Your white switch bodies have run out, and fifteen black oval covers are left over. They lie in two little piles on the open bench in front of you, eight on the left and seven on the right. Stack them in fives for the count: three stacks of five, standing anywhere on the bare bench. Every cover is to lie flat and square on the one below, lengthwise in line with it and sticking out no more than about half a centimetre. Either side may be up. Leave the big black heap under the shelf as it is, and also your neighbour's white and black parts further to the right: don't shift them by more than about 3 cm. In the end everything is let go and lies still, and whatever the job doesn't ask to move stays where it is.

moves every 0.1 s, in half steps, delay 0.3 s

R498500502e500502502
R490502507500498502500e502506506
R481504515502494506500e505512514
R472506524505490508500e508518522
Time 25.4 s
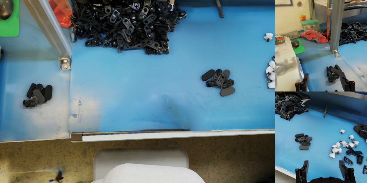C574 R608706298469559574592498540070e598698181 L389708295534528590593501464070e420706175

R462506533505488510500e510524529
R451506538505484512500e513528537
R439506544507480512500e515530545
R431504549507478512500e516530551
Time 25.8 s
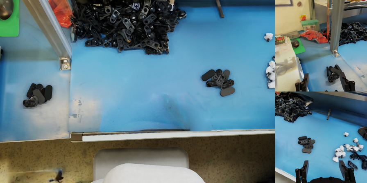C574 R604707301463556574590501544070e599701184 L389708295534528590593501464070e420706175

R423500550507476512500e518530559
R415498550507474512500e519530565
R407496551507470510500e519528573
R403492549507468508500e522522579
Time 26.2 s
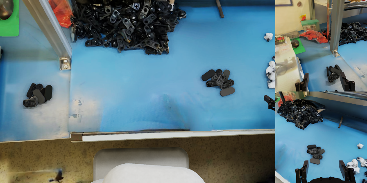C574 R589708311447549569581506558070e602707195 L389708295534528590593501464070e420706175

R399490545506466506500e522516583
R397492539506466502500e522510585
R398494535504464498500e522504589
R402496529504464494500e523496591
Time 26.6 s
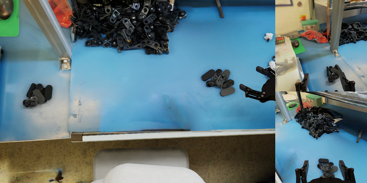C574 R570708320431543558567508574070e606711209 L389708295534528590593501464070e420706175

R409498523503466490500e522486587
R417504516501468488500e522478583
R427510511501468484500e522472581
R438516508501470480500e522464577
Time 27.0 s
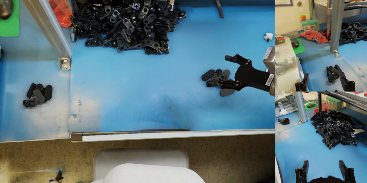C574 R553708325421544542550506587070e610711224 L389708295534528590593501464070e420706175

R454522507500474476500e521458571
R471528508500478474500e521452563
R486532507498480472500e520448557
R503536508498484470500e520446549
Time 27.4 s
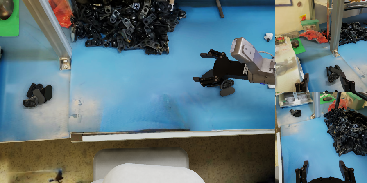C574 R539711327420554525531502595070e614705239 L389708295534528590593501464070e420706175

R517536509498488470500e519444541
R531536510498492470500e518444531
R543536511498494470500e518444525
R553534510496498472500e515446519
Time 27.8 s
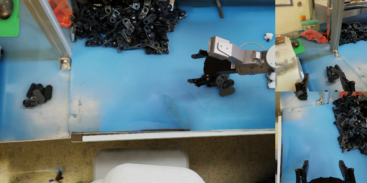C574 R537719328429569514518499598070e618695249 L389708295534528590593501464070e420706175

R561530510496500472500e515448513
R567528511496502474500e515452507
R569522509496504476500e512456503
R569520507496504478500e512460499
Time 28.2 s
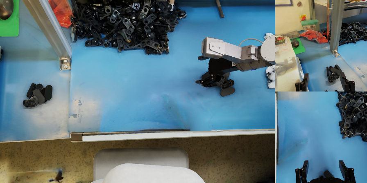C574 R547727330446583509514499599070e622684254 L389708295534528590593501464070e420706175

R567516505497506480500e510464497
R562514504497506484500e510470493
R556510502497506486500e508474493
R548508503497506488500e506480494
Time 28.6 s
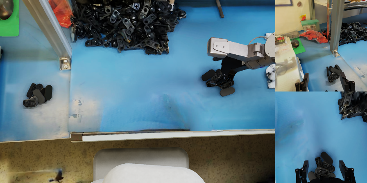C574 R560732331459591507517500599070e624676254 L389708295534528590593501464070e420706175

R540506501499504490500e506484494
R530504500500502494500e504488494
R518502501e502492498
R508500501e500498500
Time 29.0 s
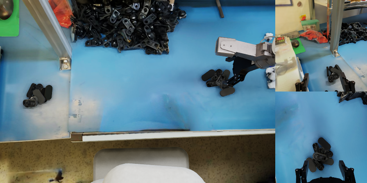C574 R569734331466594507520500598070e625672253 L389708295534528590593501464070e420706175

hold
hold
hold
hold
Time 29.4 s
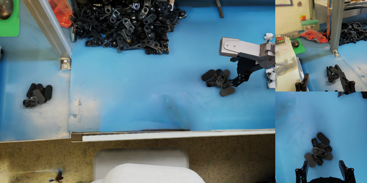C574 R571734331468594507521500598070e626671253 L389708295534528590593501464070e420706175

L504500506e496502502
L517502519502508498500e487508511
L539502537504516496500e474516526
L558502554504524494500e461522541
L579500567504530494500e452526554
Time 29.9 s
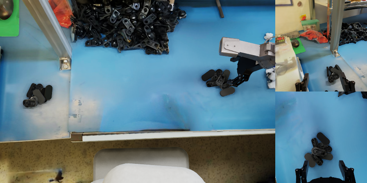C574 R572734331468594507521500598070e626671253 L390708296535528589593501463070e419706176

L596498575504536494500e443524566
L612498576502542498500e433520579
L621500572498546502500e428514589
L625500563496548506500e427504597
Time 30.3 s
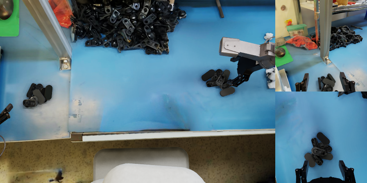C574 R572734331468594507521500598070e626671253 L405709309554524581584498445070e409710186

L622506553495548512500e425490602
L611516540491546521500e427476603
L594528527488542529500e429460601
L571536517486538533500e435446595
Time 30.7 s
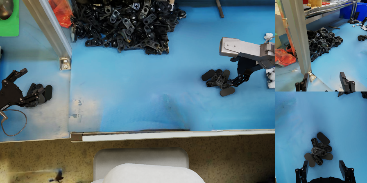C574 R572734331468594507521500598070e626671253 L426710320573528562565499424070e397711201

L541546507485532539500e438432585
L506554504483524543500e445422572
L474556500483518545500e452414560
L444554498483510545500e459410545
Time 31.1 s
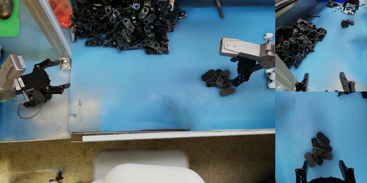C574 R572734331468594507521500598070e626671253 L443716325580548537541501409070e383703220

L419548496483502545500e466410530
L401538493483498545500e473414520
L393528492485494541500e481420509
L391518490488490535500e486428499
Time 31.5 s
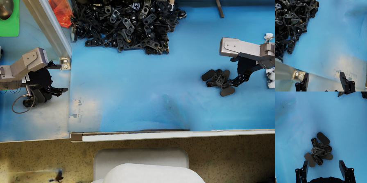C574 R572734331468594507521500598070e626671253 L437728324563574521531501405070e374687231

L399512487490488529500e491440491
L413506484490488523500e493452490
L433502487493490517500e497466490
L459500493497494510500e498480494
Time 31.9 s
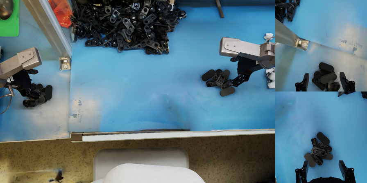C574 R572734331468594507521500598070e626671253 L414734322538591515536500407070e370671232

L482502497e500492498
L494500500
L496498502
hold
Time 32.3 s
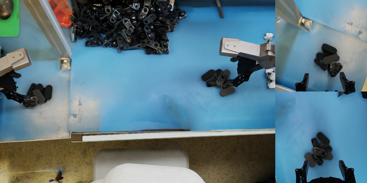C574 R572734331468594507521500598070e626671253 L406734320530594513540500408070e370665231

hold
hold
hold
L498502498502504504500e500494496
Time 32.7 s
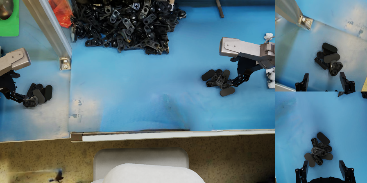C574 R572734331468594507521500598070e626671252 L405734320530595513540500408070e370665230

L492506495507512512500e499482492
L485512489512524521500e499470484
L482516479514532525500e500462478
L488518471514536525500e502458470
L491518465514536521500e503462464
L501516462511534515500e505468464
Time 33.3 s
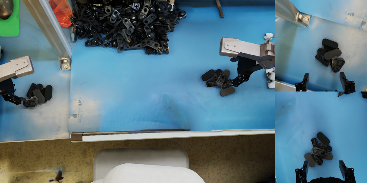C574 R572734331468594507521500598070e626671252 L403736319522596516529509405070e370661228

L505512464507526510500e506476468
L506508475504516504500e504484478
L503502490502506502500e501492488
hold
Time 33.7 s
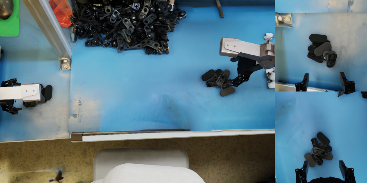C574 R572734331468594507521500598070e626671252 L401740312513597520503520402070e370654222

hold
hold
hold
hold
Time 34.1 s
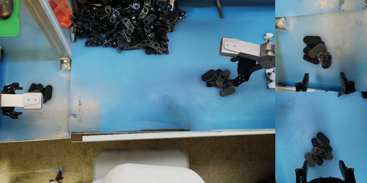C574 R572734331468594507521500598070e626671253 L402740310513597521498521402070e370653220

hold
R498502500e498500504
R488508499498494500500e497500510
R476514496496486502500e493498521
R462518497496476506500e490496529
R456522495497472508500e487492537
R454526495494468506500e483486543
R458526495494464504500e479482550
R464522495496462504500e477474550
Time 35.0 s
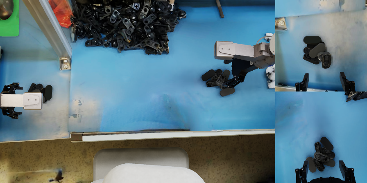C574 R567737330465594501509502600070e624670257 L402740310513597521498521402070e370653220

R473520494496462502500e475466548
R488518497498464500500e473460548
R500512502500466498500e471454544
R517506507500468496500e471450540
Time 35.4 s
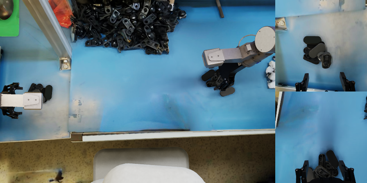C574 R558743328462591486479506598070e620665266 L402740310513597521498521402070e370653220

R527498510502472494500e471448536
R539492513501476492500e472446528
R543486517503478492500e473448522
R545484519503482492500e475452518
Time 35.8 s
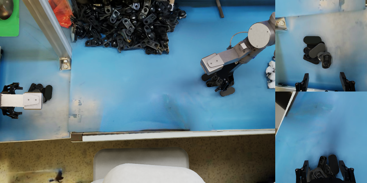C574 R559745327466592478459507591070e615658274 L402740310513597521498521402070e370653220

R541482517503488492500e481460511
R535484514504492494500e484468507
R521488509502496496500e490480503
R508494505e494490502
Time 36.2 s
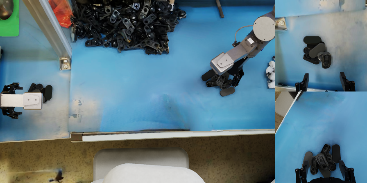C574 R567743330474593475446508584070e610649278 L402740310513597521498521402070e370653220

R500498502
hold
hold
hold
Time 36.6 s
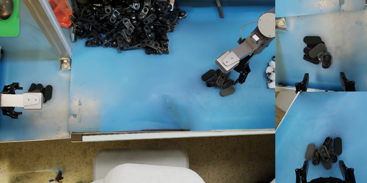C574 R571742331477594475444509583070e609646279 L402740310513597521498521402070e370653220

hold
R494502498500484506464 L506506496506500502465
R488508497499470510464 L511510491510500501465
R490514495497468510475 L517518485510500501475
R490516495497468510493 L515520487510500503493
R491516493495466510500 L513522489510500503500
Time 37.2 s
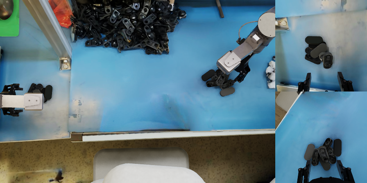C574 R570742331476593472435506576041e607646280 L403741310512596525498526403042e371651219

R489518493493466511500 L512524493510500503500
R491522493496482506500 L508526495
R493524492 L506528500
R495520490 L504524504
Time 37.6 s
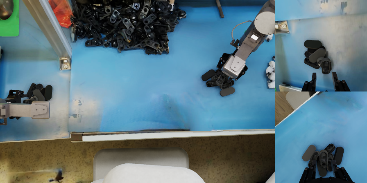C574 R568744330477591465420503560034e604649284 L405744310510594533497534406036e371649217

R497518490 L500520504
R499514492 L500514502
R500510494 L500510502
R502506496498500498479 L500508500500500498479
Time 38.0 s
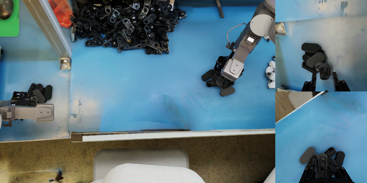C574 R567748329477590463417502556034e602652286 L406748310509593534497535406036e371650218

R502504496498500498479 L500506500500500498479
R502502498500500500486 L500504498500500500485
R502502498500500500494 L500502498500500500493
R502502498500500500494 L500502498498500500494
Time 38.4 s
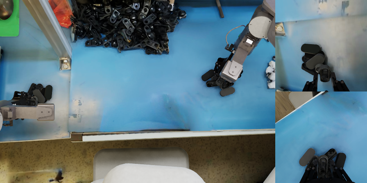C574 R567749328477590463417502556024e602652286 L406749311510593535497535406025e371651219

R502502498500500500494 L500502498498500500494
R502492498500500500504 L500492500
R502480498 L500480500500500500504
R498474500502504498500 L502474502498504502490
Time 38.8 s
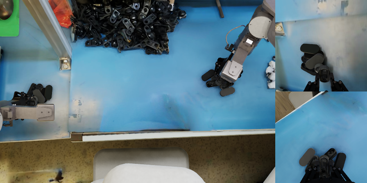C574 R567749328477590463417502556021e602652286 L406749310510594534497535406021e371651219

R496476500506508496500 L506474502494506506490
R488476499512514493500 L514474505491514513504
R480474499515518491500 L527474508487520519500
R478478500517520491500 L529478512485520521500
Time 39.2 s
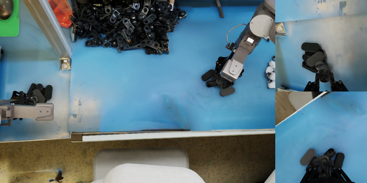C574 R566746328477591464418502558021e604650284 L406746310508594532495532405021e371651219

R480482499517520491500 L531482514487520519500
R490490497510510495500e521498478 L521488511493512511500
R498494496e513508489 L513494509
L500498504
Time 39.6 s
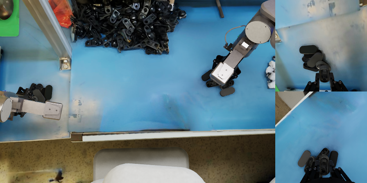C574 R562742328480596479429500570021e608645279 L409742310496598520477518404021e370659226

L500500502
hold
L506502504502500496500e500502502
L525510510499498490500e501512512
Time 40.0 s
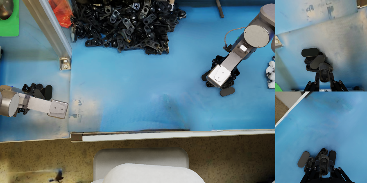C574 R562741328480596481429499570021e610645277 L411741311495598519475517405021e369663230

L551520514497498484500e502530530
L584524522494498478500e508544550
L610526526492500472500e513550567
R500500500500500498490 L633524531490504471500e522550585
R500500500500500498504 L648520529490506475500e531546600
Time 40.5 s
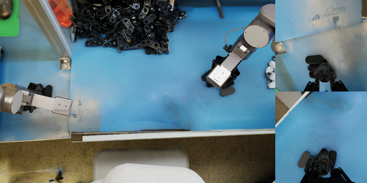C574 R562741328480596481429500570021e610645276 L418743313503598518478518404021e370667234

L660514525488510479500e544536615
L664508516485514483500e559520624
L657504511485516493500e573502629
L643504506490518503500e585482628
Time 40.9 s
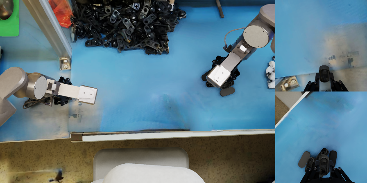C574 R562741328481596480429500571021e610645277 L445748317521597510479515403021e375675251

L624504499493518513500e595462622
L596504499496518522500e604444609
L573504505500516528500e609430592
L547502515506512534500e610422574
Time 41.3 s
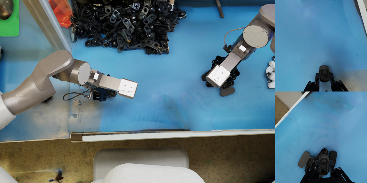C574 R562741328481596480429500570021e610645277 L478750318524597497468504405021e393674278

L524500524513508535500e606420555
L506496530515506535500e597422537
L494492534516504533500e586430524
L490488535516502527500e573442513
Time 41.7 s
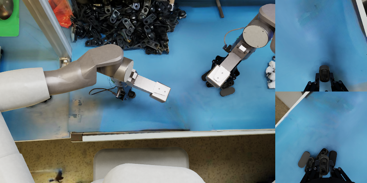C574 R562741328481596480429500570021e610645277 L489750318505600496461499408021e411663293

L490490531514500521500e555456506
L492492523509500513500e534474502
L497496510504500506500e514488501
L498498504
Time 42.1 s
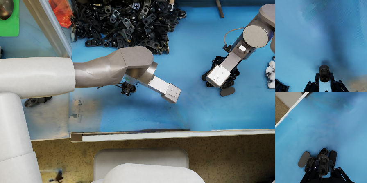C574 R562741328481596480429500570021e610645277 L488749324483598507459499409021e427650298

hold
hold
hold
L504508500506502498500
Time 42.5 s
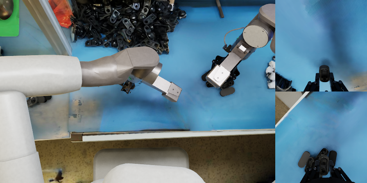C574 R562741328481596480429500570021e610645277 L487748326481598508459500409021e430648298

L506516500512504495500
L503524492506504498500
L501526492e506508502
L500524496e510502503
L498520500
L498512500
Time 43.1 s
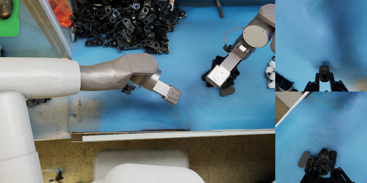C574 R562741328481596480429500570021e610645277 L488751326483598514457506410021e429650298

L500510498
L500508498500500500514
L500504498500500500514
L500502498500500500511
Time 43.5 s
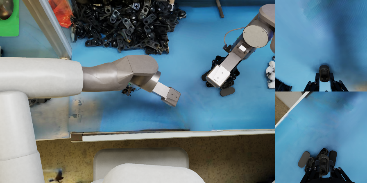C574 R562741328481596480429500570021e610645277 L488754326483598514457505410021e430650298

hold
hold
hold
hold
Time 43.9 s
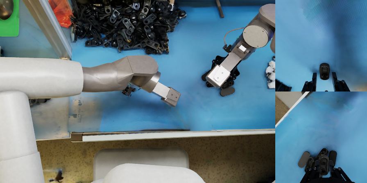C574 R562741328481596480429500570021e610645277 L488754326483598514458506410034e430651298

L500492498
L500480500
L494468500495492492500
L488464499493482484500
L476466498492476478500
L474470496492472474500e418498472
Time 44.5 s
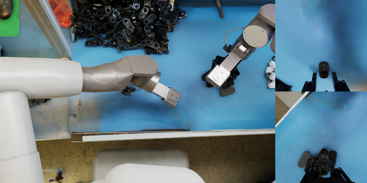C574 R562741328481596480429500570021e610645277 L488752325484598513458505409034e428650298

R500500500500500500490 L482482497495482482500e449498482
R500500500500500500504 L492492503500496494500
hold
hold
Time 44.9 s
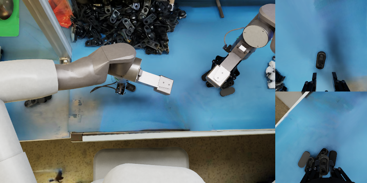C574 R562741328481596480429500570021e610645277 L483747324497600506475505403034e416649294

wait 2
L498498502500498500500e496500498
L488496503498494496500e481506493
L474496502495490490500e459514483
L460496501493486486500e438522472
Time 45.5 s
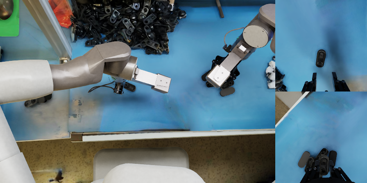C574 R562741328481596480429500570021e610645277 L483746324498600506475505403034e414649293

L448496500493480484500e425530461
L434494501493476480500e414534446
L420494500493474480500e407536430
L404494499495470480500e406536415
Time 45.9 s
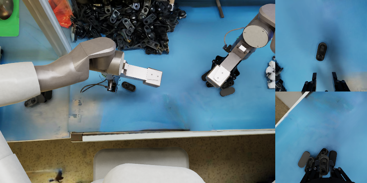C574 R562741328481596480429500570021e610645277 L477745326504600504483504402034e405652289

L391494494497468480500e409534400
L379494487497466484500e416530388
L372492479499466488500e427524381
L372492473501466492500e441516376
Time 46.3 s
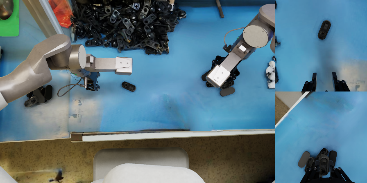C574 R562741328481596480429500570021e610645277 L461743326517598503502502400034e388659275

L371492465502468494500e455510375
L375492459502470498500e467504378
L382492454502472500500e480498387
L400490453500478502500e489492403
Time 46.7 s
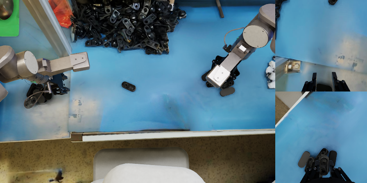C574 R562741328481596480429500570021e610645277 L432741322524597509527503404034e373663248

L417492458500482502500e496490420
L440492468500486502500e500492442
L464496478500490502500e501494464
L487500489e501498486
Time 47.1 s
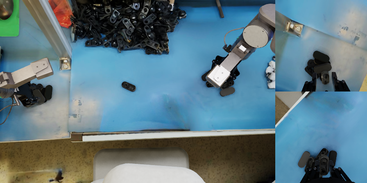C574 R562741328481596480429500570021e610645277 L413739315521597514541504409034e370662231

L498502494
L502502496
hold
hold
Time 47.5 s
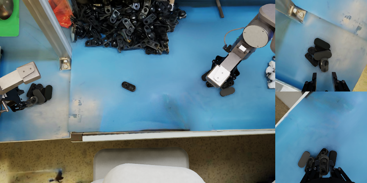C574 R562741328481596480429500570021e610645277 L406738311519597516546505411034e370661223

R494500502500502502500e498500502
R479498510502506502500e492498507
R459494519502510502500e483496515
R438490527504514502500e474492524
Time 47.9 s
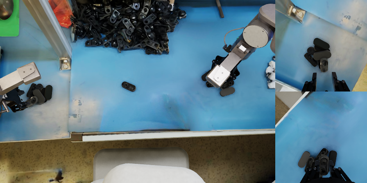C574 R562741328481596480429500570021e610645277 L407738311519597516546505411034e370661223

R418490534504518502500e464492531
R404490533504520502500e454490535
R394492534504524502500e449490538
R390492530504526500500e441490540
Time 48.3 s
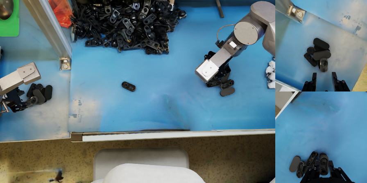C574 R551739333478596485438498578021e605643281 L407738311520597516546505411034e370661223

R385494522504526498500e435492539
R383498514504526496500e431492539
R386502504504524494500e426494535
R393504494501524492500e424496531
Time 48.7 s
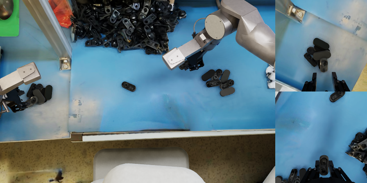C574 R530738340477597493454496589021e594641288 L407738311520597516546505412034e370661223

R401506483501524490500e424498528
R410510474501522488500e423500524
R421512466499518486500e427502519
R435510461499516486500e431504515
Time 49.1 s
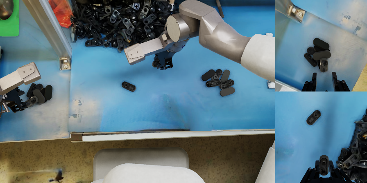C574 R509738340482598499473496596021e579640295 L407738311520597516546505412034e370661223

R445510458499512486500e439504510
R457508459499510486500e446504506
R465508464499508488500e456504505
R476504474499506492500e468504502
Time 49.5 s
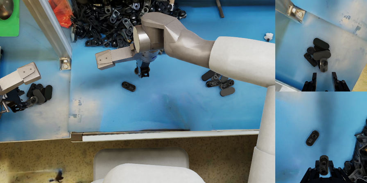C574 R498740334492600500484498599021e567640298 L407738311520597516546505412034e370661223

R485504481e482502501
R493502492e494502500
R498500496
hold
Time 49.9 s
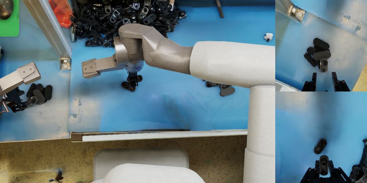C574 R492741327500600500490500600021e559640298 L407738311520597516546505412034e370661223

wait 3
R492504501498516500500 L498508498
R486510499496532500500 L496518496502500502500
R482516497494536504490 L496524494502500504500
R482516495492536505504 L499526492502500502500
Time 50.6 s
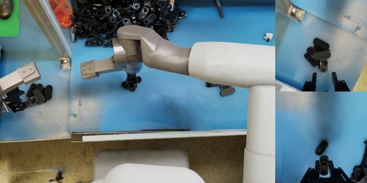C574 R492741327500600500492500600021e559641299 L407738311519597516546505412034e370661223

R486518497492538505500e498530506 L502526494502500502500
R486520497494536506500e500524504 L500528494502500502500
R494520500496536504500 L502526496502500502500
R494520498494536504500 L504526498
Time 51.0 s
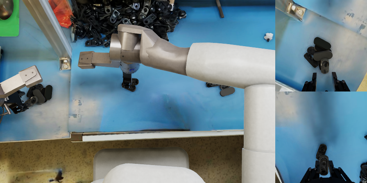C574 R488744326497600496522505598021e559649300 L406743311517597519547509412034e370661222

R498524498496522502500e494500500 L506526500
R500526500498506500500e486484499 L506526502
R504520504 L502524502
R502516506 L502520500
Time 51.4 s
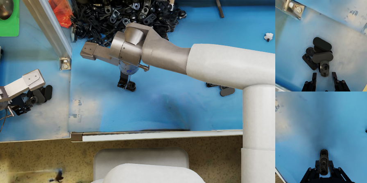C574 R487747326493600495541508591021e560653301 L406747311516596521547511412034e370661222

R500512502e486480497 L502514500
R502512498e484474495 L502512500
R506504506502500498514 L500508500500500502480
R504500504502500500514 L500504498500500502480
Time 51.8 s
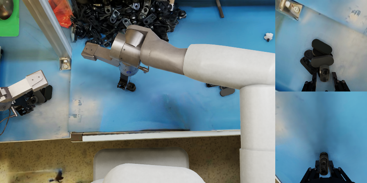C574 R486752326493600494542509590021e557651301 L407750312516596520547511412034e370662224

R500500500502500500511 L502502498500500500486
L500502498500500500494
L500502498500500500494
L500502498498500500494
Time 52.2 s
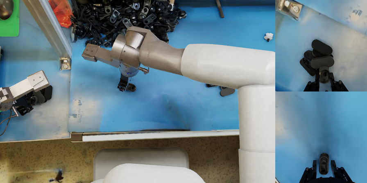C574 R487752326493600495542508590032e555649300 L407751312516597521547511412021e369662225

L500504498498500500504
R500490502 L500492498
R500478500 L500480500
R502474500498496502500 L502474502498504502500
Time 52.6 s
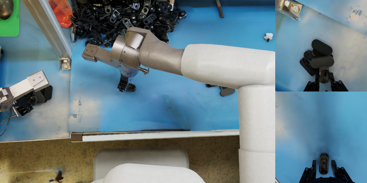C574 R487752326494600495542507590034e556649300 L407751312516597521547511413021e370662225

R504474504498494504500e499466492 L504474504494508504500
R515474507498488504500e505458490 L514474505489516509500
R527474508500482502500 L521474509485522511500
R527478506498480504500 L525478510483522513500
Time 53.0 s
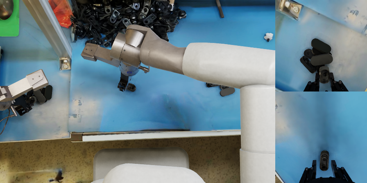C574 R487748326492599493540510591034e557646300 L407747311515597517545509411021e370662227

R523482506498482504500 L521482513483522515500
R514490505500490502500 L515490509490514507500
R506498504 L507494508
hold
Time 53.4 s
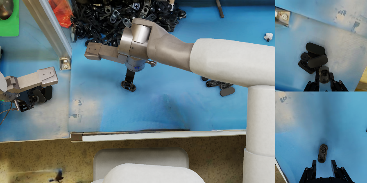C574 R491744326491599491528511595034e558640298 L410744311508600504532502405021e370663235

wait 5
R506498506e506500500
R524494520500502504500e524500498
R549490541503504508500e552498496
R578484555505504512500e578498490
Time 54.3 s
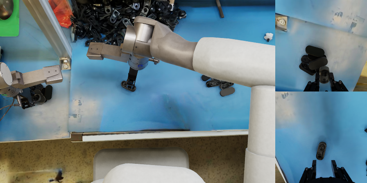C574 R492743327490599491525511596034e561639298 L412743312506600502528500404021e370664239

R601480561507504514500e597498483
R622480557507504514500e608502472
R640484544505502512500e616506462
R652488527503500510500e619512449
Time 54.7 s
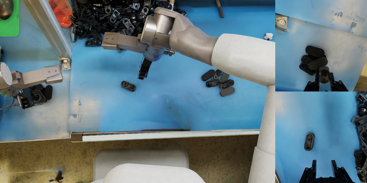C574 R506741337483598495525510596034e574640296 L412743312506600502528500404021e370664239

R657492509503498508500e614516440
R654498491501498508500e607518432
R645504476498498506500e593522429
R628508467498498502500e579522432
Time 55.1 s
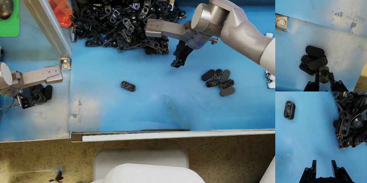C574 R532739343477597497523509597034e593641289 L412743312506600502528500404021e370664239

R604508463498498502500e562520439
R576506467498498502500e545516453
R547504479e526512470
R516500493e509506489
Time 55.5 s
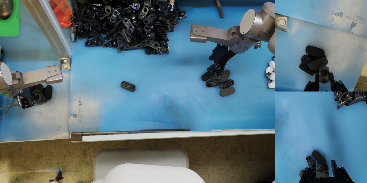C574 R559740338475597495520510597034e611645276 L412743312506600502528500404021e370664239

hold
hold
hold
hold
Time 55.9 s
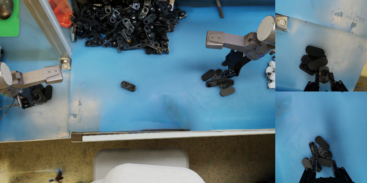C574 R568741334474596494520511597034e616647270 L412743312506600502528500404021e370664240

hold
L506502504e500500506
L525502512500504498500e504502522
L552502522500512496500e509502543
L576502531500518496500e517500565
L597500537500524496500e526496584
L611498538500528498500e537490598
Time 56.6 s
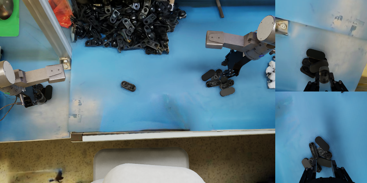C574 R568741335474596495519511597034e616647270 L417743314508600501525499403021e372663245

L621496537500530500500e550484605
L627494531498532502500e564474610
L626492527500534506500e578464609
L620492522503534512500e589456602
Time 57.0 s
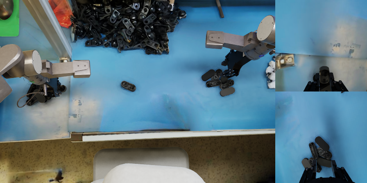C574 R568741335474596495519511597034e616647270 L435743321510600499509499400021e377662259

L611492514503534516500e599450591
L601492511505532518500e606446579
L587492510507530520500e609444562
L575494507508526522500e608444548
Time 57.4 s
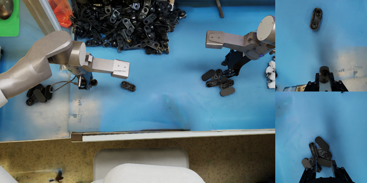C574 R568741335474596495519511598034e616647270 L460741325505600498486498401021e393655280

L561496508510522521500e603448535
L547496507509520519500e590456522
L534496506509516515500e573464511
L525496506507510512500e557474506
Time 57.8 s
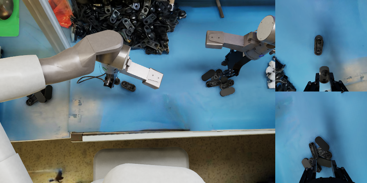C574 R568741335474596495519511598034e616647270 L479740327490599503465499406021e415644292

L512498505505506508500e534484502
L502500504e514494501
hold
hold
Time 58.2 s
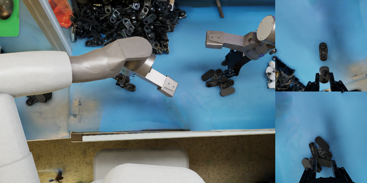C574 R568741335474596495519511598034e616647270 L484739327482598509457500410021e427638295

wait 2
R496504504496486500500 L504504498
R491510509494470502500 L508508493
R491516511494466502500 L511512491
R491518511494468500500 L511514489498498500500e518496501
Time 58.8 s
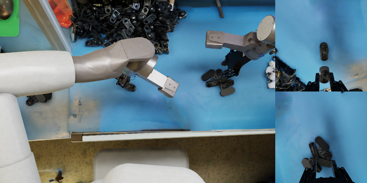C574 R567740335474596494517511598034e615647271 L485739328481598509457500410021e429638295

R491518511494466500500 L511514491e518494501
R491518509494466500500 L506510498
R493520509494468500500 L508512495
R490520507492466501500 L508516493
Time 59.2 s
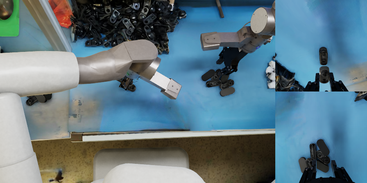C574 R565742337475595484493515599034e609648278 L487741326482598508458500409021e431638295

R492522505492466499500 L506518494
R492524503494466498500 L506516494498498498500
R494524498494466500500 L504518494
R496524496494466500500 L502518496e508504501
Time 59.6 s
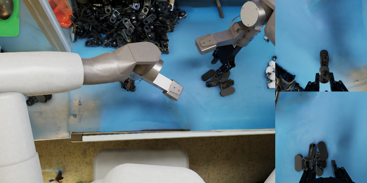C574 R562746338480594472466520592034e600650287 L488743326481598509457500410021e433639296

R502526494496482496500 L502522496e508506503
R503526492498496496500 L498522500
R501524492 L500522498
R501522490 L500520498
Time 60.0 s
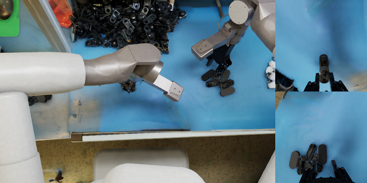C574 R561749338486593466448522582034e593652292 L489746325482598508458500409021e434641297

R503516492 L500516498
R504512494 L498512498
R504508498500500498480e508514497 L500508498498500500514
R504506498500500498480e508512497 L500504498498500500514
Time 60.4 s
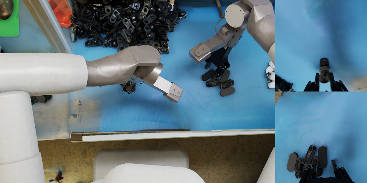C574 R560752337487593465447523582034e592653293 L489750326482598508458500409021e434642297

R500504496498502502486 L500502496500500500511
R502504498498502502494 L500504496
R502504498500500500494 L500504496
R504502498500500500494 L500502496
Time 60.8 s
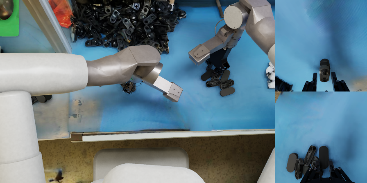C574 R561753337488593465447523582021e592654292 L489750326482598508458500409033e435643297

R504502498500500500504
R504492498 L500492498
R504480498 L500480498
R500476500502506504500 L498474498500504498500
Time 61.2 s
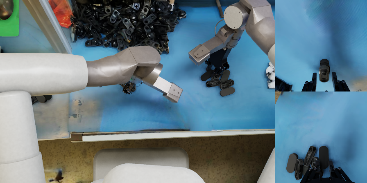C574 R560753337487593465447523582021e593654292 L489751326482598508458500409034e434643297

R496476502505510508500 L496476496500508494500
R488476499507518514500 L486476497499514486500
R480474497509526519500 L480474497499520482500
R480478495512528521500 L476478500499520480500
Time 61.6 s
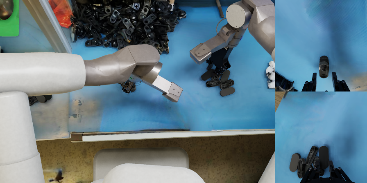C574 R560750336484593467449521583021e596652290 L488747325484598508456501410034e430640296

R482482495514528521500 L480484497499520480500
R490490497507516514500 L486492497499510488500
R500496496500504504500 L494498496
hold
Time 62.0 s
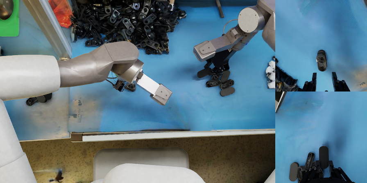C574 R556746336468592477462510592021e603650285 L485743325497600509445506417034e421638293

hold
hold
hold
hold
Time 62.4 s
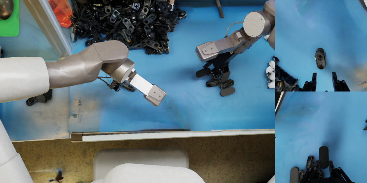C574 R555745335464591480465507593021e607650281 L484742325501600509443508418034e415638290

L492498505e494500496
L475494512502504500500e475502490
L449490522504508498500e450504477
L424484526506508498500e427506463
L398482527508508499500e410510446
L379482521510512501500e401516431
L364484512510512503500e396522415
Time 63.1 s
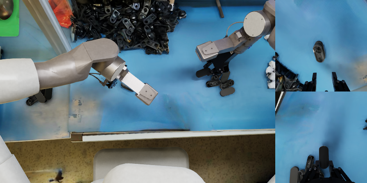C574 R555745335464591480465507594021e607650281 L477741329502599511439510421034e409639287

L356488500510512505500e399530403
L353492488511512509500e408538392
L354498474509510511500e420544387
L363502466507508514500e436548386
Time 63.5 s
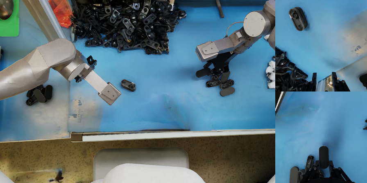C574 R555745335464591480465507594021e607650281 L452737333502598519431515429034e390642273

L375506461505506516500e450548393
L395506459505506514500e465546402
L415506462503504512500e476540416
L438506468503502510500e485532437
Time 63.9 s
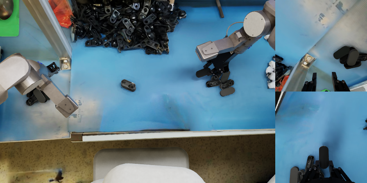C574 R555745335464591480465507594021e607650281 L423737329494596526424512436034e375651252

L463504481e493520462
L487504489e497508484
L496500498
hold
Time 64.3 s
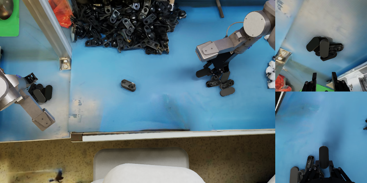C574 R555745335464591480465507594021e607650281 L407738322487595529421508439034e370658237

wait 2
R478494506502502504500e496496502
R423482514505508510500e485488511
R359466516509514513500e468478522
R314454507509516515500e452466530
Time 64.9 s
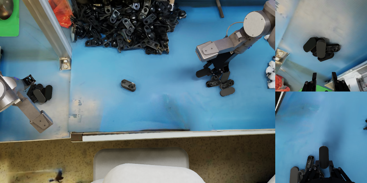C574 R555745336464591480466507594021e606649282 L406738322487595529421508439034e370659235

R301452486507518512500e440460534
R317464463504516504500e432458533
R350478443502514494500e432458527
R391492434501512488500e437460521
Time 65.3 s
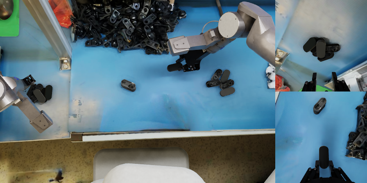C574 R526739338453588490479500598021e600645286 L406738322486595529421508439034e370659235

R429500437501506486500e449468512
R465502456501502490500e468480506
R485496483e488490501
R496494498
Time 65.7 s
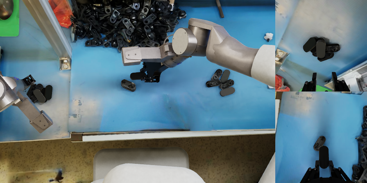C574 R499736328457590496491500600021e588638291 L406738322486595529421508439034e370659235

R498496502
R498496502
R498496502
R498496502
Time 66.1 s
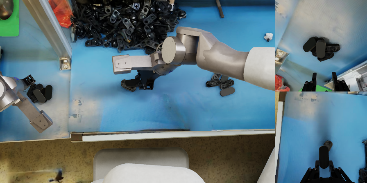C574 R497737324460591496492500600021e584636292 L406738322486595529421508439034e370659235

R498496502
R498496502
R498496502
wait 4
R492506501500514500500 L508506495488500495500
R486512501498530500500 L518514493475500490500
R485518493496536500500 L518516497471502488500
R487518493496536500500 L514520497471502488500
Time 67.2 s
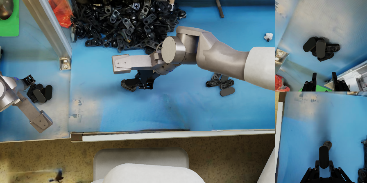C574 R496736325459591499496499600021e585637292 L407739321488596526422507438034e370658238

R487520491494536502500 L510522497471502488500
R489522493494536502500 L510524495471502488500
R493524492496536502500 L506526496471502488500
R495524492496536502500 L504528496469502488500
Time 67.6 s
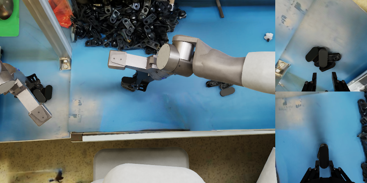C574 R493739325460591508520500598021e585640293 L411742320497600508421503438034e372654246

R497526492496520500500 L500530496481500493500
R499528492 L498530498
R500524496 L502524494
R502524498 L504518496
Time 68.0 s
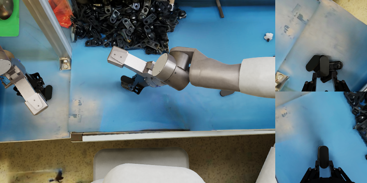C574 R492743325461591516543503590021e586645294 L412746319506599489420498440034e376651256

R502518498 L504514496
R502514496 L504512498
R502510498500500500514 L504508498500502500480
R502508498500500500514 L502504498500502500480
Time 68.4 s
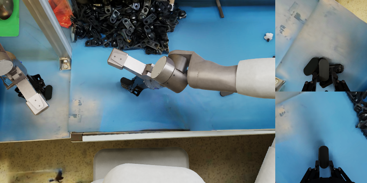C574 R492747325461591516544503590021e585647295 L412750318506599487420497440034e377652258

R504506498498500498511 L504502498498500500486
R504504498 L504502498498500500495
R502504498 L504502498500500500495
R502504496e504508500 L502502498500500500495
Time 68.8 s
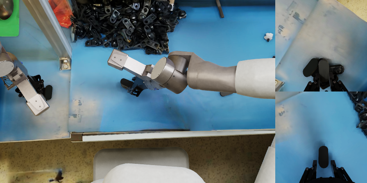C574 R492747325461591516544503590032e585648295 L412751318506599487420497440020e377652259

R502504498e504508500 L504502498500500498505
R500492498 L504492498
R500480498 L502480498
R504476500500504498500 L506474502500496498500
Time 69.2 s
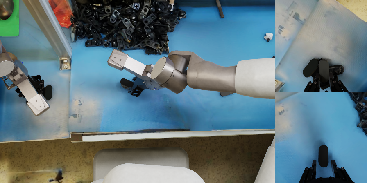C574 R492747324462591515544503590034e585648295 L412751318505599487420497440020e377652258

R508478501500508494500 L510474503500494496500
R516478499495514486530 L518474503498488494500
R522474498495518482530 L526474504497482492500
R520476501495520482520 L527478506497480492500
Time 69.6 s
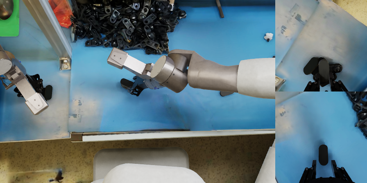C574 R493744324464592516547503588034e585646294 L412747318507599486422497438020e377652257

R518482501493520480500 L523484506497480492500
R508490501497510488500 L512492503500488496500
R500496504 L504496502
L504498500e502492502
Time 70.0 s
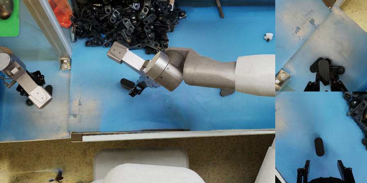C574 R497740323477596515558501581063e583642294 L417743318514598485430499429020e377651257

L504498502
L504500502
L504500500
hold
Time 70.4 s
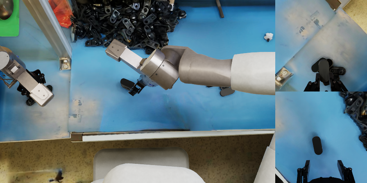C574 R498739324480597515560500580063e580640295 L417742319515598486432500426020e376650257

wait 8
R514500505500504498500e508498497
R556498520500512494500e529496488
R613496538497524490500e560492474
R662492545497534488500e585488456
R691492534495542486500e600490441
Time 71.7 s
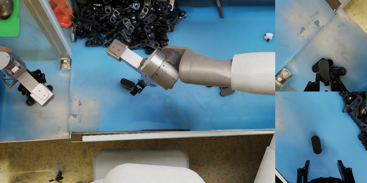C574 R500739324482597516561499579063e582640294 L418742319515598486432500427020e377650257

R704492516491544487500e605498426
R698496492487544491500e604506416
R680502467486544497500e598514409
R651506451486538499500e584522410
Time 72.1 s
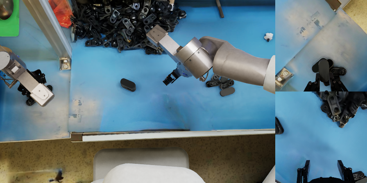C574 R533739331495599515578494563063e598639285 L418742319515598486432500427020e377650257

R615508448486532503500e566524419
R577508454490524505500e548522436
R544506469494514504500e529516458
R515502487496506502500e513508481
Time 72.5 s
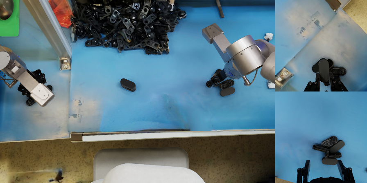C574 R566740324502600505592496540063e615641269 L418742319515598486432500427020e377650257

hold
hold
hold
hold
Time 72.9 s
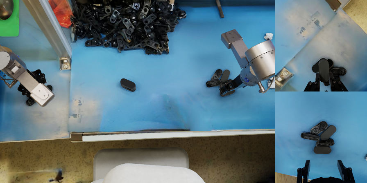C574 R574741319500600501595499532063e621644262 L418742319515598486432500427020e377650257

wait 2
L512498503500498496500e502500504
L547494511501492488500e505500508
L588490520502482478500e507498516
L626484525502474470500e509498519
L646476528502466466500e512500525
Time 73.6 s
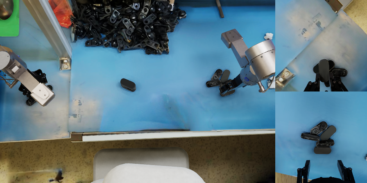C574 R574741319500600501595500532063e620644262 L420742319518597487434502425020e377650257

L654470529499462464500e514500527
L650468525493458464500e516502531
L638472522490456469500e518502533
L619482514486456477500e520504533
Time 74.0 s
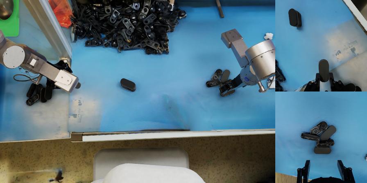C574 R574741319500600501595500532063e620644262 L450736327545589497459518411020e379650262

L598494503481458485500e520504531
L580504490479464491500e520506529
L559512482480470497500e518506525
L542516477482476501500e514506521
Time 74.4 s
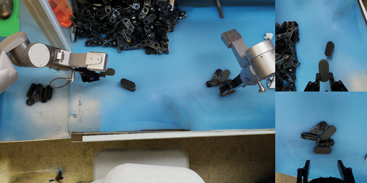C574 R574741319500600501595500532063e620644262 L473731331560580507491515402020e382650267

L528514478486484503500e511506515
L517510483492492503500e507504510
L509506491e504502506
L504502496
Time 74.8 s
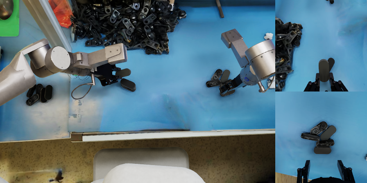C574 R574741319500600501595500532063e620644262 L484733328559580509514501401020e385651272

L502502496
hold
hold
hold
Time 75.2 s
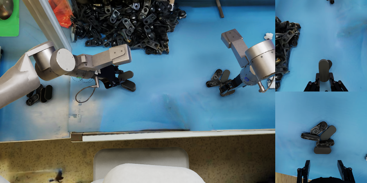C574 R574741319500600501595500532063e620644262 L485734327558581509515501401020e386651273

hold
L502506500499512508500
L504510500497522518500
L504510506500526522500
L503510508502528522500
L503510508502528522500
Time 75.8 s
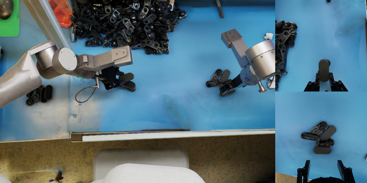C574 R574741319500600501595500532063e620644262 L485735326554584503507499400020e389649276

L503510508502528522500
L502510506503528520500
L500510506505526520500
L500510504506526522500
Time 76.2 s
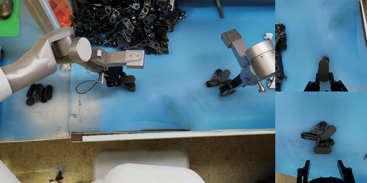C574 R574741319500600501595500532063e620644262 L486737326542591495490499401020e398645282

L500510504506528522500
L500510504507528520500
L498510506509528519500
L498516504505516512500
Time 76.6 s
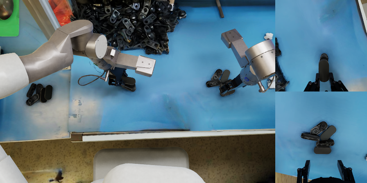C574 R574741319500600501595500532063e620644262 L486740326525596491468499405020e408641288

L500520502502506504500
L498520502
L498518500
L498514502
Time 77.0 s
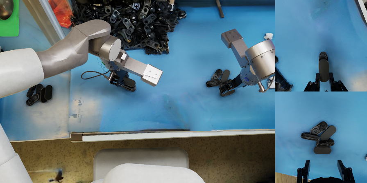C574 R574741319500600501595500532063e620644262 L486743327516598492457500410020e414639291

L498510502
L500504502500500502515
L500502502500500502515
L500502502500500500512e496508500
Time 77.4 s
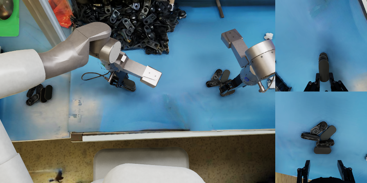C574 R574741319500600501595500532063e620644262 L485746327516598492457500410020e415640291

Le494508500
hold
hold
hold
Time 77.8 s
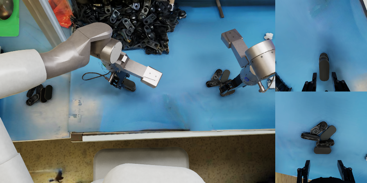C574 R574741319500600501595500532063e620644262 L486746327516598492457500410034e415641292

L498488500
L498478500
L492466501505492508500
L486462499507484516500
L480464497508478522530
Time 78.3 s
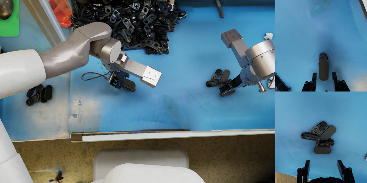C574 R574741319500600501595500532063e620644262 L485745327516598492457499410034e415640291

L474470498510476525530
L486482497507486516521
L498492498502498504505
hold
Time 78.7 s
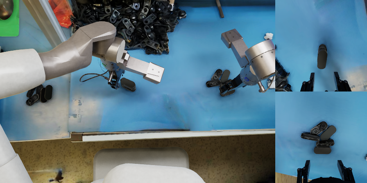C574 R574741319500600501595500532063e620644262 L480739327502600498473499404060e416635290

hold
hold
hold
hold
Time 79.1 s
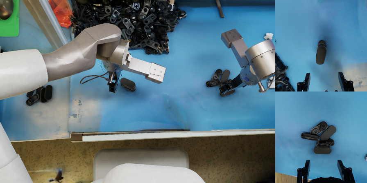C574 R574741319500600501595500532063e620644262 L480738327500600499474499404064e417634290

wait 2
L496500504e496500498
L481498511504506498500e479500491
L457496521508512497500e457502481
L433494523508518497500e438506470
L415494522508522497500e423508461
L397496517510526499500e414512448
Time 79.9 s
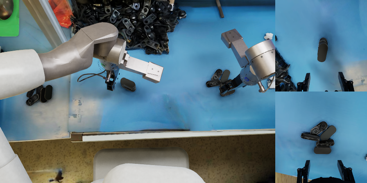C574 R574741319500600501595500532063e620644262 L477737329501600501470501405064e414634288

L384498506510528501500e409518436
L377504491508530505500e409524428
L374508481507532510500e414530422
L377512469505532512500e422536417
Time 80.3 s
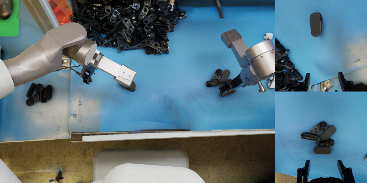C574 R574741319500600501595500532063e620644262 L456736334502600510450509414064e397637278

L383516462503528512500e432538417
L393518458501526514500e442540418
L407516459501524514500e455538427
L427514463501518512500e468534438
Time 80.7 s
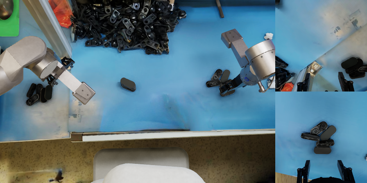C574 R574741319500600501595500532063e620644262 L430738329495599514430507429064e382643263

L448512472499512510500e479526453
L471508482498508506500e488516473
L491504491e495508486
L500502494
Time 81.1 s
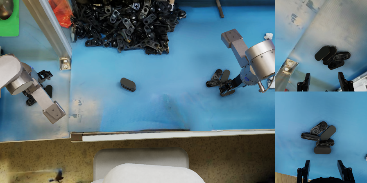C574 R574741319500600501595500532063e620644262 L414741322487598516421500439064e375649251

hold
hold
hold
R500506500 L510506499506486504500
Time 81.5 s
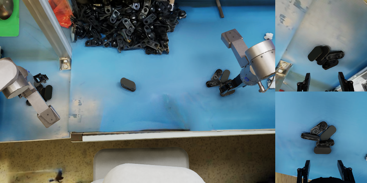C574 R574741319500600501595500532063e620644262 L412741321487598516420499440064e374650249

R500512500 L518508499511472509500
R498514502 L526512494511468511500
R498514502 L526512496511468511500
R498514502e504520502 L526514494509468513500
R498516502e504522502 L526512494509470515500
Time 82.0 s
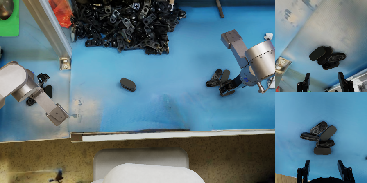C574 R574742319500600501595500532063e621645262 L414742322480596519429499429064e375649252

R498518500 L526514494507470516500
R498516500 L524516494507468514500
R500514502 L520516499507468516500
R500514502 L520518499505468516500e576484579
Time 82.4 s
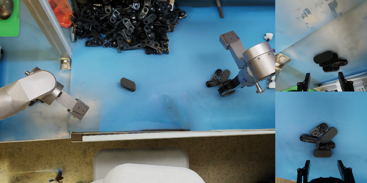C574 R574746319500600501595500532063e621648263 L418744321464591519451499413064e383647266

R498516502 L518520499503468516500e584484576
R498516502 L508516505505468520500
R498514500 L502520504503468520500
R498514500e502516502 L498524500501466518500
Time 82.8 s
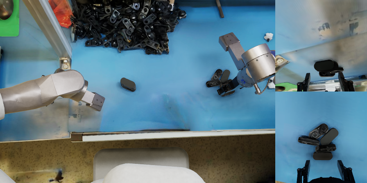C574 R574748319500600501595500532063e621649264 L422747320452587513472499404064e393646279

R498518502e502518502 L492524501501480510500
R500524500 L486522503504494506500e560462520
R500522498 L486518499e549458515
R498518500 L481506511506500506500e533472508
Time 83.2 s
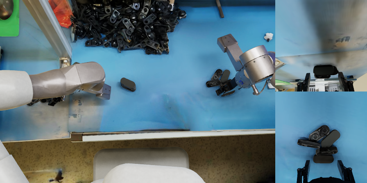C574 R574752320500600501595499532063e620651265 L422751321441580502494498400064e407646289

R498512502 L483500511504500506500
R498508500 L492504503
R498504500500500500480 L494502502500500500480e494506498
R498500502500500500480 L496500502500500500480e492506499
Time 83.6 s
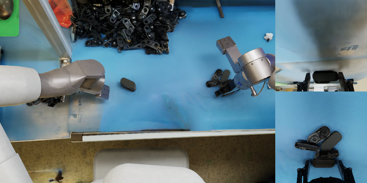C574 R574755319500600501595500532063e620653265 L420755320440580502495499400064e413643291

R498500502500500500486 L500502500500500500486
R498500500500500502493 L502500500500500500493
R498500500500500502493 L500500500500500500493
R500500500500500500493 L500500502500500500493
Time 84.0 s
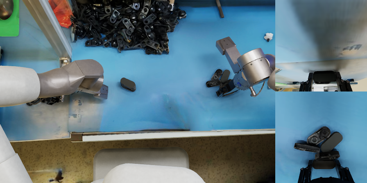C574 R574756320500600501595500531051e620653266 L419755320439580502495499400051e412643291

R500488500 L502490502
R500478500 L502478502
R498468504 L508474503502508496490
R496464504502496500490 L512478503499516490490
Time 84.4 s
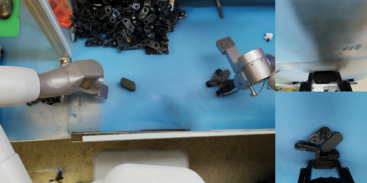C574 R574756319500600500595500531051e620653265 L419755320439580502495499400051e412643291

R482462507502492500490 L518478503499526484504
R471460510502490500490 L520472505499532482500
R461462515502490500490 L522470500497534480500
R457466515502490500490 L522468502497534480500e440484448
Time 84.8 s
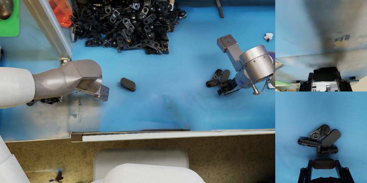C574 R574750319500600500594500533051e620651265 L421751320444583506487498401051e409639288

R455468515500488500490 L524468502495532480500e436496446
R455468515500488500490 L528472498492532478500
R455468517502488500490e466458529 L526470502492532478500
R457468515502488500490e464454527 L524468502491532481500
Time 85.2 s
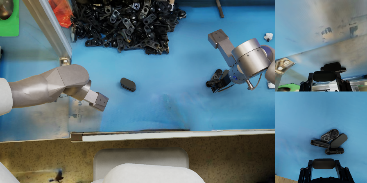C574 R566744321500600500592500539051e617647268 L426745321458590515462498407051e400634279

R461468515502490498490 L522468504491532483500e455518455
R459470515502490498490 L522468504491532483500e455528461
R459470515502488498490 L526472504489532483500
R455468515502488500490e457458521 L524472504487532485500
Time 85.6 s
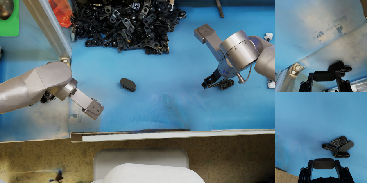C574 R556737324499600500589501546051e610640274 L432739320477596516438498422051e390633269

R455468513500490500490e453454519 L523468506485532485500
R461468517502490496490 L523468508485532485500e494510496
R465474513502490498490 L519472509487530487500e498508504
R467478510502488500490 L518480505485530489500
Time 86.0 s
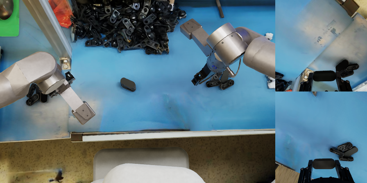C574 R548732325499600499585501552051e604635278 L437735319490599510422499437051e385636265

R482486505500492500490e476476504 L508490503490518495500
R492494503e482478499 L502496506
R504498506
R502498504
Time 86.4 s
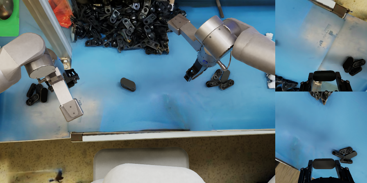C574 R541727327499600499581501559051e598630281 L441730320500600500410500457051e385637265

hold
hold
hold
R500512500 L500510500500508500500
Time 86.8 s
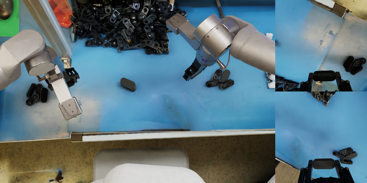C574 R542727328500600500581500559051e596629281 L441730320500600500410500457051e386637266

R500524500500502502490 L498522500500516498500
R500528498 L500524500500516498500
R502530496e496504506 L498526498500514500500
R502532498e494506506 L498528500500516500500
R504528498 L500526498498516498500
R500528498500502502490 L500526498498516498500
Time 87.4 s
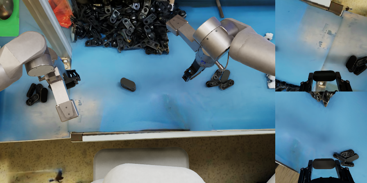C574 R541732328499600500582501558051e596630282 L441734321501600500406501467051e386638267

R500530498 L500526500500518498500
R502530496 L500524498500516500500
R502530496 L498526498498514500500e496526506
R502530498498502502490 L500528498498516498500e494530506
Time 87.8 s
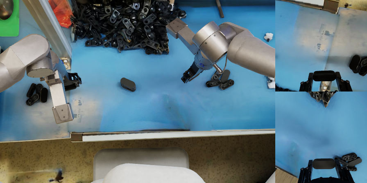C574 R541737328498600501582501557051e596632284 L441739321502600500402502480051e386640268

R502528498 L500526498498514498500
R502528498e511532507 L502524498500516498500
R500532498e513536507 L500526500500518498500
R498528498498502502490 L502524498498516498500
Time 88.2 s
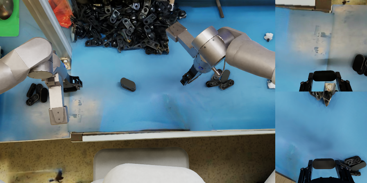C574 R541741328498600500582502557051e596635285 L441743320501600499401501489051e386644270

R500528498 L500524500498516500500
R500528502500502502490 L502526500500518500500e498526506
R500528498 L502524500500516498500e496526504
R500526498 L504522498498506498500
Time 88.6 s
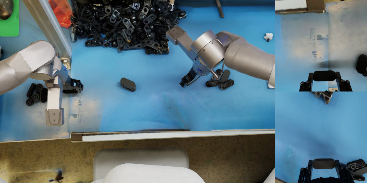C574 R542747328497600500583502556051e597640286 L441748320502600498400502502051e386647271

R500524498e508530503 L500522500
R500522500e510530501 L500522500
R498520498 L500518500
R500514500 L500512500
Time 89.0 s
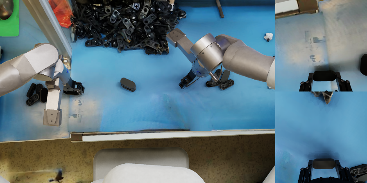C574 R542752328497600500583503556051e598643287 L441752320502600497401502510051e386650273

R502508500 L500510500
R500504502500502500514 L500506500502500500514
R500502500500502500514 L500502500502500500514
R500502500500500500511 L502500498500500498511
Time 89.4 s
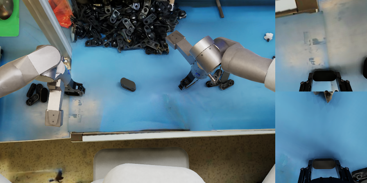C574 R542755328497600500583503556051e598647288 L441755320502600497401502510051e387651274

hold
hold
hold
hold
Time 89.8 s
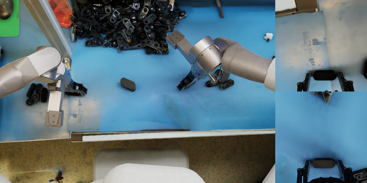C574 R542755328497600500583503555063e598647288 L441756320502600498401502510064e387652273

R500490500 L498490500
R502478500 L496480500
R510472501502496500500 L488474503502494500500
R520472503504490500500 L480474503502488500500
R532470502504480498467 L466472502502476502500
R540468503504474498467 L458470503504466502500
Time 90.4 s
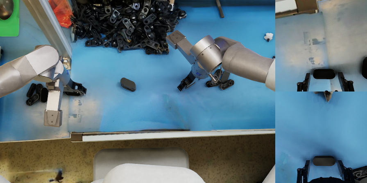C574 R542753327497600499583503556063e599646287 L440754320503600497400503509064e386651272

R542468503506472498477 L456468505506462502500
R542468501506472498494e528476466 L456470503504464502500
R542468499506470498500e522466466 L456470503504464502500
R548466501508470495500 L456470503504462502500
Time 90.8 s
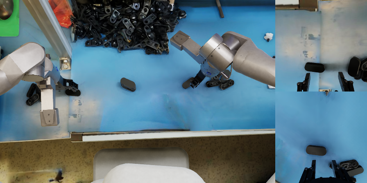C574 R549748327499600501573499569034e604645282 L433748321502600500401502490064e382649266

R548468501506470498500 L458468503504462502500
R546468501506470498500 L456468503504464502500
R548468501508472497500 L456470503504464504500
R546466499508472497500 L458470503504462504500
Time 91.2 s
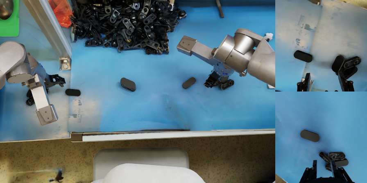C574 R558742327501600505555495583031e610640275 L424743321501600502407501464064e377649258

R540470499508472497500e531498454 L466474502504462502500
R534474502508470497500e533512456 L470478502504464502500
R514488499504484502500 L484486501502480502500
R504494500 L498492502
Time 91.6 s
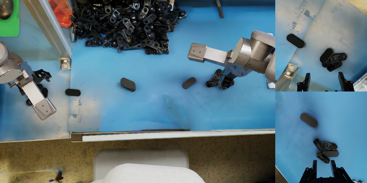C574 R568736327502599511532489594031e614635267 L415737322497600505422501437064e375650252

L502496500
hold
hold
hold
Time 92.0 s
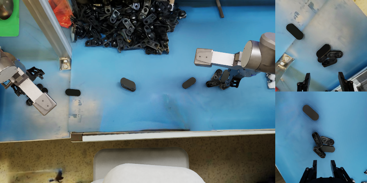C574 R570734327500599513525488596031e618637262 L413735322496600505428501431064e374650250

R506508496502486500500 L508506495502486502500
R511518491506472498500 L515514491504470504500
R515524487508468497500 L519522487504466506500
R513524487508468497500e528540470 L519526485504466506500
R511528487506470500500 L517526487505468508500
R507530487506470500500 L515528487503468508500
R507530489506470500500 L513528487503468508500
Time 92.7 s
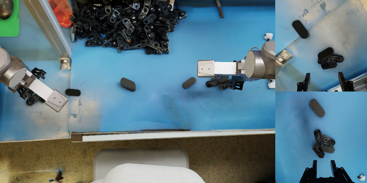C574 R573737326500598518506482598031e620639258 L415738321491599508445502417064e374650251

R505532490506468502500 L509530487503466508500
R504532494506468502500 L507532489501466508500
R502534496506470502500 L505532492501466508500
R502534500506470502500 L500532496501466508500
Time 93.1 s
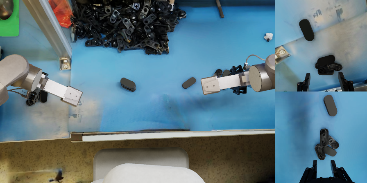C574 R574742325496597523483476596031e625646253 L417742319484598508467503405064e376650256

R502534500506470502500 L498532498501466508500
R502530502502484500500e504526498 L496528500500482504500e516498527
R500528502e500524506 L496526500e509496513
R496522504 L490520501
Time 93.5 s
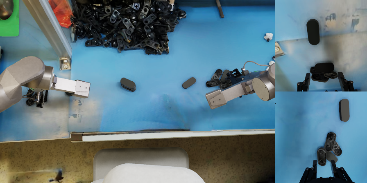C574 R574749326488595527459470586031e627652250 L417749318476597503496503400064e379650263

R498520502 L494516500
R498512502 L496514498
R498508502e502518498 L498512498
R500504502500500500483e504518496 L498508498500500502480
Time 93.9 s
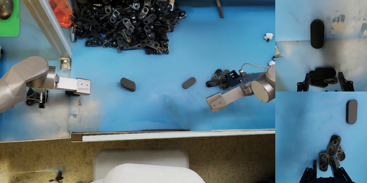C574 R574753326488596527457471586031e627655250 L416753318476597503497503400064e381650265

R502506498500500502483 L500504498500500502480
R502504498500500500489 L500502498500500500486
R500502500500500500493 L500502498498500500494
R500502500500500500493 L500502500498500500494
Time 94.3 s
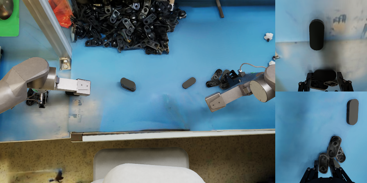C574 R574754326487596527457470585023e627657251 L416754318475597503498503400055e381651265

R500502500500500500493 L500502500500500500494
R500490500 L502492498500500500504
R498480500 L504480498
R488474505498500498490 L508478501500496496500
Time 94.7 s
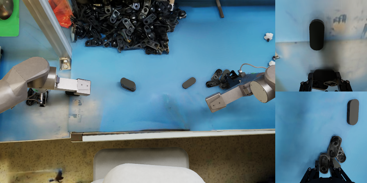C574 R574754326487595527457470585022e627657250 L416754318475597503498503400051e381651266

R480474507496498496490 L512480501501492492500
R469472510489494491490e483492547 L522478498501482484500
R463472511485494485490e473486566 L528476498500474478500
R455474511485494485490 L530474500504472476500
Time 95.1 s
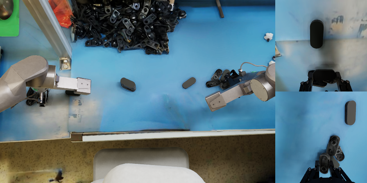C574 R572751326489596524457473586021e626656253 L417751318478598502500502400051e380650264

R457476509483492485490 L528476500504472476500
R459474511483492485490 L530476498504474476500
R459472515485494485490 L530476498506474475500e483508465
R459472515487494485490e433450569 L530478496508474475500e483508461
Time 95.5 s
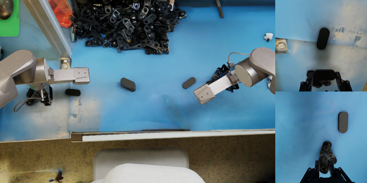C574 R566746327497599514452486587021e621653263 L423746317492600500518502402051e378652259

R459472513487494483490e424444566 L526474498508474477500
R463470515487494481490 L528474500510472477500
R461472513485494483490 L530476500510472477500
R459472513485496483490 L530478494511474479500
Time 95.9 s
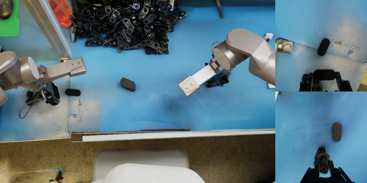C574 R558741328507600501449502586021e610646277 L429741316510599505536501407051e374654252

R457474511485496483490e403456543 L528476496513474479500
R461480509487496485490e400454537 L524480494513474479500
R477478514489494481490 L520484497515474481500
R489488509493496488490 L512494495509486489500
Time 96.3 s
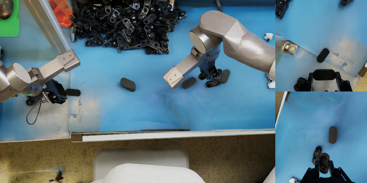C574 R551736329519598490447519583021e595640287 L436736317524596516554501416051e371658243

R497494508 L504500494
hold
hold
hold
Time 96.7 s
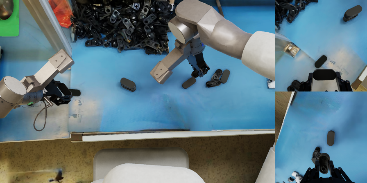C574 R546733331528595484447529580021e580633292 L439733316531591527565501424051e370661235

hold
R494510496498500502490 L504510504497486492500
R489520493496502504490 L507518510499472484500
R487526491494502504490 L501526512497466486500
R487526491496500504490e490506507 L501528508495464488500
R487526491496500506490e492506505 L503530508493464492500
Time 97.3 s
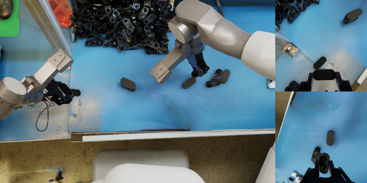C574 R546734331527595483447529580021e580633292 L440734317533590529570497429051e370661235

R493526490494500504490 L504532506494464494500
R493528492494502504490 L506532504494464498500
R496530494496502506490 L504532500492464503500
R496530494496502506490 L506530500492466507500
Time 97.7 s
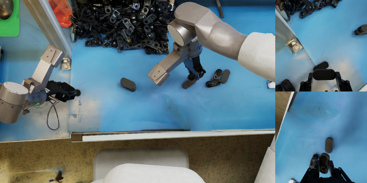C574 R543739329523595480447529579021e579635294 L440739320531588536588489453051e370662237

R498530494494502506490 L504530500493468509500
R498530494494502506490 L504530498493468513500
R500530496494502504490 L502530496493468517500
R500530498 L506528496497484510500
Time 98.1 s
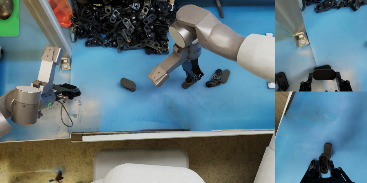C574 R542744328519596478446529579021e579638295 L440744321519590539597490476051e371662244

R500528498 L506528498
R500524498 L498526498
R502520498 L498522498
R502514498 L498514498
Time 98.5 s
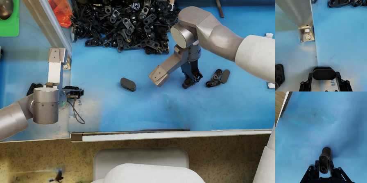C574 R542749328517596476446530579021e579642296 L441749321506592539600497493051e374662254

R500510498 L500510498
R500506500500500500514 L500506500498500500514
R500504500500500500514e508508499 L500504500498500500514
R502502500500500500511 L498502500500500500511
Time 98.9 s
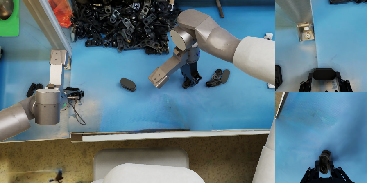C574 R542752328517595475446530579021e579644296 L441752320506592539600497493051e375663255

hold
hold
hold
hold
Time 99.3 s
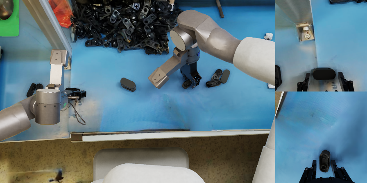C574 R542753328517596476446530579034e579645296 L441753321506592538600497493064e375663255

R500490498 L500490500
R500480498 L498480500
R510468501504504502500 L476464506502502502500
R522462502506510504500 L457458511504506502500
R544452503513520507506 L433448517506512500476
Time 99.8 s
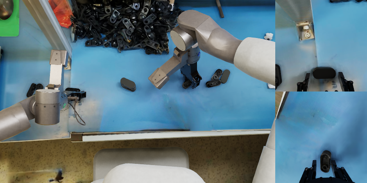C574 R542752327517595475446530579034e580644296 L441752320506592538600496493064e374663254

R558446502517528509506 L419442518508516501476
R566442499517532509500 L407438521508514501484
R566442499517532509500 L407438521508514501500
R566442499519530509500 L405436523508514501500
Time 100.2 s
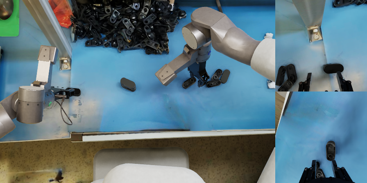C574 R548744327512597479453524585037e589639290 L432744321509592539599497484050e371662243

R564442499521530507500 L407438521508516499500
R556448500520532505500e573510423 L419446518510516499500
R546456501520530505500e565522429 L431454513508514499500
R520476501512516505500 L463474509504506498500
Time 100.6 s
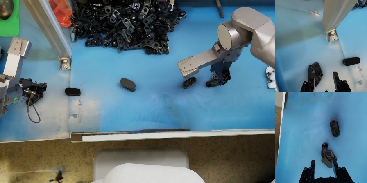C574 R561733327503599490473511596039e605635277 L415733324514590541595499470041e369663227

R504490502504504502500 L484488507
R498496502 L498496502
L496496502
L498496502
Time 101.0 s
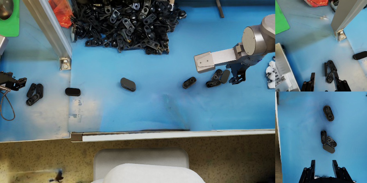C574 R569727327500600500488500599039e615636266 L404727326518588543593499463041e370664220

L498496504
L498496504
L498496504
L498496502
L498496502
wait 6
L500500504502502502500e500500502
L503498510504504502500e500500504
L507498516506508502500e500500506
L512498521508512503500e499498508
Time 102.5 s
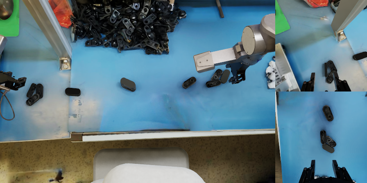C574 R569727327500600500488500599039e615636266 L404726326517588544593500463041e370664220

L514498527512516503500e499498510
L520498529512520505500e499498510
L522502525513526507500e499498512
L528500524513532509500e499498514
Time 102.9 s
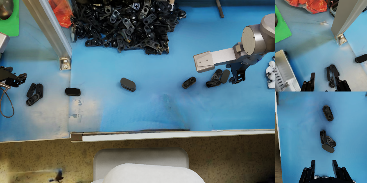C574 R569727327500600500488500599039e615636266 L405725330519586548590505457041e370664221

L529506518511536511500e499498514
L533510512509540513500e499496516
L532516502507542518500e499496516
L529526490503546520500e499496516
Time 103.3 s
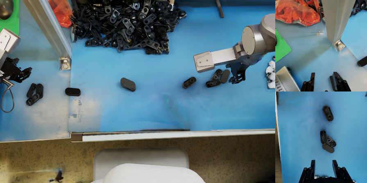C574 R569727327500600500488500599039e615636266 L409724335523582552579515441041e370664223

L526536476498550522500e499496516
L516542469494550527500e499496516
L505546462492548529500e499496516
L493550454488546529500e501498514
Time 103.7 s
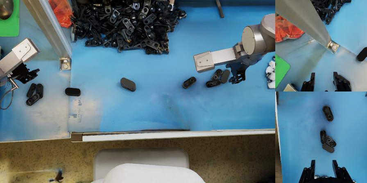C574 R569727327500600500488500599039e615636266 L415727336528583548554528420041e369663226

L480552449484544531500e501496514
L470548450482542533500e501496516
L465542452482538531500e501496514
L461534461484532529500e501496512
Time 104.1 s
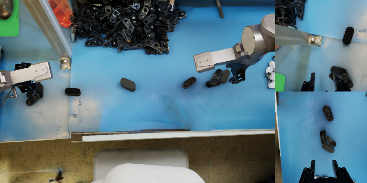C574 R569727327500600500488500599039e615636266 L414737327522592532512530405041e369662229

L460526467486526527500e501496510
L464520473490520523500e501496508
L471512480491514517500e500496504
L485506487495510510500e500496504
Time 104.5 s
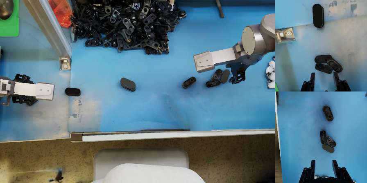C574 R569727327500600500488500599039e615636266 L407743319509598519486520403041e370662231

L494502496498504504500e500498504
hold
hold
hold
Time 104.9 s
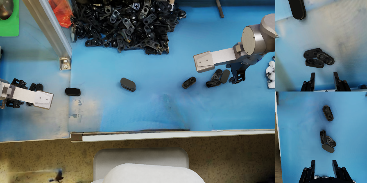C574 R569727327500600500488500599039e615636266 L402745316500599514476514404041e370661232

L502502496
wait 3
R496512500 L504502498500512500523
R490522499 L506504498502522500523
R488524497 L504504498502520500516
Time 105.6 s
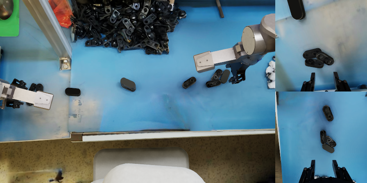C574 R569727327500600500488500599039e615636266 L402746315500599514476513404041e370661232

R488526495 L504504496502518500500
R488528497e503526510 L506504496504522500500
R490526495e505528508 L506506496504520498500
R489528493 L506506496502520498500
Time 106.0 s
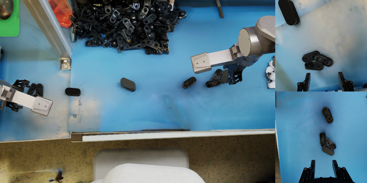C574 R567730327500600500488500599039e615637267 L403746315502599514464514408063e370662231

R492532495 L504508496502522500500
R494528496 L502506496502518500500
R492528495 L502508496502518498500
R492530497 L504508498502522498500
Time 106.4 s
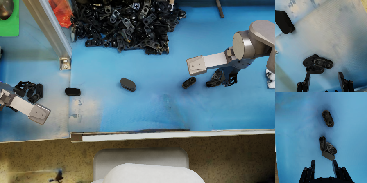C574 R565735327500600500488500599039e615641270 L405747314506598516448517416063e369662229

R494528496 L502508496502520498500
R496528496e502522506 L502508496502520498500
R496530498e502526506 L502510496502522498500
R498528496 L500510498502518500500
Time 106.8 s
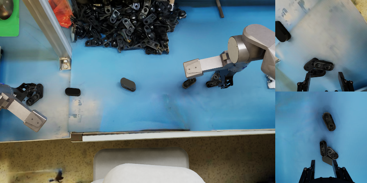C574 R564740327500600500488500599039e614643271 L406747314509598517437519424063e369663229

R500528496 L500510498502518498500
R500530498 L502510498502522498500
R500528498 L498510498500520498500
R502528498 L500516500500510500500
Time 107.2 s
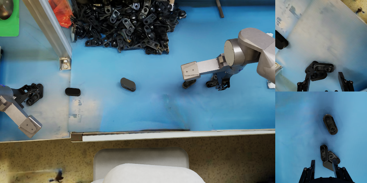C574 R563745326500600500488500599039e614646273 L407749314513598517426521436063e369663229

R502528498 L500522504
R502524498 L504524500
R502522496e504522500 L502520500
R502516498e506520498 L500514500
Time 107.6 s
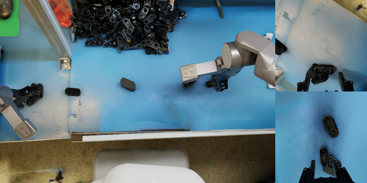C574 R562750327500600500488500599039e613649274 L407751314515597517421522443063e369662230

R500512496 L498510500
R503508490 L498508500
R505504484 L498504500
R504504478 L500502500
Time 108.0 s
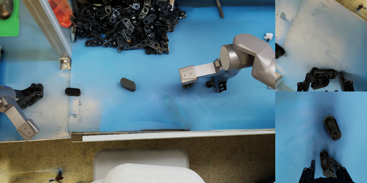C574 R562752326500600500488500599039e614651274 L407754314515597516421522443063e370662231

R505502480 L500502498
R504502478 L498502498
R504502478
R505502486 L500502498500500500481
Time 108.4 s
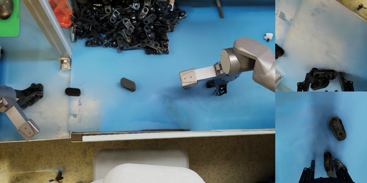C574 R563753323500600500488500599039e615652273 L407754314515597516421522443063e370662231

R504502494 L500502500500500500481
L500502500500500500486
L500502498500500500494
L500502498500500500494
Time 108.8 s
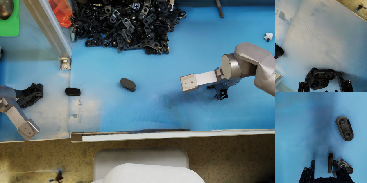C574 R563753320500600500488500599039e616652271 L407754314515597517421522443051e370662231

L500502500498500500494
R502490500 L500492500498500500504
R502478500 L498480498
R504470502 L500458502500506500500
R504468504 L502442504500512502500
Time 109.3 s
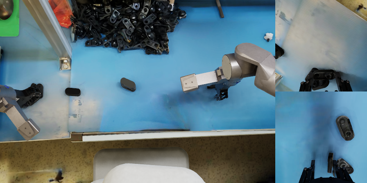C574 R563752320500600500488500599039e617651271 L407754314515598515421521443051e370662231

R508460505 L527432516498524504500
R510452505 L552430522496532506500
R513448507 L566434529497538510500
R515446507 L570442531497538510500
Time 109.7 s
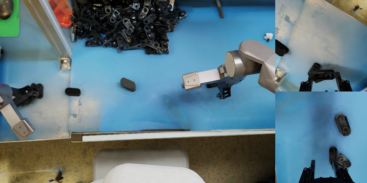C574 R564747320501600499488501599039e617650269 L408746313515598512417519448051e370661232

R515446509 L575446533497538510500
R515446509 L575448533497538512500
R515448509 L576446531497538512500
R515446509 L576446531499538512500e560420582
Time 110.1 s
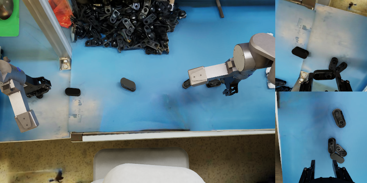C574 R567737321501600499488501599039e619647265 L421734318512599505405513470051e373654246

R515452509e501472484 L564454529499538512500e563418568
R513460509e499472486 L548460525499538514500
R508478505 L525478514501522508500
R500490502 L509492507502506502500
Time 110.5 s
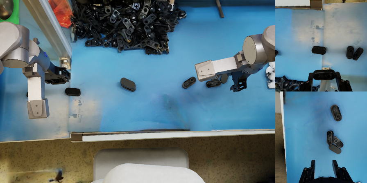C574 R570726322500600499488501599039e620643262 L438723323503600500400503500051e382643263

hold
Le504492500
Le504490500
hold
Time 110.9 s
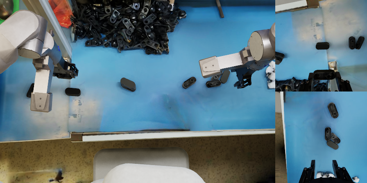C574 R571724322500600500488500599039e620641260 L441720325500600500400500510051e387637268

hold
hold
hold
R494510502 L500510496
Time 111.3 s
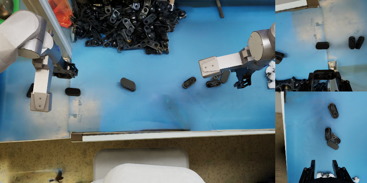C574 R571724322500600500488500599039e620641261 L441720325500600500400500510051e388636268

R488520507 L499522492
R486522505500502500500 L501526488
R486522505 L501528486e504492500
R484524505 L501528488e504492500
R486524503 L495524490
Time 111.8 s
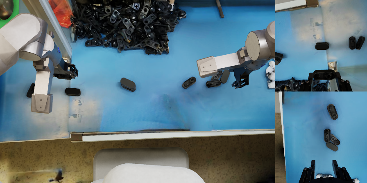C574 R570726323500600500489500599039e619641262 L441722325500600501400500510051e387636268

R488524503 L499524490500498502500
R488526505 L499530488
R488524505 L499528488
R488526503500502500500 L499528490
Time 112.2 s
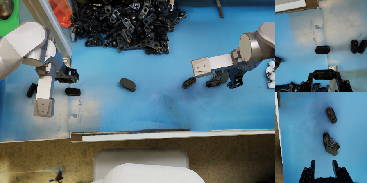C574 R567730324500600500489500599039e618642265 L441727323500600501400500509051e387636268

R488528503 L501530492
R490526501 L501528490
R492526501 L499528490
R492528503 L499532492500498500500
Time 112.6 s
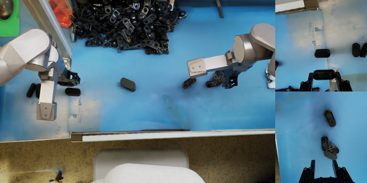C574 R565735325500600501490499600039e616643268 L441733322499600501400499509051e387639269

R494526502 L499530492
R494526500 L501530492
R494528500498502500500 L502530494
R494526498 L499528492
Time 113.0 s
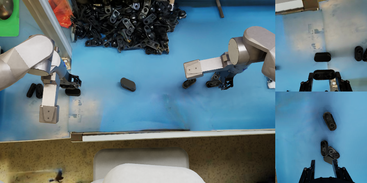C574 R564740326501600501490499600039e615644270 L441737321499600502400499508051e386641269

R496526500 L500528494498498502500e496524506
R498530500 L500530494e496528506
R498528500 L502528496
R498526498 L500526498
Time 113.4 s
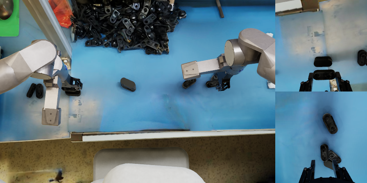C574 R563744326501600500491500600039e614646273 L441742321499600502400498508051e386643270

R498524498e504524502 L500526500
R498522498e506524500 L500522498
R500520496 L500518498
R502514498 L500514498
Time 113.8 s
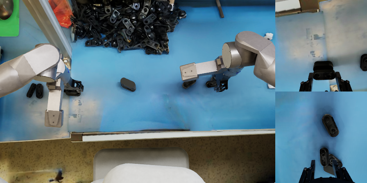C574 R563749326501600500491500600039e613648274 L441747320498600501400498508051e386647271

R502510500 L500512498
R502506494 L500508498
R501504486 L500504498
R503502480
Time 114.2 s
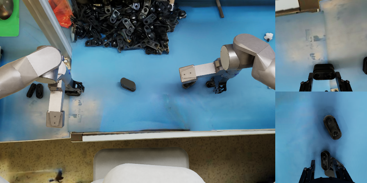C574 R563752326501600499491501600039e614651274 L441750320498600501400498508051e386648272

R503502480 Le496510496
R503500480 Le496512496
R503500480
R503500488 L500502500500500500514
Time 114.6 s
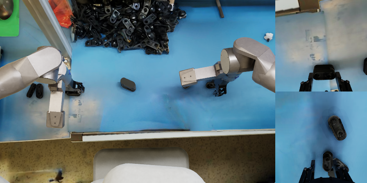C574 R563753323500600499491501600039e615652273 L441750320498600501400498508051e386648272

R502500496e507508491 L498502500500500500514
Re506508494 L498502498500500500511
hold
hold
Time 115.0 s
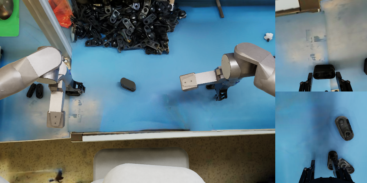C574 R563753320501600500491500600039e616652271 L441751320498600501400498508062e386650272

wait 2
R500490500 L500490498
R502480500 L498480500
R504468506 L478466498
R508462505 L457458491502496500500
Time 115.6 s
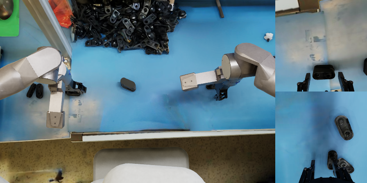C574 R563753320501600499491501600039e617653271 L441751320498600501400498507064e385650271

R517452509 L435450485504492500468
R521446511 L422444479506492500468
R525442510 L416440478506490498478
R527442510 L416440478506490498494
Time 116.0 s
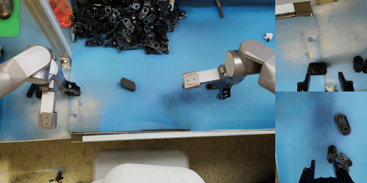C574 R564747320501600499491501600039e618651268 L435744318498600501400498506059e382649265

R523450510 L429448485508490497500
R521458511e505474480 L441458488508490497500
R512478505e501480488 L469476492504494498500
R506490506 L492490499
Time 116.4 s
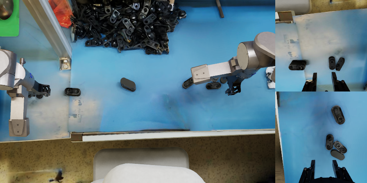C574 R569735321500600499491501600039e620647264 L416732313498600505400498499032e373651247

hold
hold
hold
R490506503502500500495 L500510502502500502500
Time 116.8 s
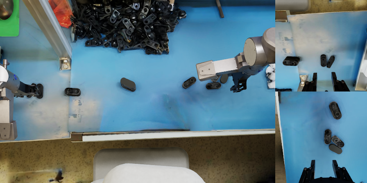C574 R571732322500600500491501600039e620645262 L413729312499600507400499497032e371654241

R480514505502502502495 L500522506
R478518502 L502526502502500500500
R480518501 L500528502504500500500
R480520503 L502530504
R480518503 L502526502502498500500
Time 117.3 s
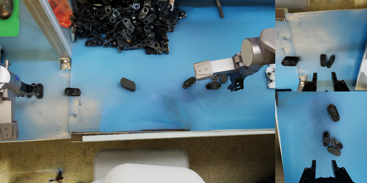C574 R569734322500600501492499600035e620645263 L413731313498600509400498497032e371654241

R482520503502500500500 L500526502504498500500
R480522503 L502528502
R482522499 L502528500502500500500
R482522501 L500528504502500502500
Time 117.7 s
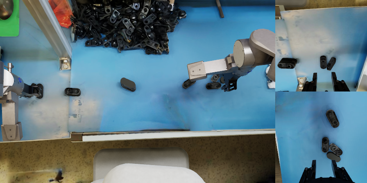C574 R565737323500600501492499600035e618646267 L413736314498599512400498496032e371655241

R484524503 L502530504504500500500
R486524501 L502528502
R488526501500502500500 L500528500502498500500
R488528503 L500530502
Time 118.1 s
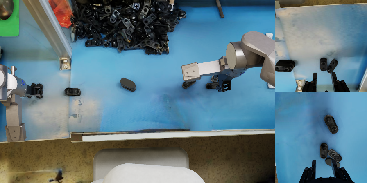C574 R562741324500600502492498600035e616647270 L413741316498599515400498496032e371656241

R490526501 L502528500502500500500
R494526500502500500500 L500528502504500500500
R496528500 L498528502
R496528496 L500528500502498500500
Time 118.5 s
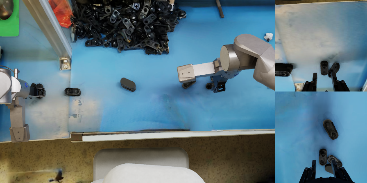C574 R560747325500600502493498600035e614649273 L413747317497598518400498496032e371657242

R498526498 L498526502
R498524500 L500526502
R498522500 L498522502
R498518498 L498520502e500512506
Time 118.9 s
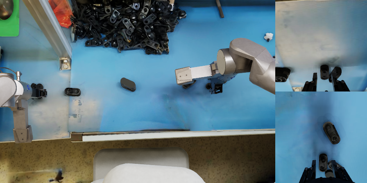C574 R559751325500600504493496600035e614651274 L413751318497598520400498495032e371657242

R498514498 L498516502e500512504
R498510498 L498512500
R500506498500500500479 L498506500500500500482
R500502500500500500479 L498502502500500500482
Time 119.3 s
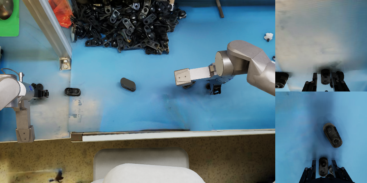C574 R559755325500600504493496600035e613652275 L413755318497598520400498495032e371658244

R500500500500500500486 L500502502500500500488
R500502498500500500494 L500502502500500500494
R500502498500500500494 L500500500500500500494
R500500498500500500494 L500500500500500500494
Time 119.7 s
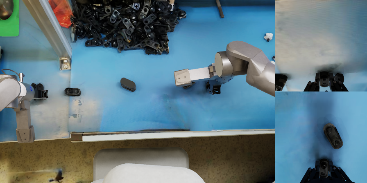C574 R559756325500600504493496600021e613653275 L412756318497598520400498495021e371659244

R498490498498500500504 L500490500500500500504
R498480500500500500490 L502480502
R492476505500496500490 L512472505502494500500
R488476505500492500504 L523472508502488500500
R480474507500486500500 L535472510502476500500
R474470508500480500500 L543470513502466500500
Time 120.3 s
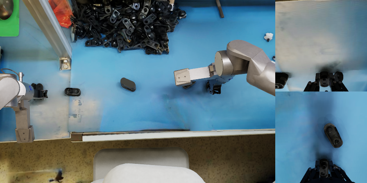C574 R558753325500600503492497600021e613651276 L413753318497598519400498493021e372658245

R473468510500476500500 L547468513502464500500
R475468512500476500500 L547468513502464500500
R475468512502478500500 L547468513502464500500
R473468510502478500500 L547468513502464500500
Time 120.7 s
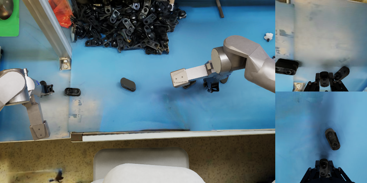C574 R555749325500600501482498598021e611649277 L419748319493598518404498473021e373656249

R473468510500476500500 L547468513502464500500
R473468510500476498500 L547468511502464500500e534454552
R475468512500478498500 L549468513502464500500e540446551
R473468510500478500500 L541466515504464502500
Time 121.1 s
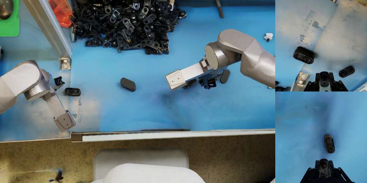C574 R549743326499600501466499594021e608645279 L428742321489598516415499448021e377653258

R477472510500478500500e475466510 L535472514504464502500
R480476507500476500500e474464508 L533478512502464500500e541460537
R494486506502486498500 L519488509502478500500e530466524
R500496504 L501492510504494504500
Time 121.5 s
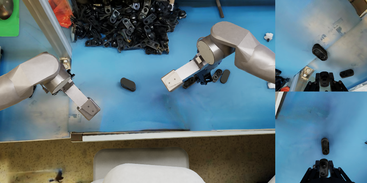C574 R544737328499600500451500587021e604642281 L437737322485598513432500426021e383645267

L498498504
hold
hold
hold
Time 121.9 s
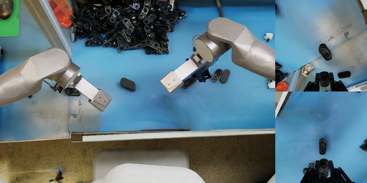C574 R542735329500600500444500583021e601638282 L441734323483598512443500418021e388641271

R494510496 L506508498500486500500
R487518491 L514516493500472500500
R489516489 L514514493500480500500
R491518491 L512516493500480500500e525480518
R489524491500500502500 L513520491500470500500e532478522
R491520491 L504512500502480502500
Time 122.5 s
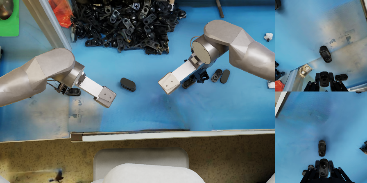C574 R541737328500600500444500583021e601639283 L442736322481598510453500412021e391640274

R493522490 L506516500500480500500
R493526492 L508524493500470500500
R495520492 L508518495500478500500e517502517
R498522494500498500500 L506520496498480500500e517502517
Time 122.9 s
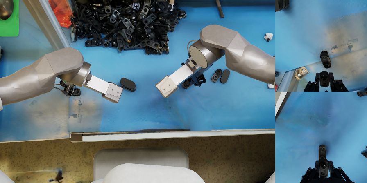C574 R539740327499600501444499583021e600640284 L444739321480598507467501406021e394638277

R498526496 L500522502500472502500
R497522492 L502520500500478500500
R498520494 L502520498500492500500
R500522498 L502522500
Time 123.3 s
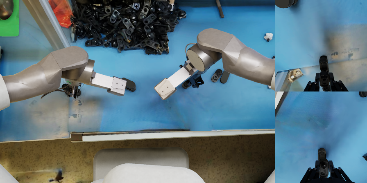C574 R539744327499600502444498583021e599642285 L445742320479598504485500401021e397640280

R502524498 L500522498e509504507
R500520498 L500520498e508500505
R500514498e506518502 L498512500
R500510498e508518499 L500508502
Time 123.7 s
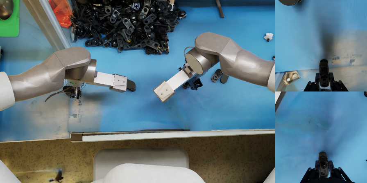C574 R538749326499600501443498582021e599644286 L445747320479598502491501400021e398643282

R498504496500500502514 L500506500500500500514
R500502498500500502514 L500504498498500500514
R500500500500500502511 L500504498498500500511
hold
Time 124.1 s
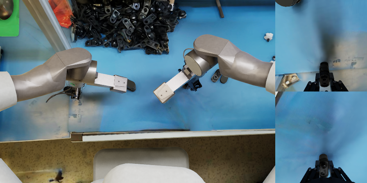C574 R538751326499600501443498582022e599646287 L445748320479598503491501400022e399643283

hold
hold
hold
R500488500 L500490500
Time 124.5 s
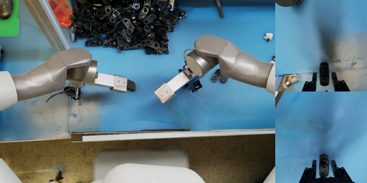C574 R539751326499600502443498582034e600646286 L445749320479598502491500400034e399643283

R500478500 L498478500
R508474503500504500500 L488472505502496494500
R516474505500510500500 L480474503501490490500
R529472510500518500530 L466472504501480484506
R535470512500524500530 L460470507500476476506
R539468513500528500520 L455468509502472474505
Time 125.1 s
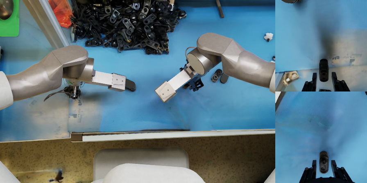C574 R540748326499600501445498583034e601645285 L444745320481598501493500400034e396642280

R539468513500528500500 L453466509504470474500
R539468515500528500500 L455466509506470473500
R539468515500528498500 L455466511506470473500
R539468515500528498500e511480481 L457466511508472473500
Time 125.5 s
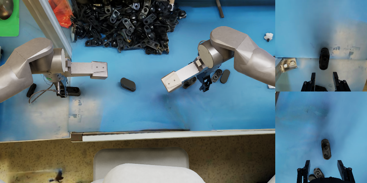C574 R547742328499600501459499591063e605644281 L436740321497600499510500400040e385644268

R537468513500528500500 L455466513508472473500
R541468515500528500500 L455466511510470473500
R541468513500528500500 L455466511512470475500
R541470513500528500500 L455466511514472475500
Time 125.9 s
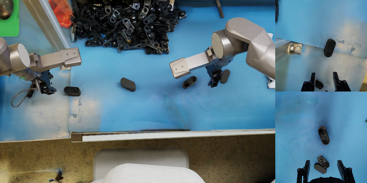C574 R555736331500600501481499598063e609641277 L427734322517598505531499405040e375650251

R541470511500528500500 L455466513514472477500
R535474510498528500500 L461470511514470477500
R529478508498528500500 L467474510516470477500
R516488505500518500500 L480484505511482487500
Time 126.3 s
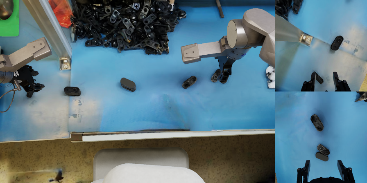C574 R562731333501600500498500600063e611640274 L419728324530594516547500412040e370657237

R506494502 L494492502504496496500
Re496490500 L502494502
Re496490500 L500496502
hold
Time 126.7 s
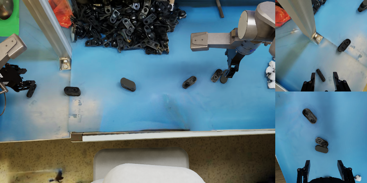C574 R567727335501600500513500599063e612639272 L413725325538588528561500420040e369663227

hold
hold
hold
hold
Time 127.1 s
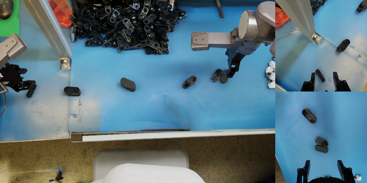C574 R567727335501600500513500599063e612638272 L414724325538588528560500420040e369663227

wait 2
R504512500500504500500 L494510494498492504500
R510522499500508500500 L489520489496484506500
R512524495498508500500 L493520486494486504500
R512524495498508500500 L495522486494488504500
R512526497498510500500 L491526487494484506500
R512524497498510500500 L495526484492486505500
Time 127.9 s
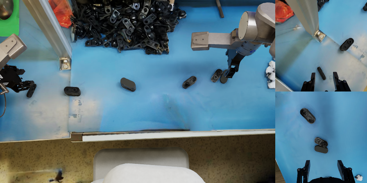C574 R568729335501600500516500599063e612639272 L412726325533590530565501424040e369664226

R512526497500510500500 L495528484492488503500
R512528497500510500500 L493530486492486505500
R508524495498508500500 L495526488492488505500
R506524498498510500500 L497526488492488505500
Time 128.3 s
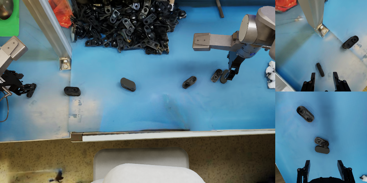C574 R570733334501600500522500598063e613641272 L410730323527592530573501432040e370664226

R506526500500510500500 L497530490492484507500
R506524498500508502500 L497530488492486505500
R506524498500510502500e508526499 L499530490492488505500
R506528498500512500500 L497532492492486505500
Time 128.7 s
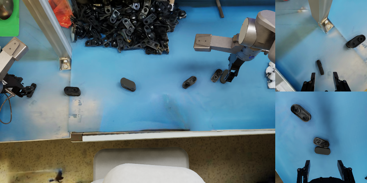C574 R572738334501600499528500596063e613644272 L408735322521594528580500440040e369664227

R506526498498508500500 L495528492492488505500
R504526498498508500500 L495530492490486505500
R504528500500510500500 L496532494490484505500
R502524498500508500500 L496530494492488505500
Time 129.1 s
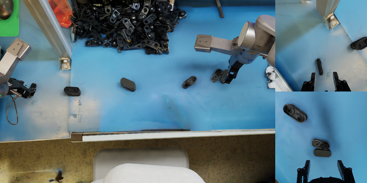C574 R573744334501600499534500594063e614648273 L408740321515595526586500449040e370662230

R502524498498508502500 L498530496492488505500
R502528500498510502500 L500532498490484505500
R504526498500510500500 L500530498490488505500
R502524498 L498528498494494502500
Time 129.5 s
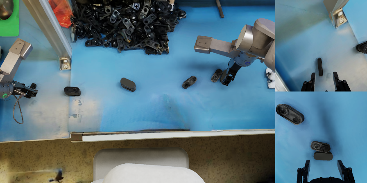C574 R573748334501600499539500592063e614650273 L407744321511597523590500457040e370659235

R500524498 L500526500e501508512
R502522498 L500524498e501510508
R500518498e495498508 L500522498
R500512500e492494507 L500518498
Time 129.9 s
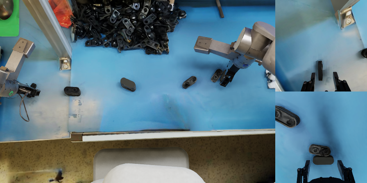C574 R573753334500600500543500590063e614653274 L407750322508598520593500464040e371657240

R504508502 L502512496
R502502502 L507508491
L513506491
L519506489
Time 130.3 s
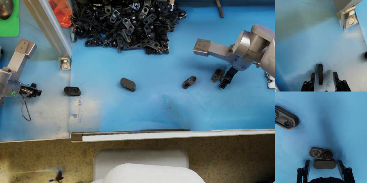C574 R573756333500600499543501590063e614653275 L407752322508598520593500464040e371658242

L521504486
L523504486
L523504486
R500502500498500500480 L513504489
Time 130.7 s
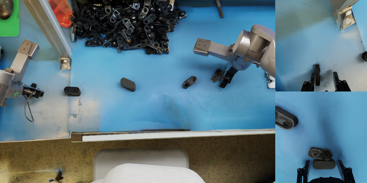C574 R573756334500600499543500590063e614653275 L410753321507598520593500464040e371658242

R500502500498500500480 L505504492
R500502500500500500487 L502504494
R500500498500500500493 L502504496
R500500498500500500493 L502504496
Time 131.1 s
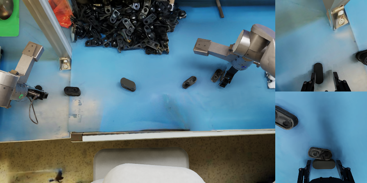C574 R573756334500600499543501590054e613653275 L413753320508598520593500464040e371658243

R500500498500500500493 L502504496
R500490498 L500492496
R500480498 L500480496
R492474499500502502490 L500476502504508500500
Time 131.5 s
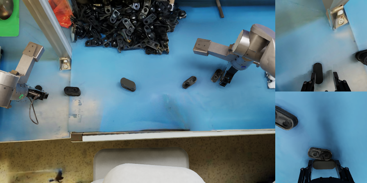C574 R573756334500600499543500590051e613653275 L413753320508598520593500464040e371658242

R484474497 L500478504506518498500
R470472494502506504490 L502478500508528495500
R461470491504510506490 L500474502512534493500
R459470489504510506490 L500472500511536491500
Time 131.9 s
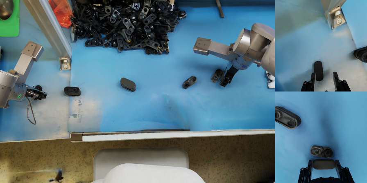C574 R572752332500600498544501590051e614652274 L413749320509597520591500458040e371659239

R459472487504508506490e500488498 L500474500509536491500
R457472489504508506490e498484500 L498474502509536489500
R463470491504508502490 L494474504507534489500
R459470491504508504490 L492474503507534489500
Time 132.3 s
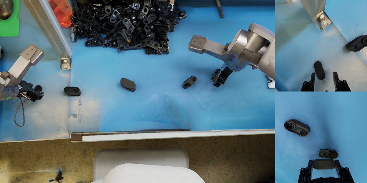C574 R563747330496600501550501586051e615652273 L413744320520595524576501435040e370661232

R457472489504508506490 L494472504509536489500
R459474487502510506490e496488500 L492472507507536489500
R459474487502510506490e492474505 L492472507507534489500
R463470493506508504490 L491472509507534489500
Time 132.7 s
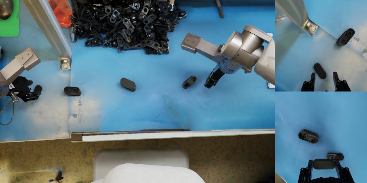C574 R557742328495600504555500583051e615651273 L413740320532592522558500418040e369663229

R461470491506508504490 L490472507505536490500
R463474491504508504490e490470503 L490476507503536490500
R470478494504508504490e486458503 L492482507503536488500
R488486501504504500490 L494494502502520494500
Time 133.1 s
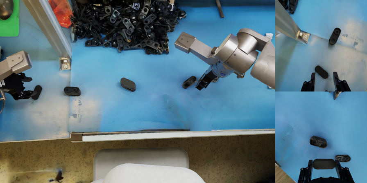C574 R549737325491599506562501579051e614648273 L413734321545588516534500406040e369662230

R498492502 L492504501
L498504498
hold
hold
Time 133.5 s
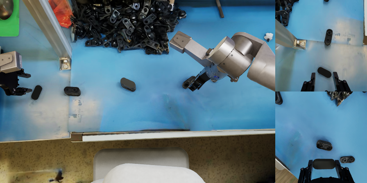C574 R544734324490599508565500576051e612644274 L412731322553585509515501401040e370659235

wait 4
L500502500500504502500e500498504
L496512506507516512500e501494514
L493522513516534523500e504488526
L493530519520550531500e507484536
L497532520523562534500e509482543
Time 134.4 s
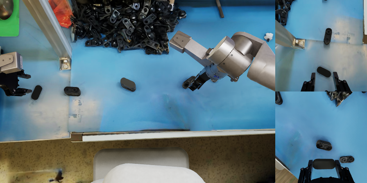C574 R544733324490599509565500576051e612643274 L411732322550586507510503401040e370659237

L499534518523574536500e512480549
L503534512519582537500e516478553
L504532506513584535500e518480555
L506530502506584534500e520482553
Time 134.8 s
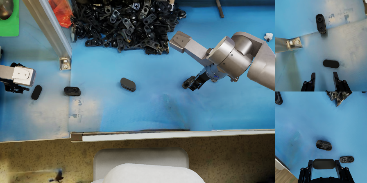C574 R544733324490599509565500576051e612643274 L409739326529596505465516408040e372655244

L504526496500578530500e520484549
L503520492498566524500e519486541
L500514494497548516500e514490529
L502508494497528510500e509494517
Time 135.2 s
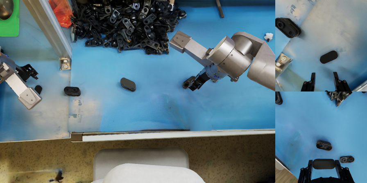C574 R544733324490599509565500576051e612643274 L408744326508600501421507439040e375652253

L502502498498512504500e505498508
hold
hold
hold
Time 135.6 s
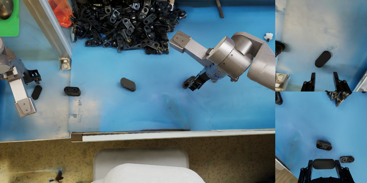C574 R544733324490599509565500576051e612643274 L407747325497600499406497465040e377650258

hold
R496508506500506498490 L504502496500516500495
R493514511498512496490 L505504492500532498495
R491520513496514494490 L509508487500538498500
R493522513494514494490e456464529 L507508487500536498500
R495524510494514494490e454464527 L509508485500536498500
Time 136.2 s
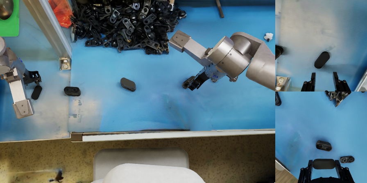C574 R544734324491599509567500574051e610643275 L408747325496600499404496474038e377650258

R499518514497514492490 L507508487500538498500
R497520512498514494490 L507510487498538498500
R497522508496514494490 L507512489498536498500
R498526504494516494490 L507514491500536498500
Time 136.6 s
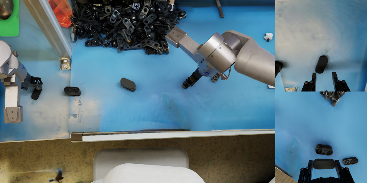C574 R542739327496600505576500566051e602638281 L408749322496600500400496505036e376653257

R500528502494514494490 L507514491500538498500
R502528502496508496490 L506518494498522498500
R500528502 L502520496
R500524500e506526506 L498518502e507486510
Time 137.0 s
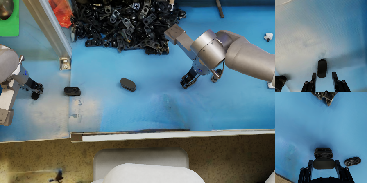C574 R541743328500600502582499557051e597637285 L409752321497600501405497532036e376655257

R500520498e510526503 L500518498e507486510
R498514498 L496508502
R498508500 L498506502
R500504502502500502514 L498502502502498500479
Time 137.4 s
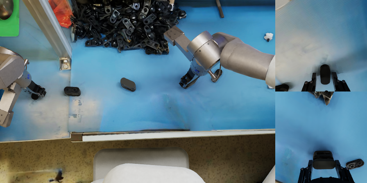C574 R541747328501600501582499557051e596639287 L410755320497600500406498535036e377654259

R500502504502500502514 L500502500500498498479
R498502500500500502511 L500500500500500498486
L498500500500500500494
L500500500500500500494
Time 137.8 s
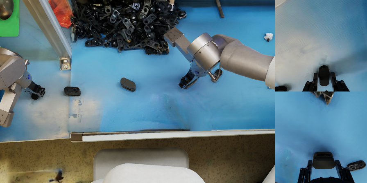C574 R541748328501600501582499557057e596641287 L409756321497600500406497534025e377653259

L500500500500500500494
L500500500500500500504
R500488502 L502490500
R502478502 L502478500
R506476504500496500500 L508474503502492500500
R508482505502490500500 L514476505502486500500
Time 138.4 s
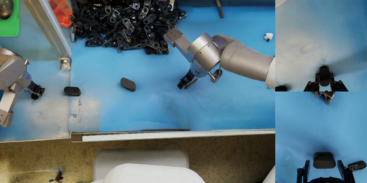C574 R541748328500600501582499557064e597642287 L409756321497600500406497535021e377653259

R513482507502480502470 L520480505502476500500
R514480505502470504470 L527478506502466500500
R516482505502468504480 L527478506500464500500
R516484503502470504500e519488481 L527476506500464500500
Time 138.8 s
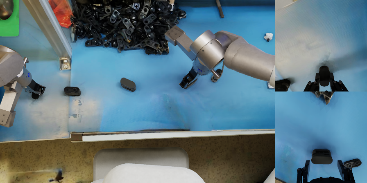C574 R543745328500600501579499562059e599641285 L412752320498600500404498527021e377651259

R516482503502470506500e509468481 L525478506502464502500
R525478506502468502500 L527478506502464502500e498506498
R525478506502468502500 L528478504500464500500e496514498
R523480506502470504500 L532480502502462496500
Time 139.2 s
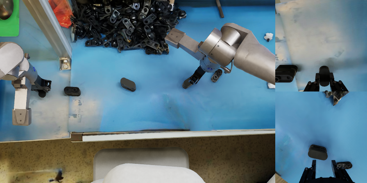C574 R546741329496600503562500578035e604642282 L417748321499600499400499500021e379647261

R525480506502470504500 L530480502502462498500
R525480508502468502500 L530478504500462500500
R525478508502468502500 L530478506502464500500
R525478510502470502500e521508482 L530478506502464500500
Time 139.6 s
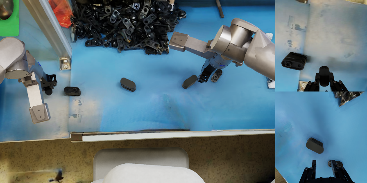C574 R550738330493600503542501591035e605636278 L423745322499600499404499472021e379648261

R525478508502470504500e527518482 L530478504502462500500
R517482507500470506500 L530476504502462500500
R519482507500470504500 L530476502500464500500
R523480510500470504500e517514489 L530476504502464500500
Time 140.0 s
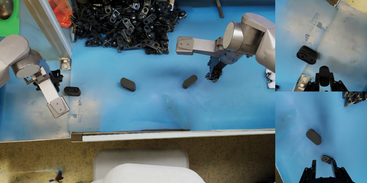C574 R555733332491600502519500598035e607634275 L429741322500600499416499446021e381646263

R523482508500470504500e519524491 L527480506502464500500
R512486505500470506500 L522482502502464500500e513478509
R506494502500482502500 L512488501502478500500e510480505
R504498502 L502494502
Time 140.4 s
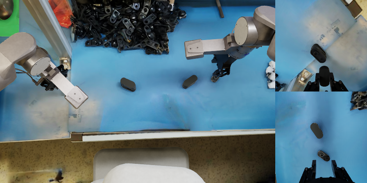C574 R559729333487599499493500600035e611636272 L435737323500600500436500423021e382643265

hold
hold
hold
R506510502500488498500 L506500500500492500500
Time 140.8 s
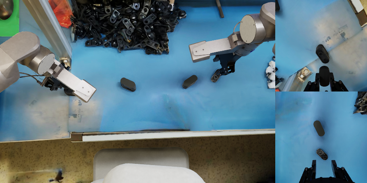C574 R560729333486599498485500599035e612637272 L437735323500600500444500417021e384641266

R512520503500476496500 L508504495500486500500
R512526501500478496500 L508506495500486500500
R512528499500478496500e503522508 L510508493498486500500
R512528499500476496500e503526510 L510508493498484500500
R508526499500478498500 L508508493500484498500
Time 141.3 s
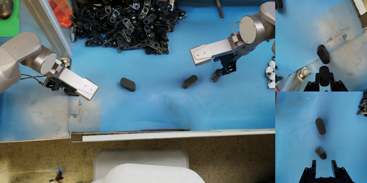C574 R561731334488599497473500596035e611638273 L437736323500600500451500413021e384641266

R508526499502478496500 L508508493500484498500
R508528499502474496500 L508510493498484500500e504496506
R506528498500476496500 L508508495498486500500
R506530500502478496500 L506508496500484500500
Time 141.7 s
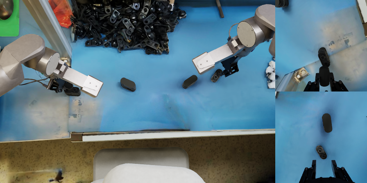C574 R563735334491600496459500591035e611641274 L439737322500600500460500408021e384641267

R506532500502476496500e501522508 L506508496500482500500
R506528498502478496500e502524506 L506510494498486500500
R502528498502478498500 L506512496500486500500
R500530498502474498500 L506512496500484500500
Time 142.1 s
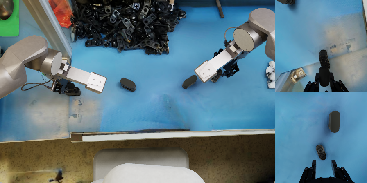C574 R565741335496600497441500581035e610642276 L440739321500600500473500404021e385642268

R502528498502476498500 L506510494498484500500
R502530498502478496500 L504510498498484500500
R502532498502476496500 L504512498500484500500
R500530496502476498500e504524504 L502512500500486500500
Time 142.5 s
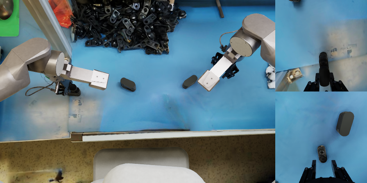C574 R566746335498600498428500570035e610646277 L441741321500600499484499401021e385643269

R500526496500488500500e506528500 L502516498500492498500
R496526496 L500522498
R498522498 L498522498
R498518498 L500520498
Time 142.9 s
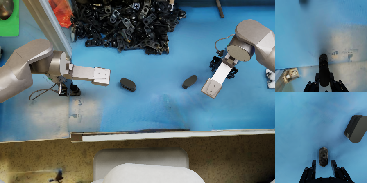C574 R566752335500600500419500559035e609648278 L441743321500600500493500400021e386644270

R498514498 L500514498
R500510498 L500510498
R500506500500500500479e504512498 L498506500498500500514
R500504500500500500479e504512498 L498504500498500500514
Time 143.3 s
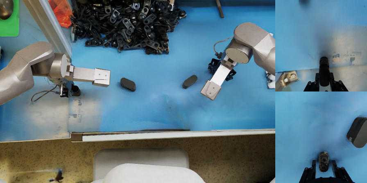C574 R566755335500600500419500559035e610650279 L441746321501600500493500400021e386646270

R498502498500500500486 L500502498498500500511
R500502498500500500493
R500502498500500500493
R500502498500500500493
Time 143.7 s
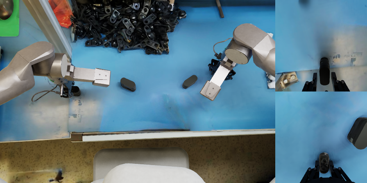C574 R566756335500600500419500559021e610652279 L441747321501600499493500400033e386646271

hold
R498490498 L500490498
R498480498 L500478500
R482466499500506502490 L494462502502496496500
R468460496500510502490 L488452501501492490500
R449452494502518500490 L476440502503486482536
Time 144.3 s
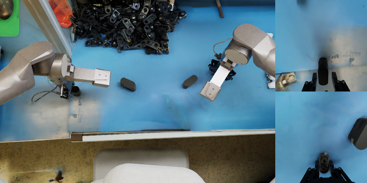C574 R566755334501600500419501559021e610651279 L441746320500600498493498400034e385646270

R437446492502524500490 L468434502504480474536
R431440491502524502490 L462430501506478472525
R433440491502524502490e471452514 L460428501506478472507
R441450492500526502490e467448512 L468436502506478472500
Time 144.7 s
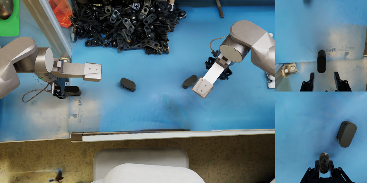C574 R558746333501600500428501569021e608647279 L437735319512599499502498400063e379646260

R458458495502526498490 L472446504508476471500
R478476498502514498490 L484470503505486484500
R488490499 L494488502504496494500
L500496502
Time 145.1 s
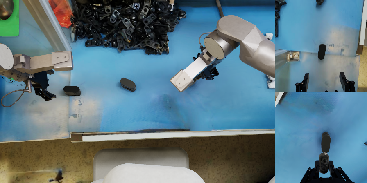C574 R548737331500600500441500581021e605641281 L431725319529596504515499401069e373650246

L498496502
L500496502
L500496502
hold
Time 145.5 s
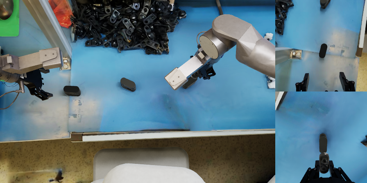C574 R546735331501600500444500583021e603640282 L430722319534594506519500402069e371653241

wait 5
R494508494
R485516489498500498490
R487514489
R487516491
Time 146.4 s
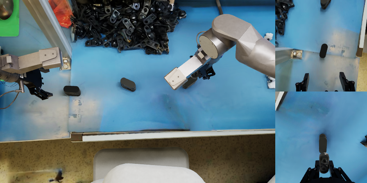C574 R546735331500600500444500583021e603640282 L430722319534594507519500402069e371653241

R487522491498498500490e481494511
R489518491e483490509
R500520494498498496490
R498524498
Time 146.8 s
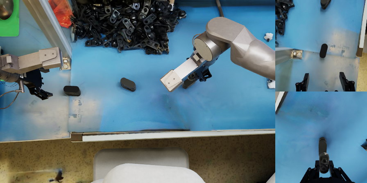C574 R543737329501600499444501583021e601640283 L430722319534594507519500402069e371653241

R500522496496500498490
R502522496
R502524498
R502524496
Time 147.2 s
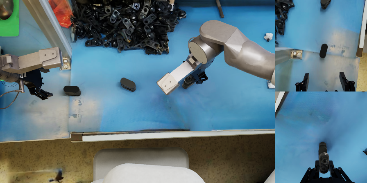C574 R541741328502600498443503582021e598639285 L430722319534594507519500402069e371653241

R504522498
R504516498
R504514498
R502508500500498500514
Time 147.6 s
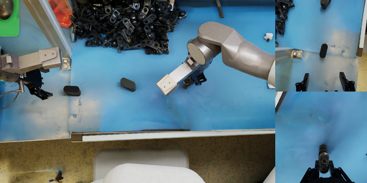C574 R541744328502600497444504582021e597641286 L430722319534594507519500402069e371653241

R502506498500498498514
R502504498500500498511
R502504498
R504504498
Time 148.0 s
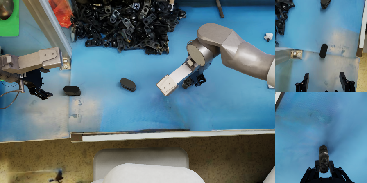C574 R541746328502600497443504582027e597642287 L430722319534594507519500402069e371653241

R502504498
R502504498
R502494498
R504482498
R508466499498500504500
R512456501497500510500
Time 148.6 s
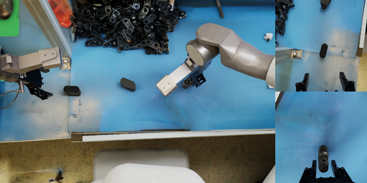C574 R541746328503600497443504582034e597641287 L430722319534594507519500402069e371653241

R526444502493500519536
R536436503490502523536
R543432509488504525525
R541432509488504525506
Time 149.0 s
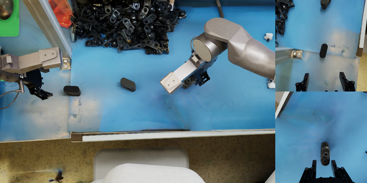C574 R543739327498600494442504582039e601640284 L430722319534594507519500402069e371653241

R537442509488504525500e528494468
R531452508488504527500e518494477
R525476506495502514500
R514496505
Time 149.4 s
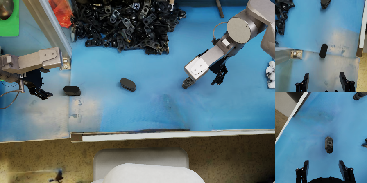C574 R550726327480597484442502582069e609640276 L430722319534594507519500402069e371653241

R504502498
R502502498
R502502500
R504504500
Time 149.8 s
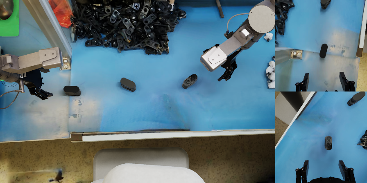C574 R553721328472594481443499582069e611639273 L430722319534594507519500402069e371653241

R504504500
R502504500
R502504500
R504502500
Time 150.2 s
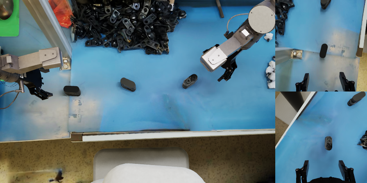C574 R553721328472594481443499582069e611639273 L430722319534594507519500402069e371653241

R504502500
R504504500
R502504498
R502504498
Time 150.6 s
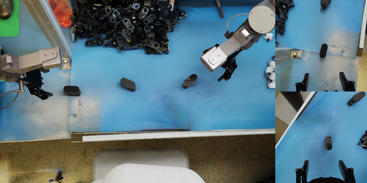C574 R553721328471594481443499582069e611639273 L430722319534594507519500402069e371653241

R504504498
R504502500
R504502500
R502502500
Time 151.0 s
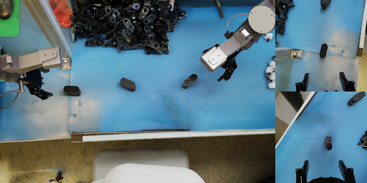C574 R553721328471594481443499582069e611639273 L430722319534594507519500402069e371653241

R502502500
R502502500
R502504498
R502504498
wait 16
done
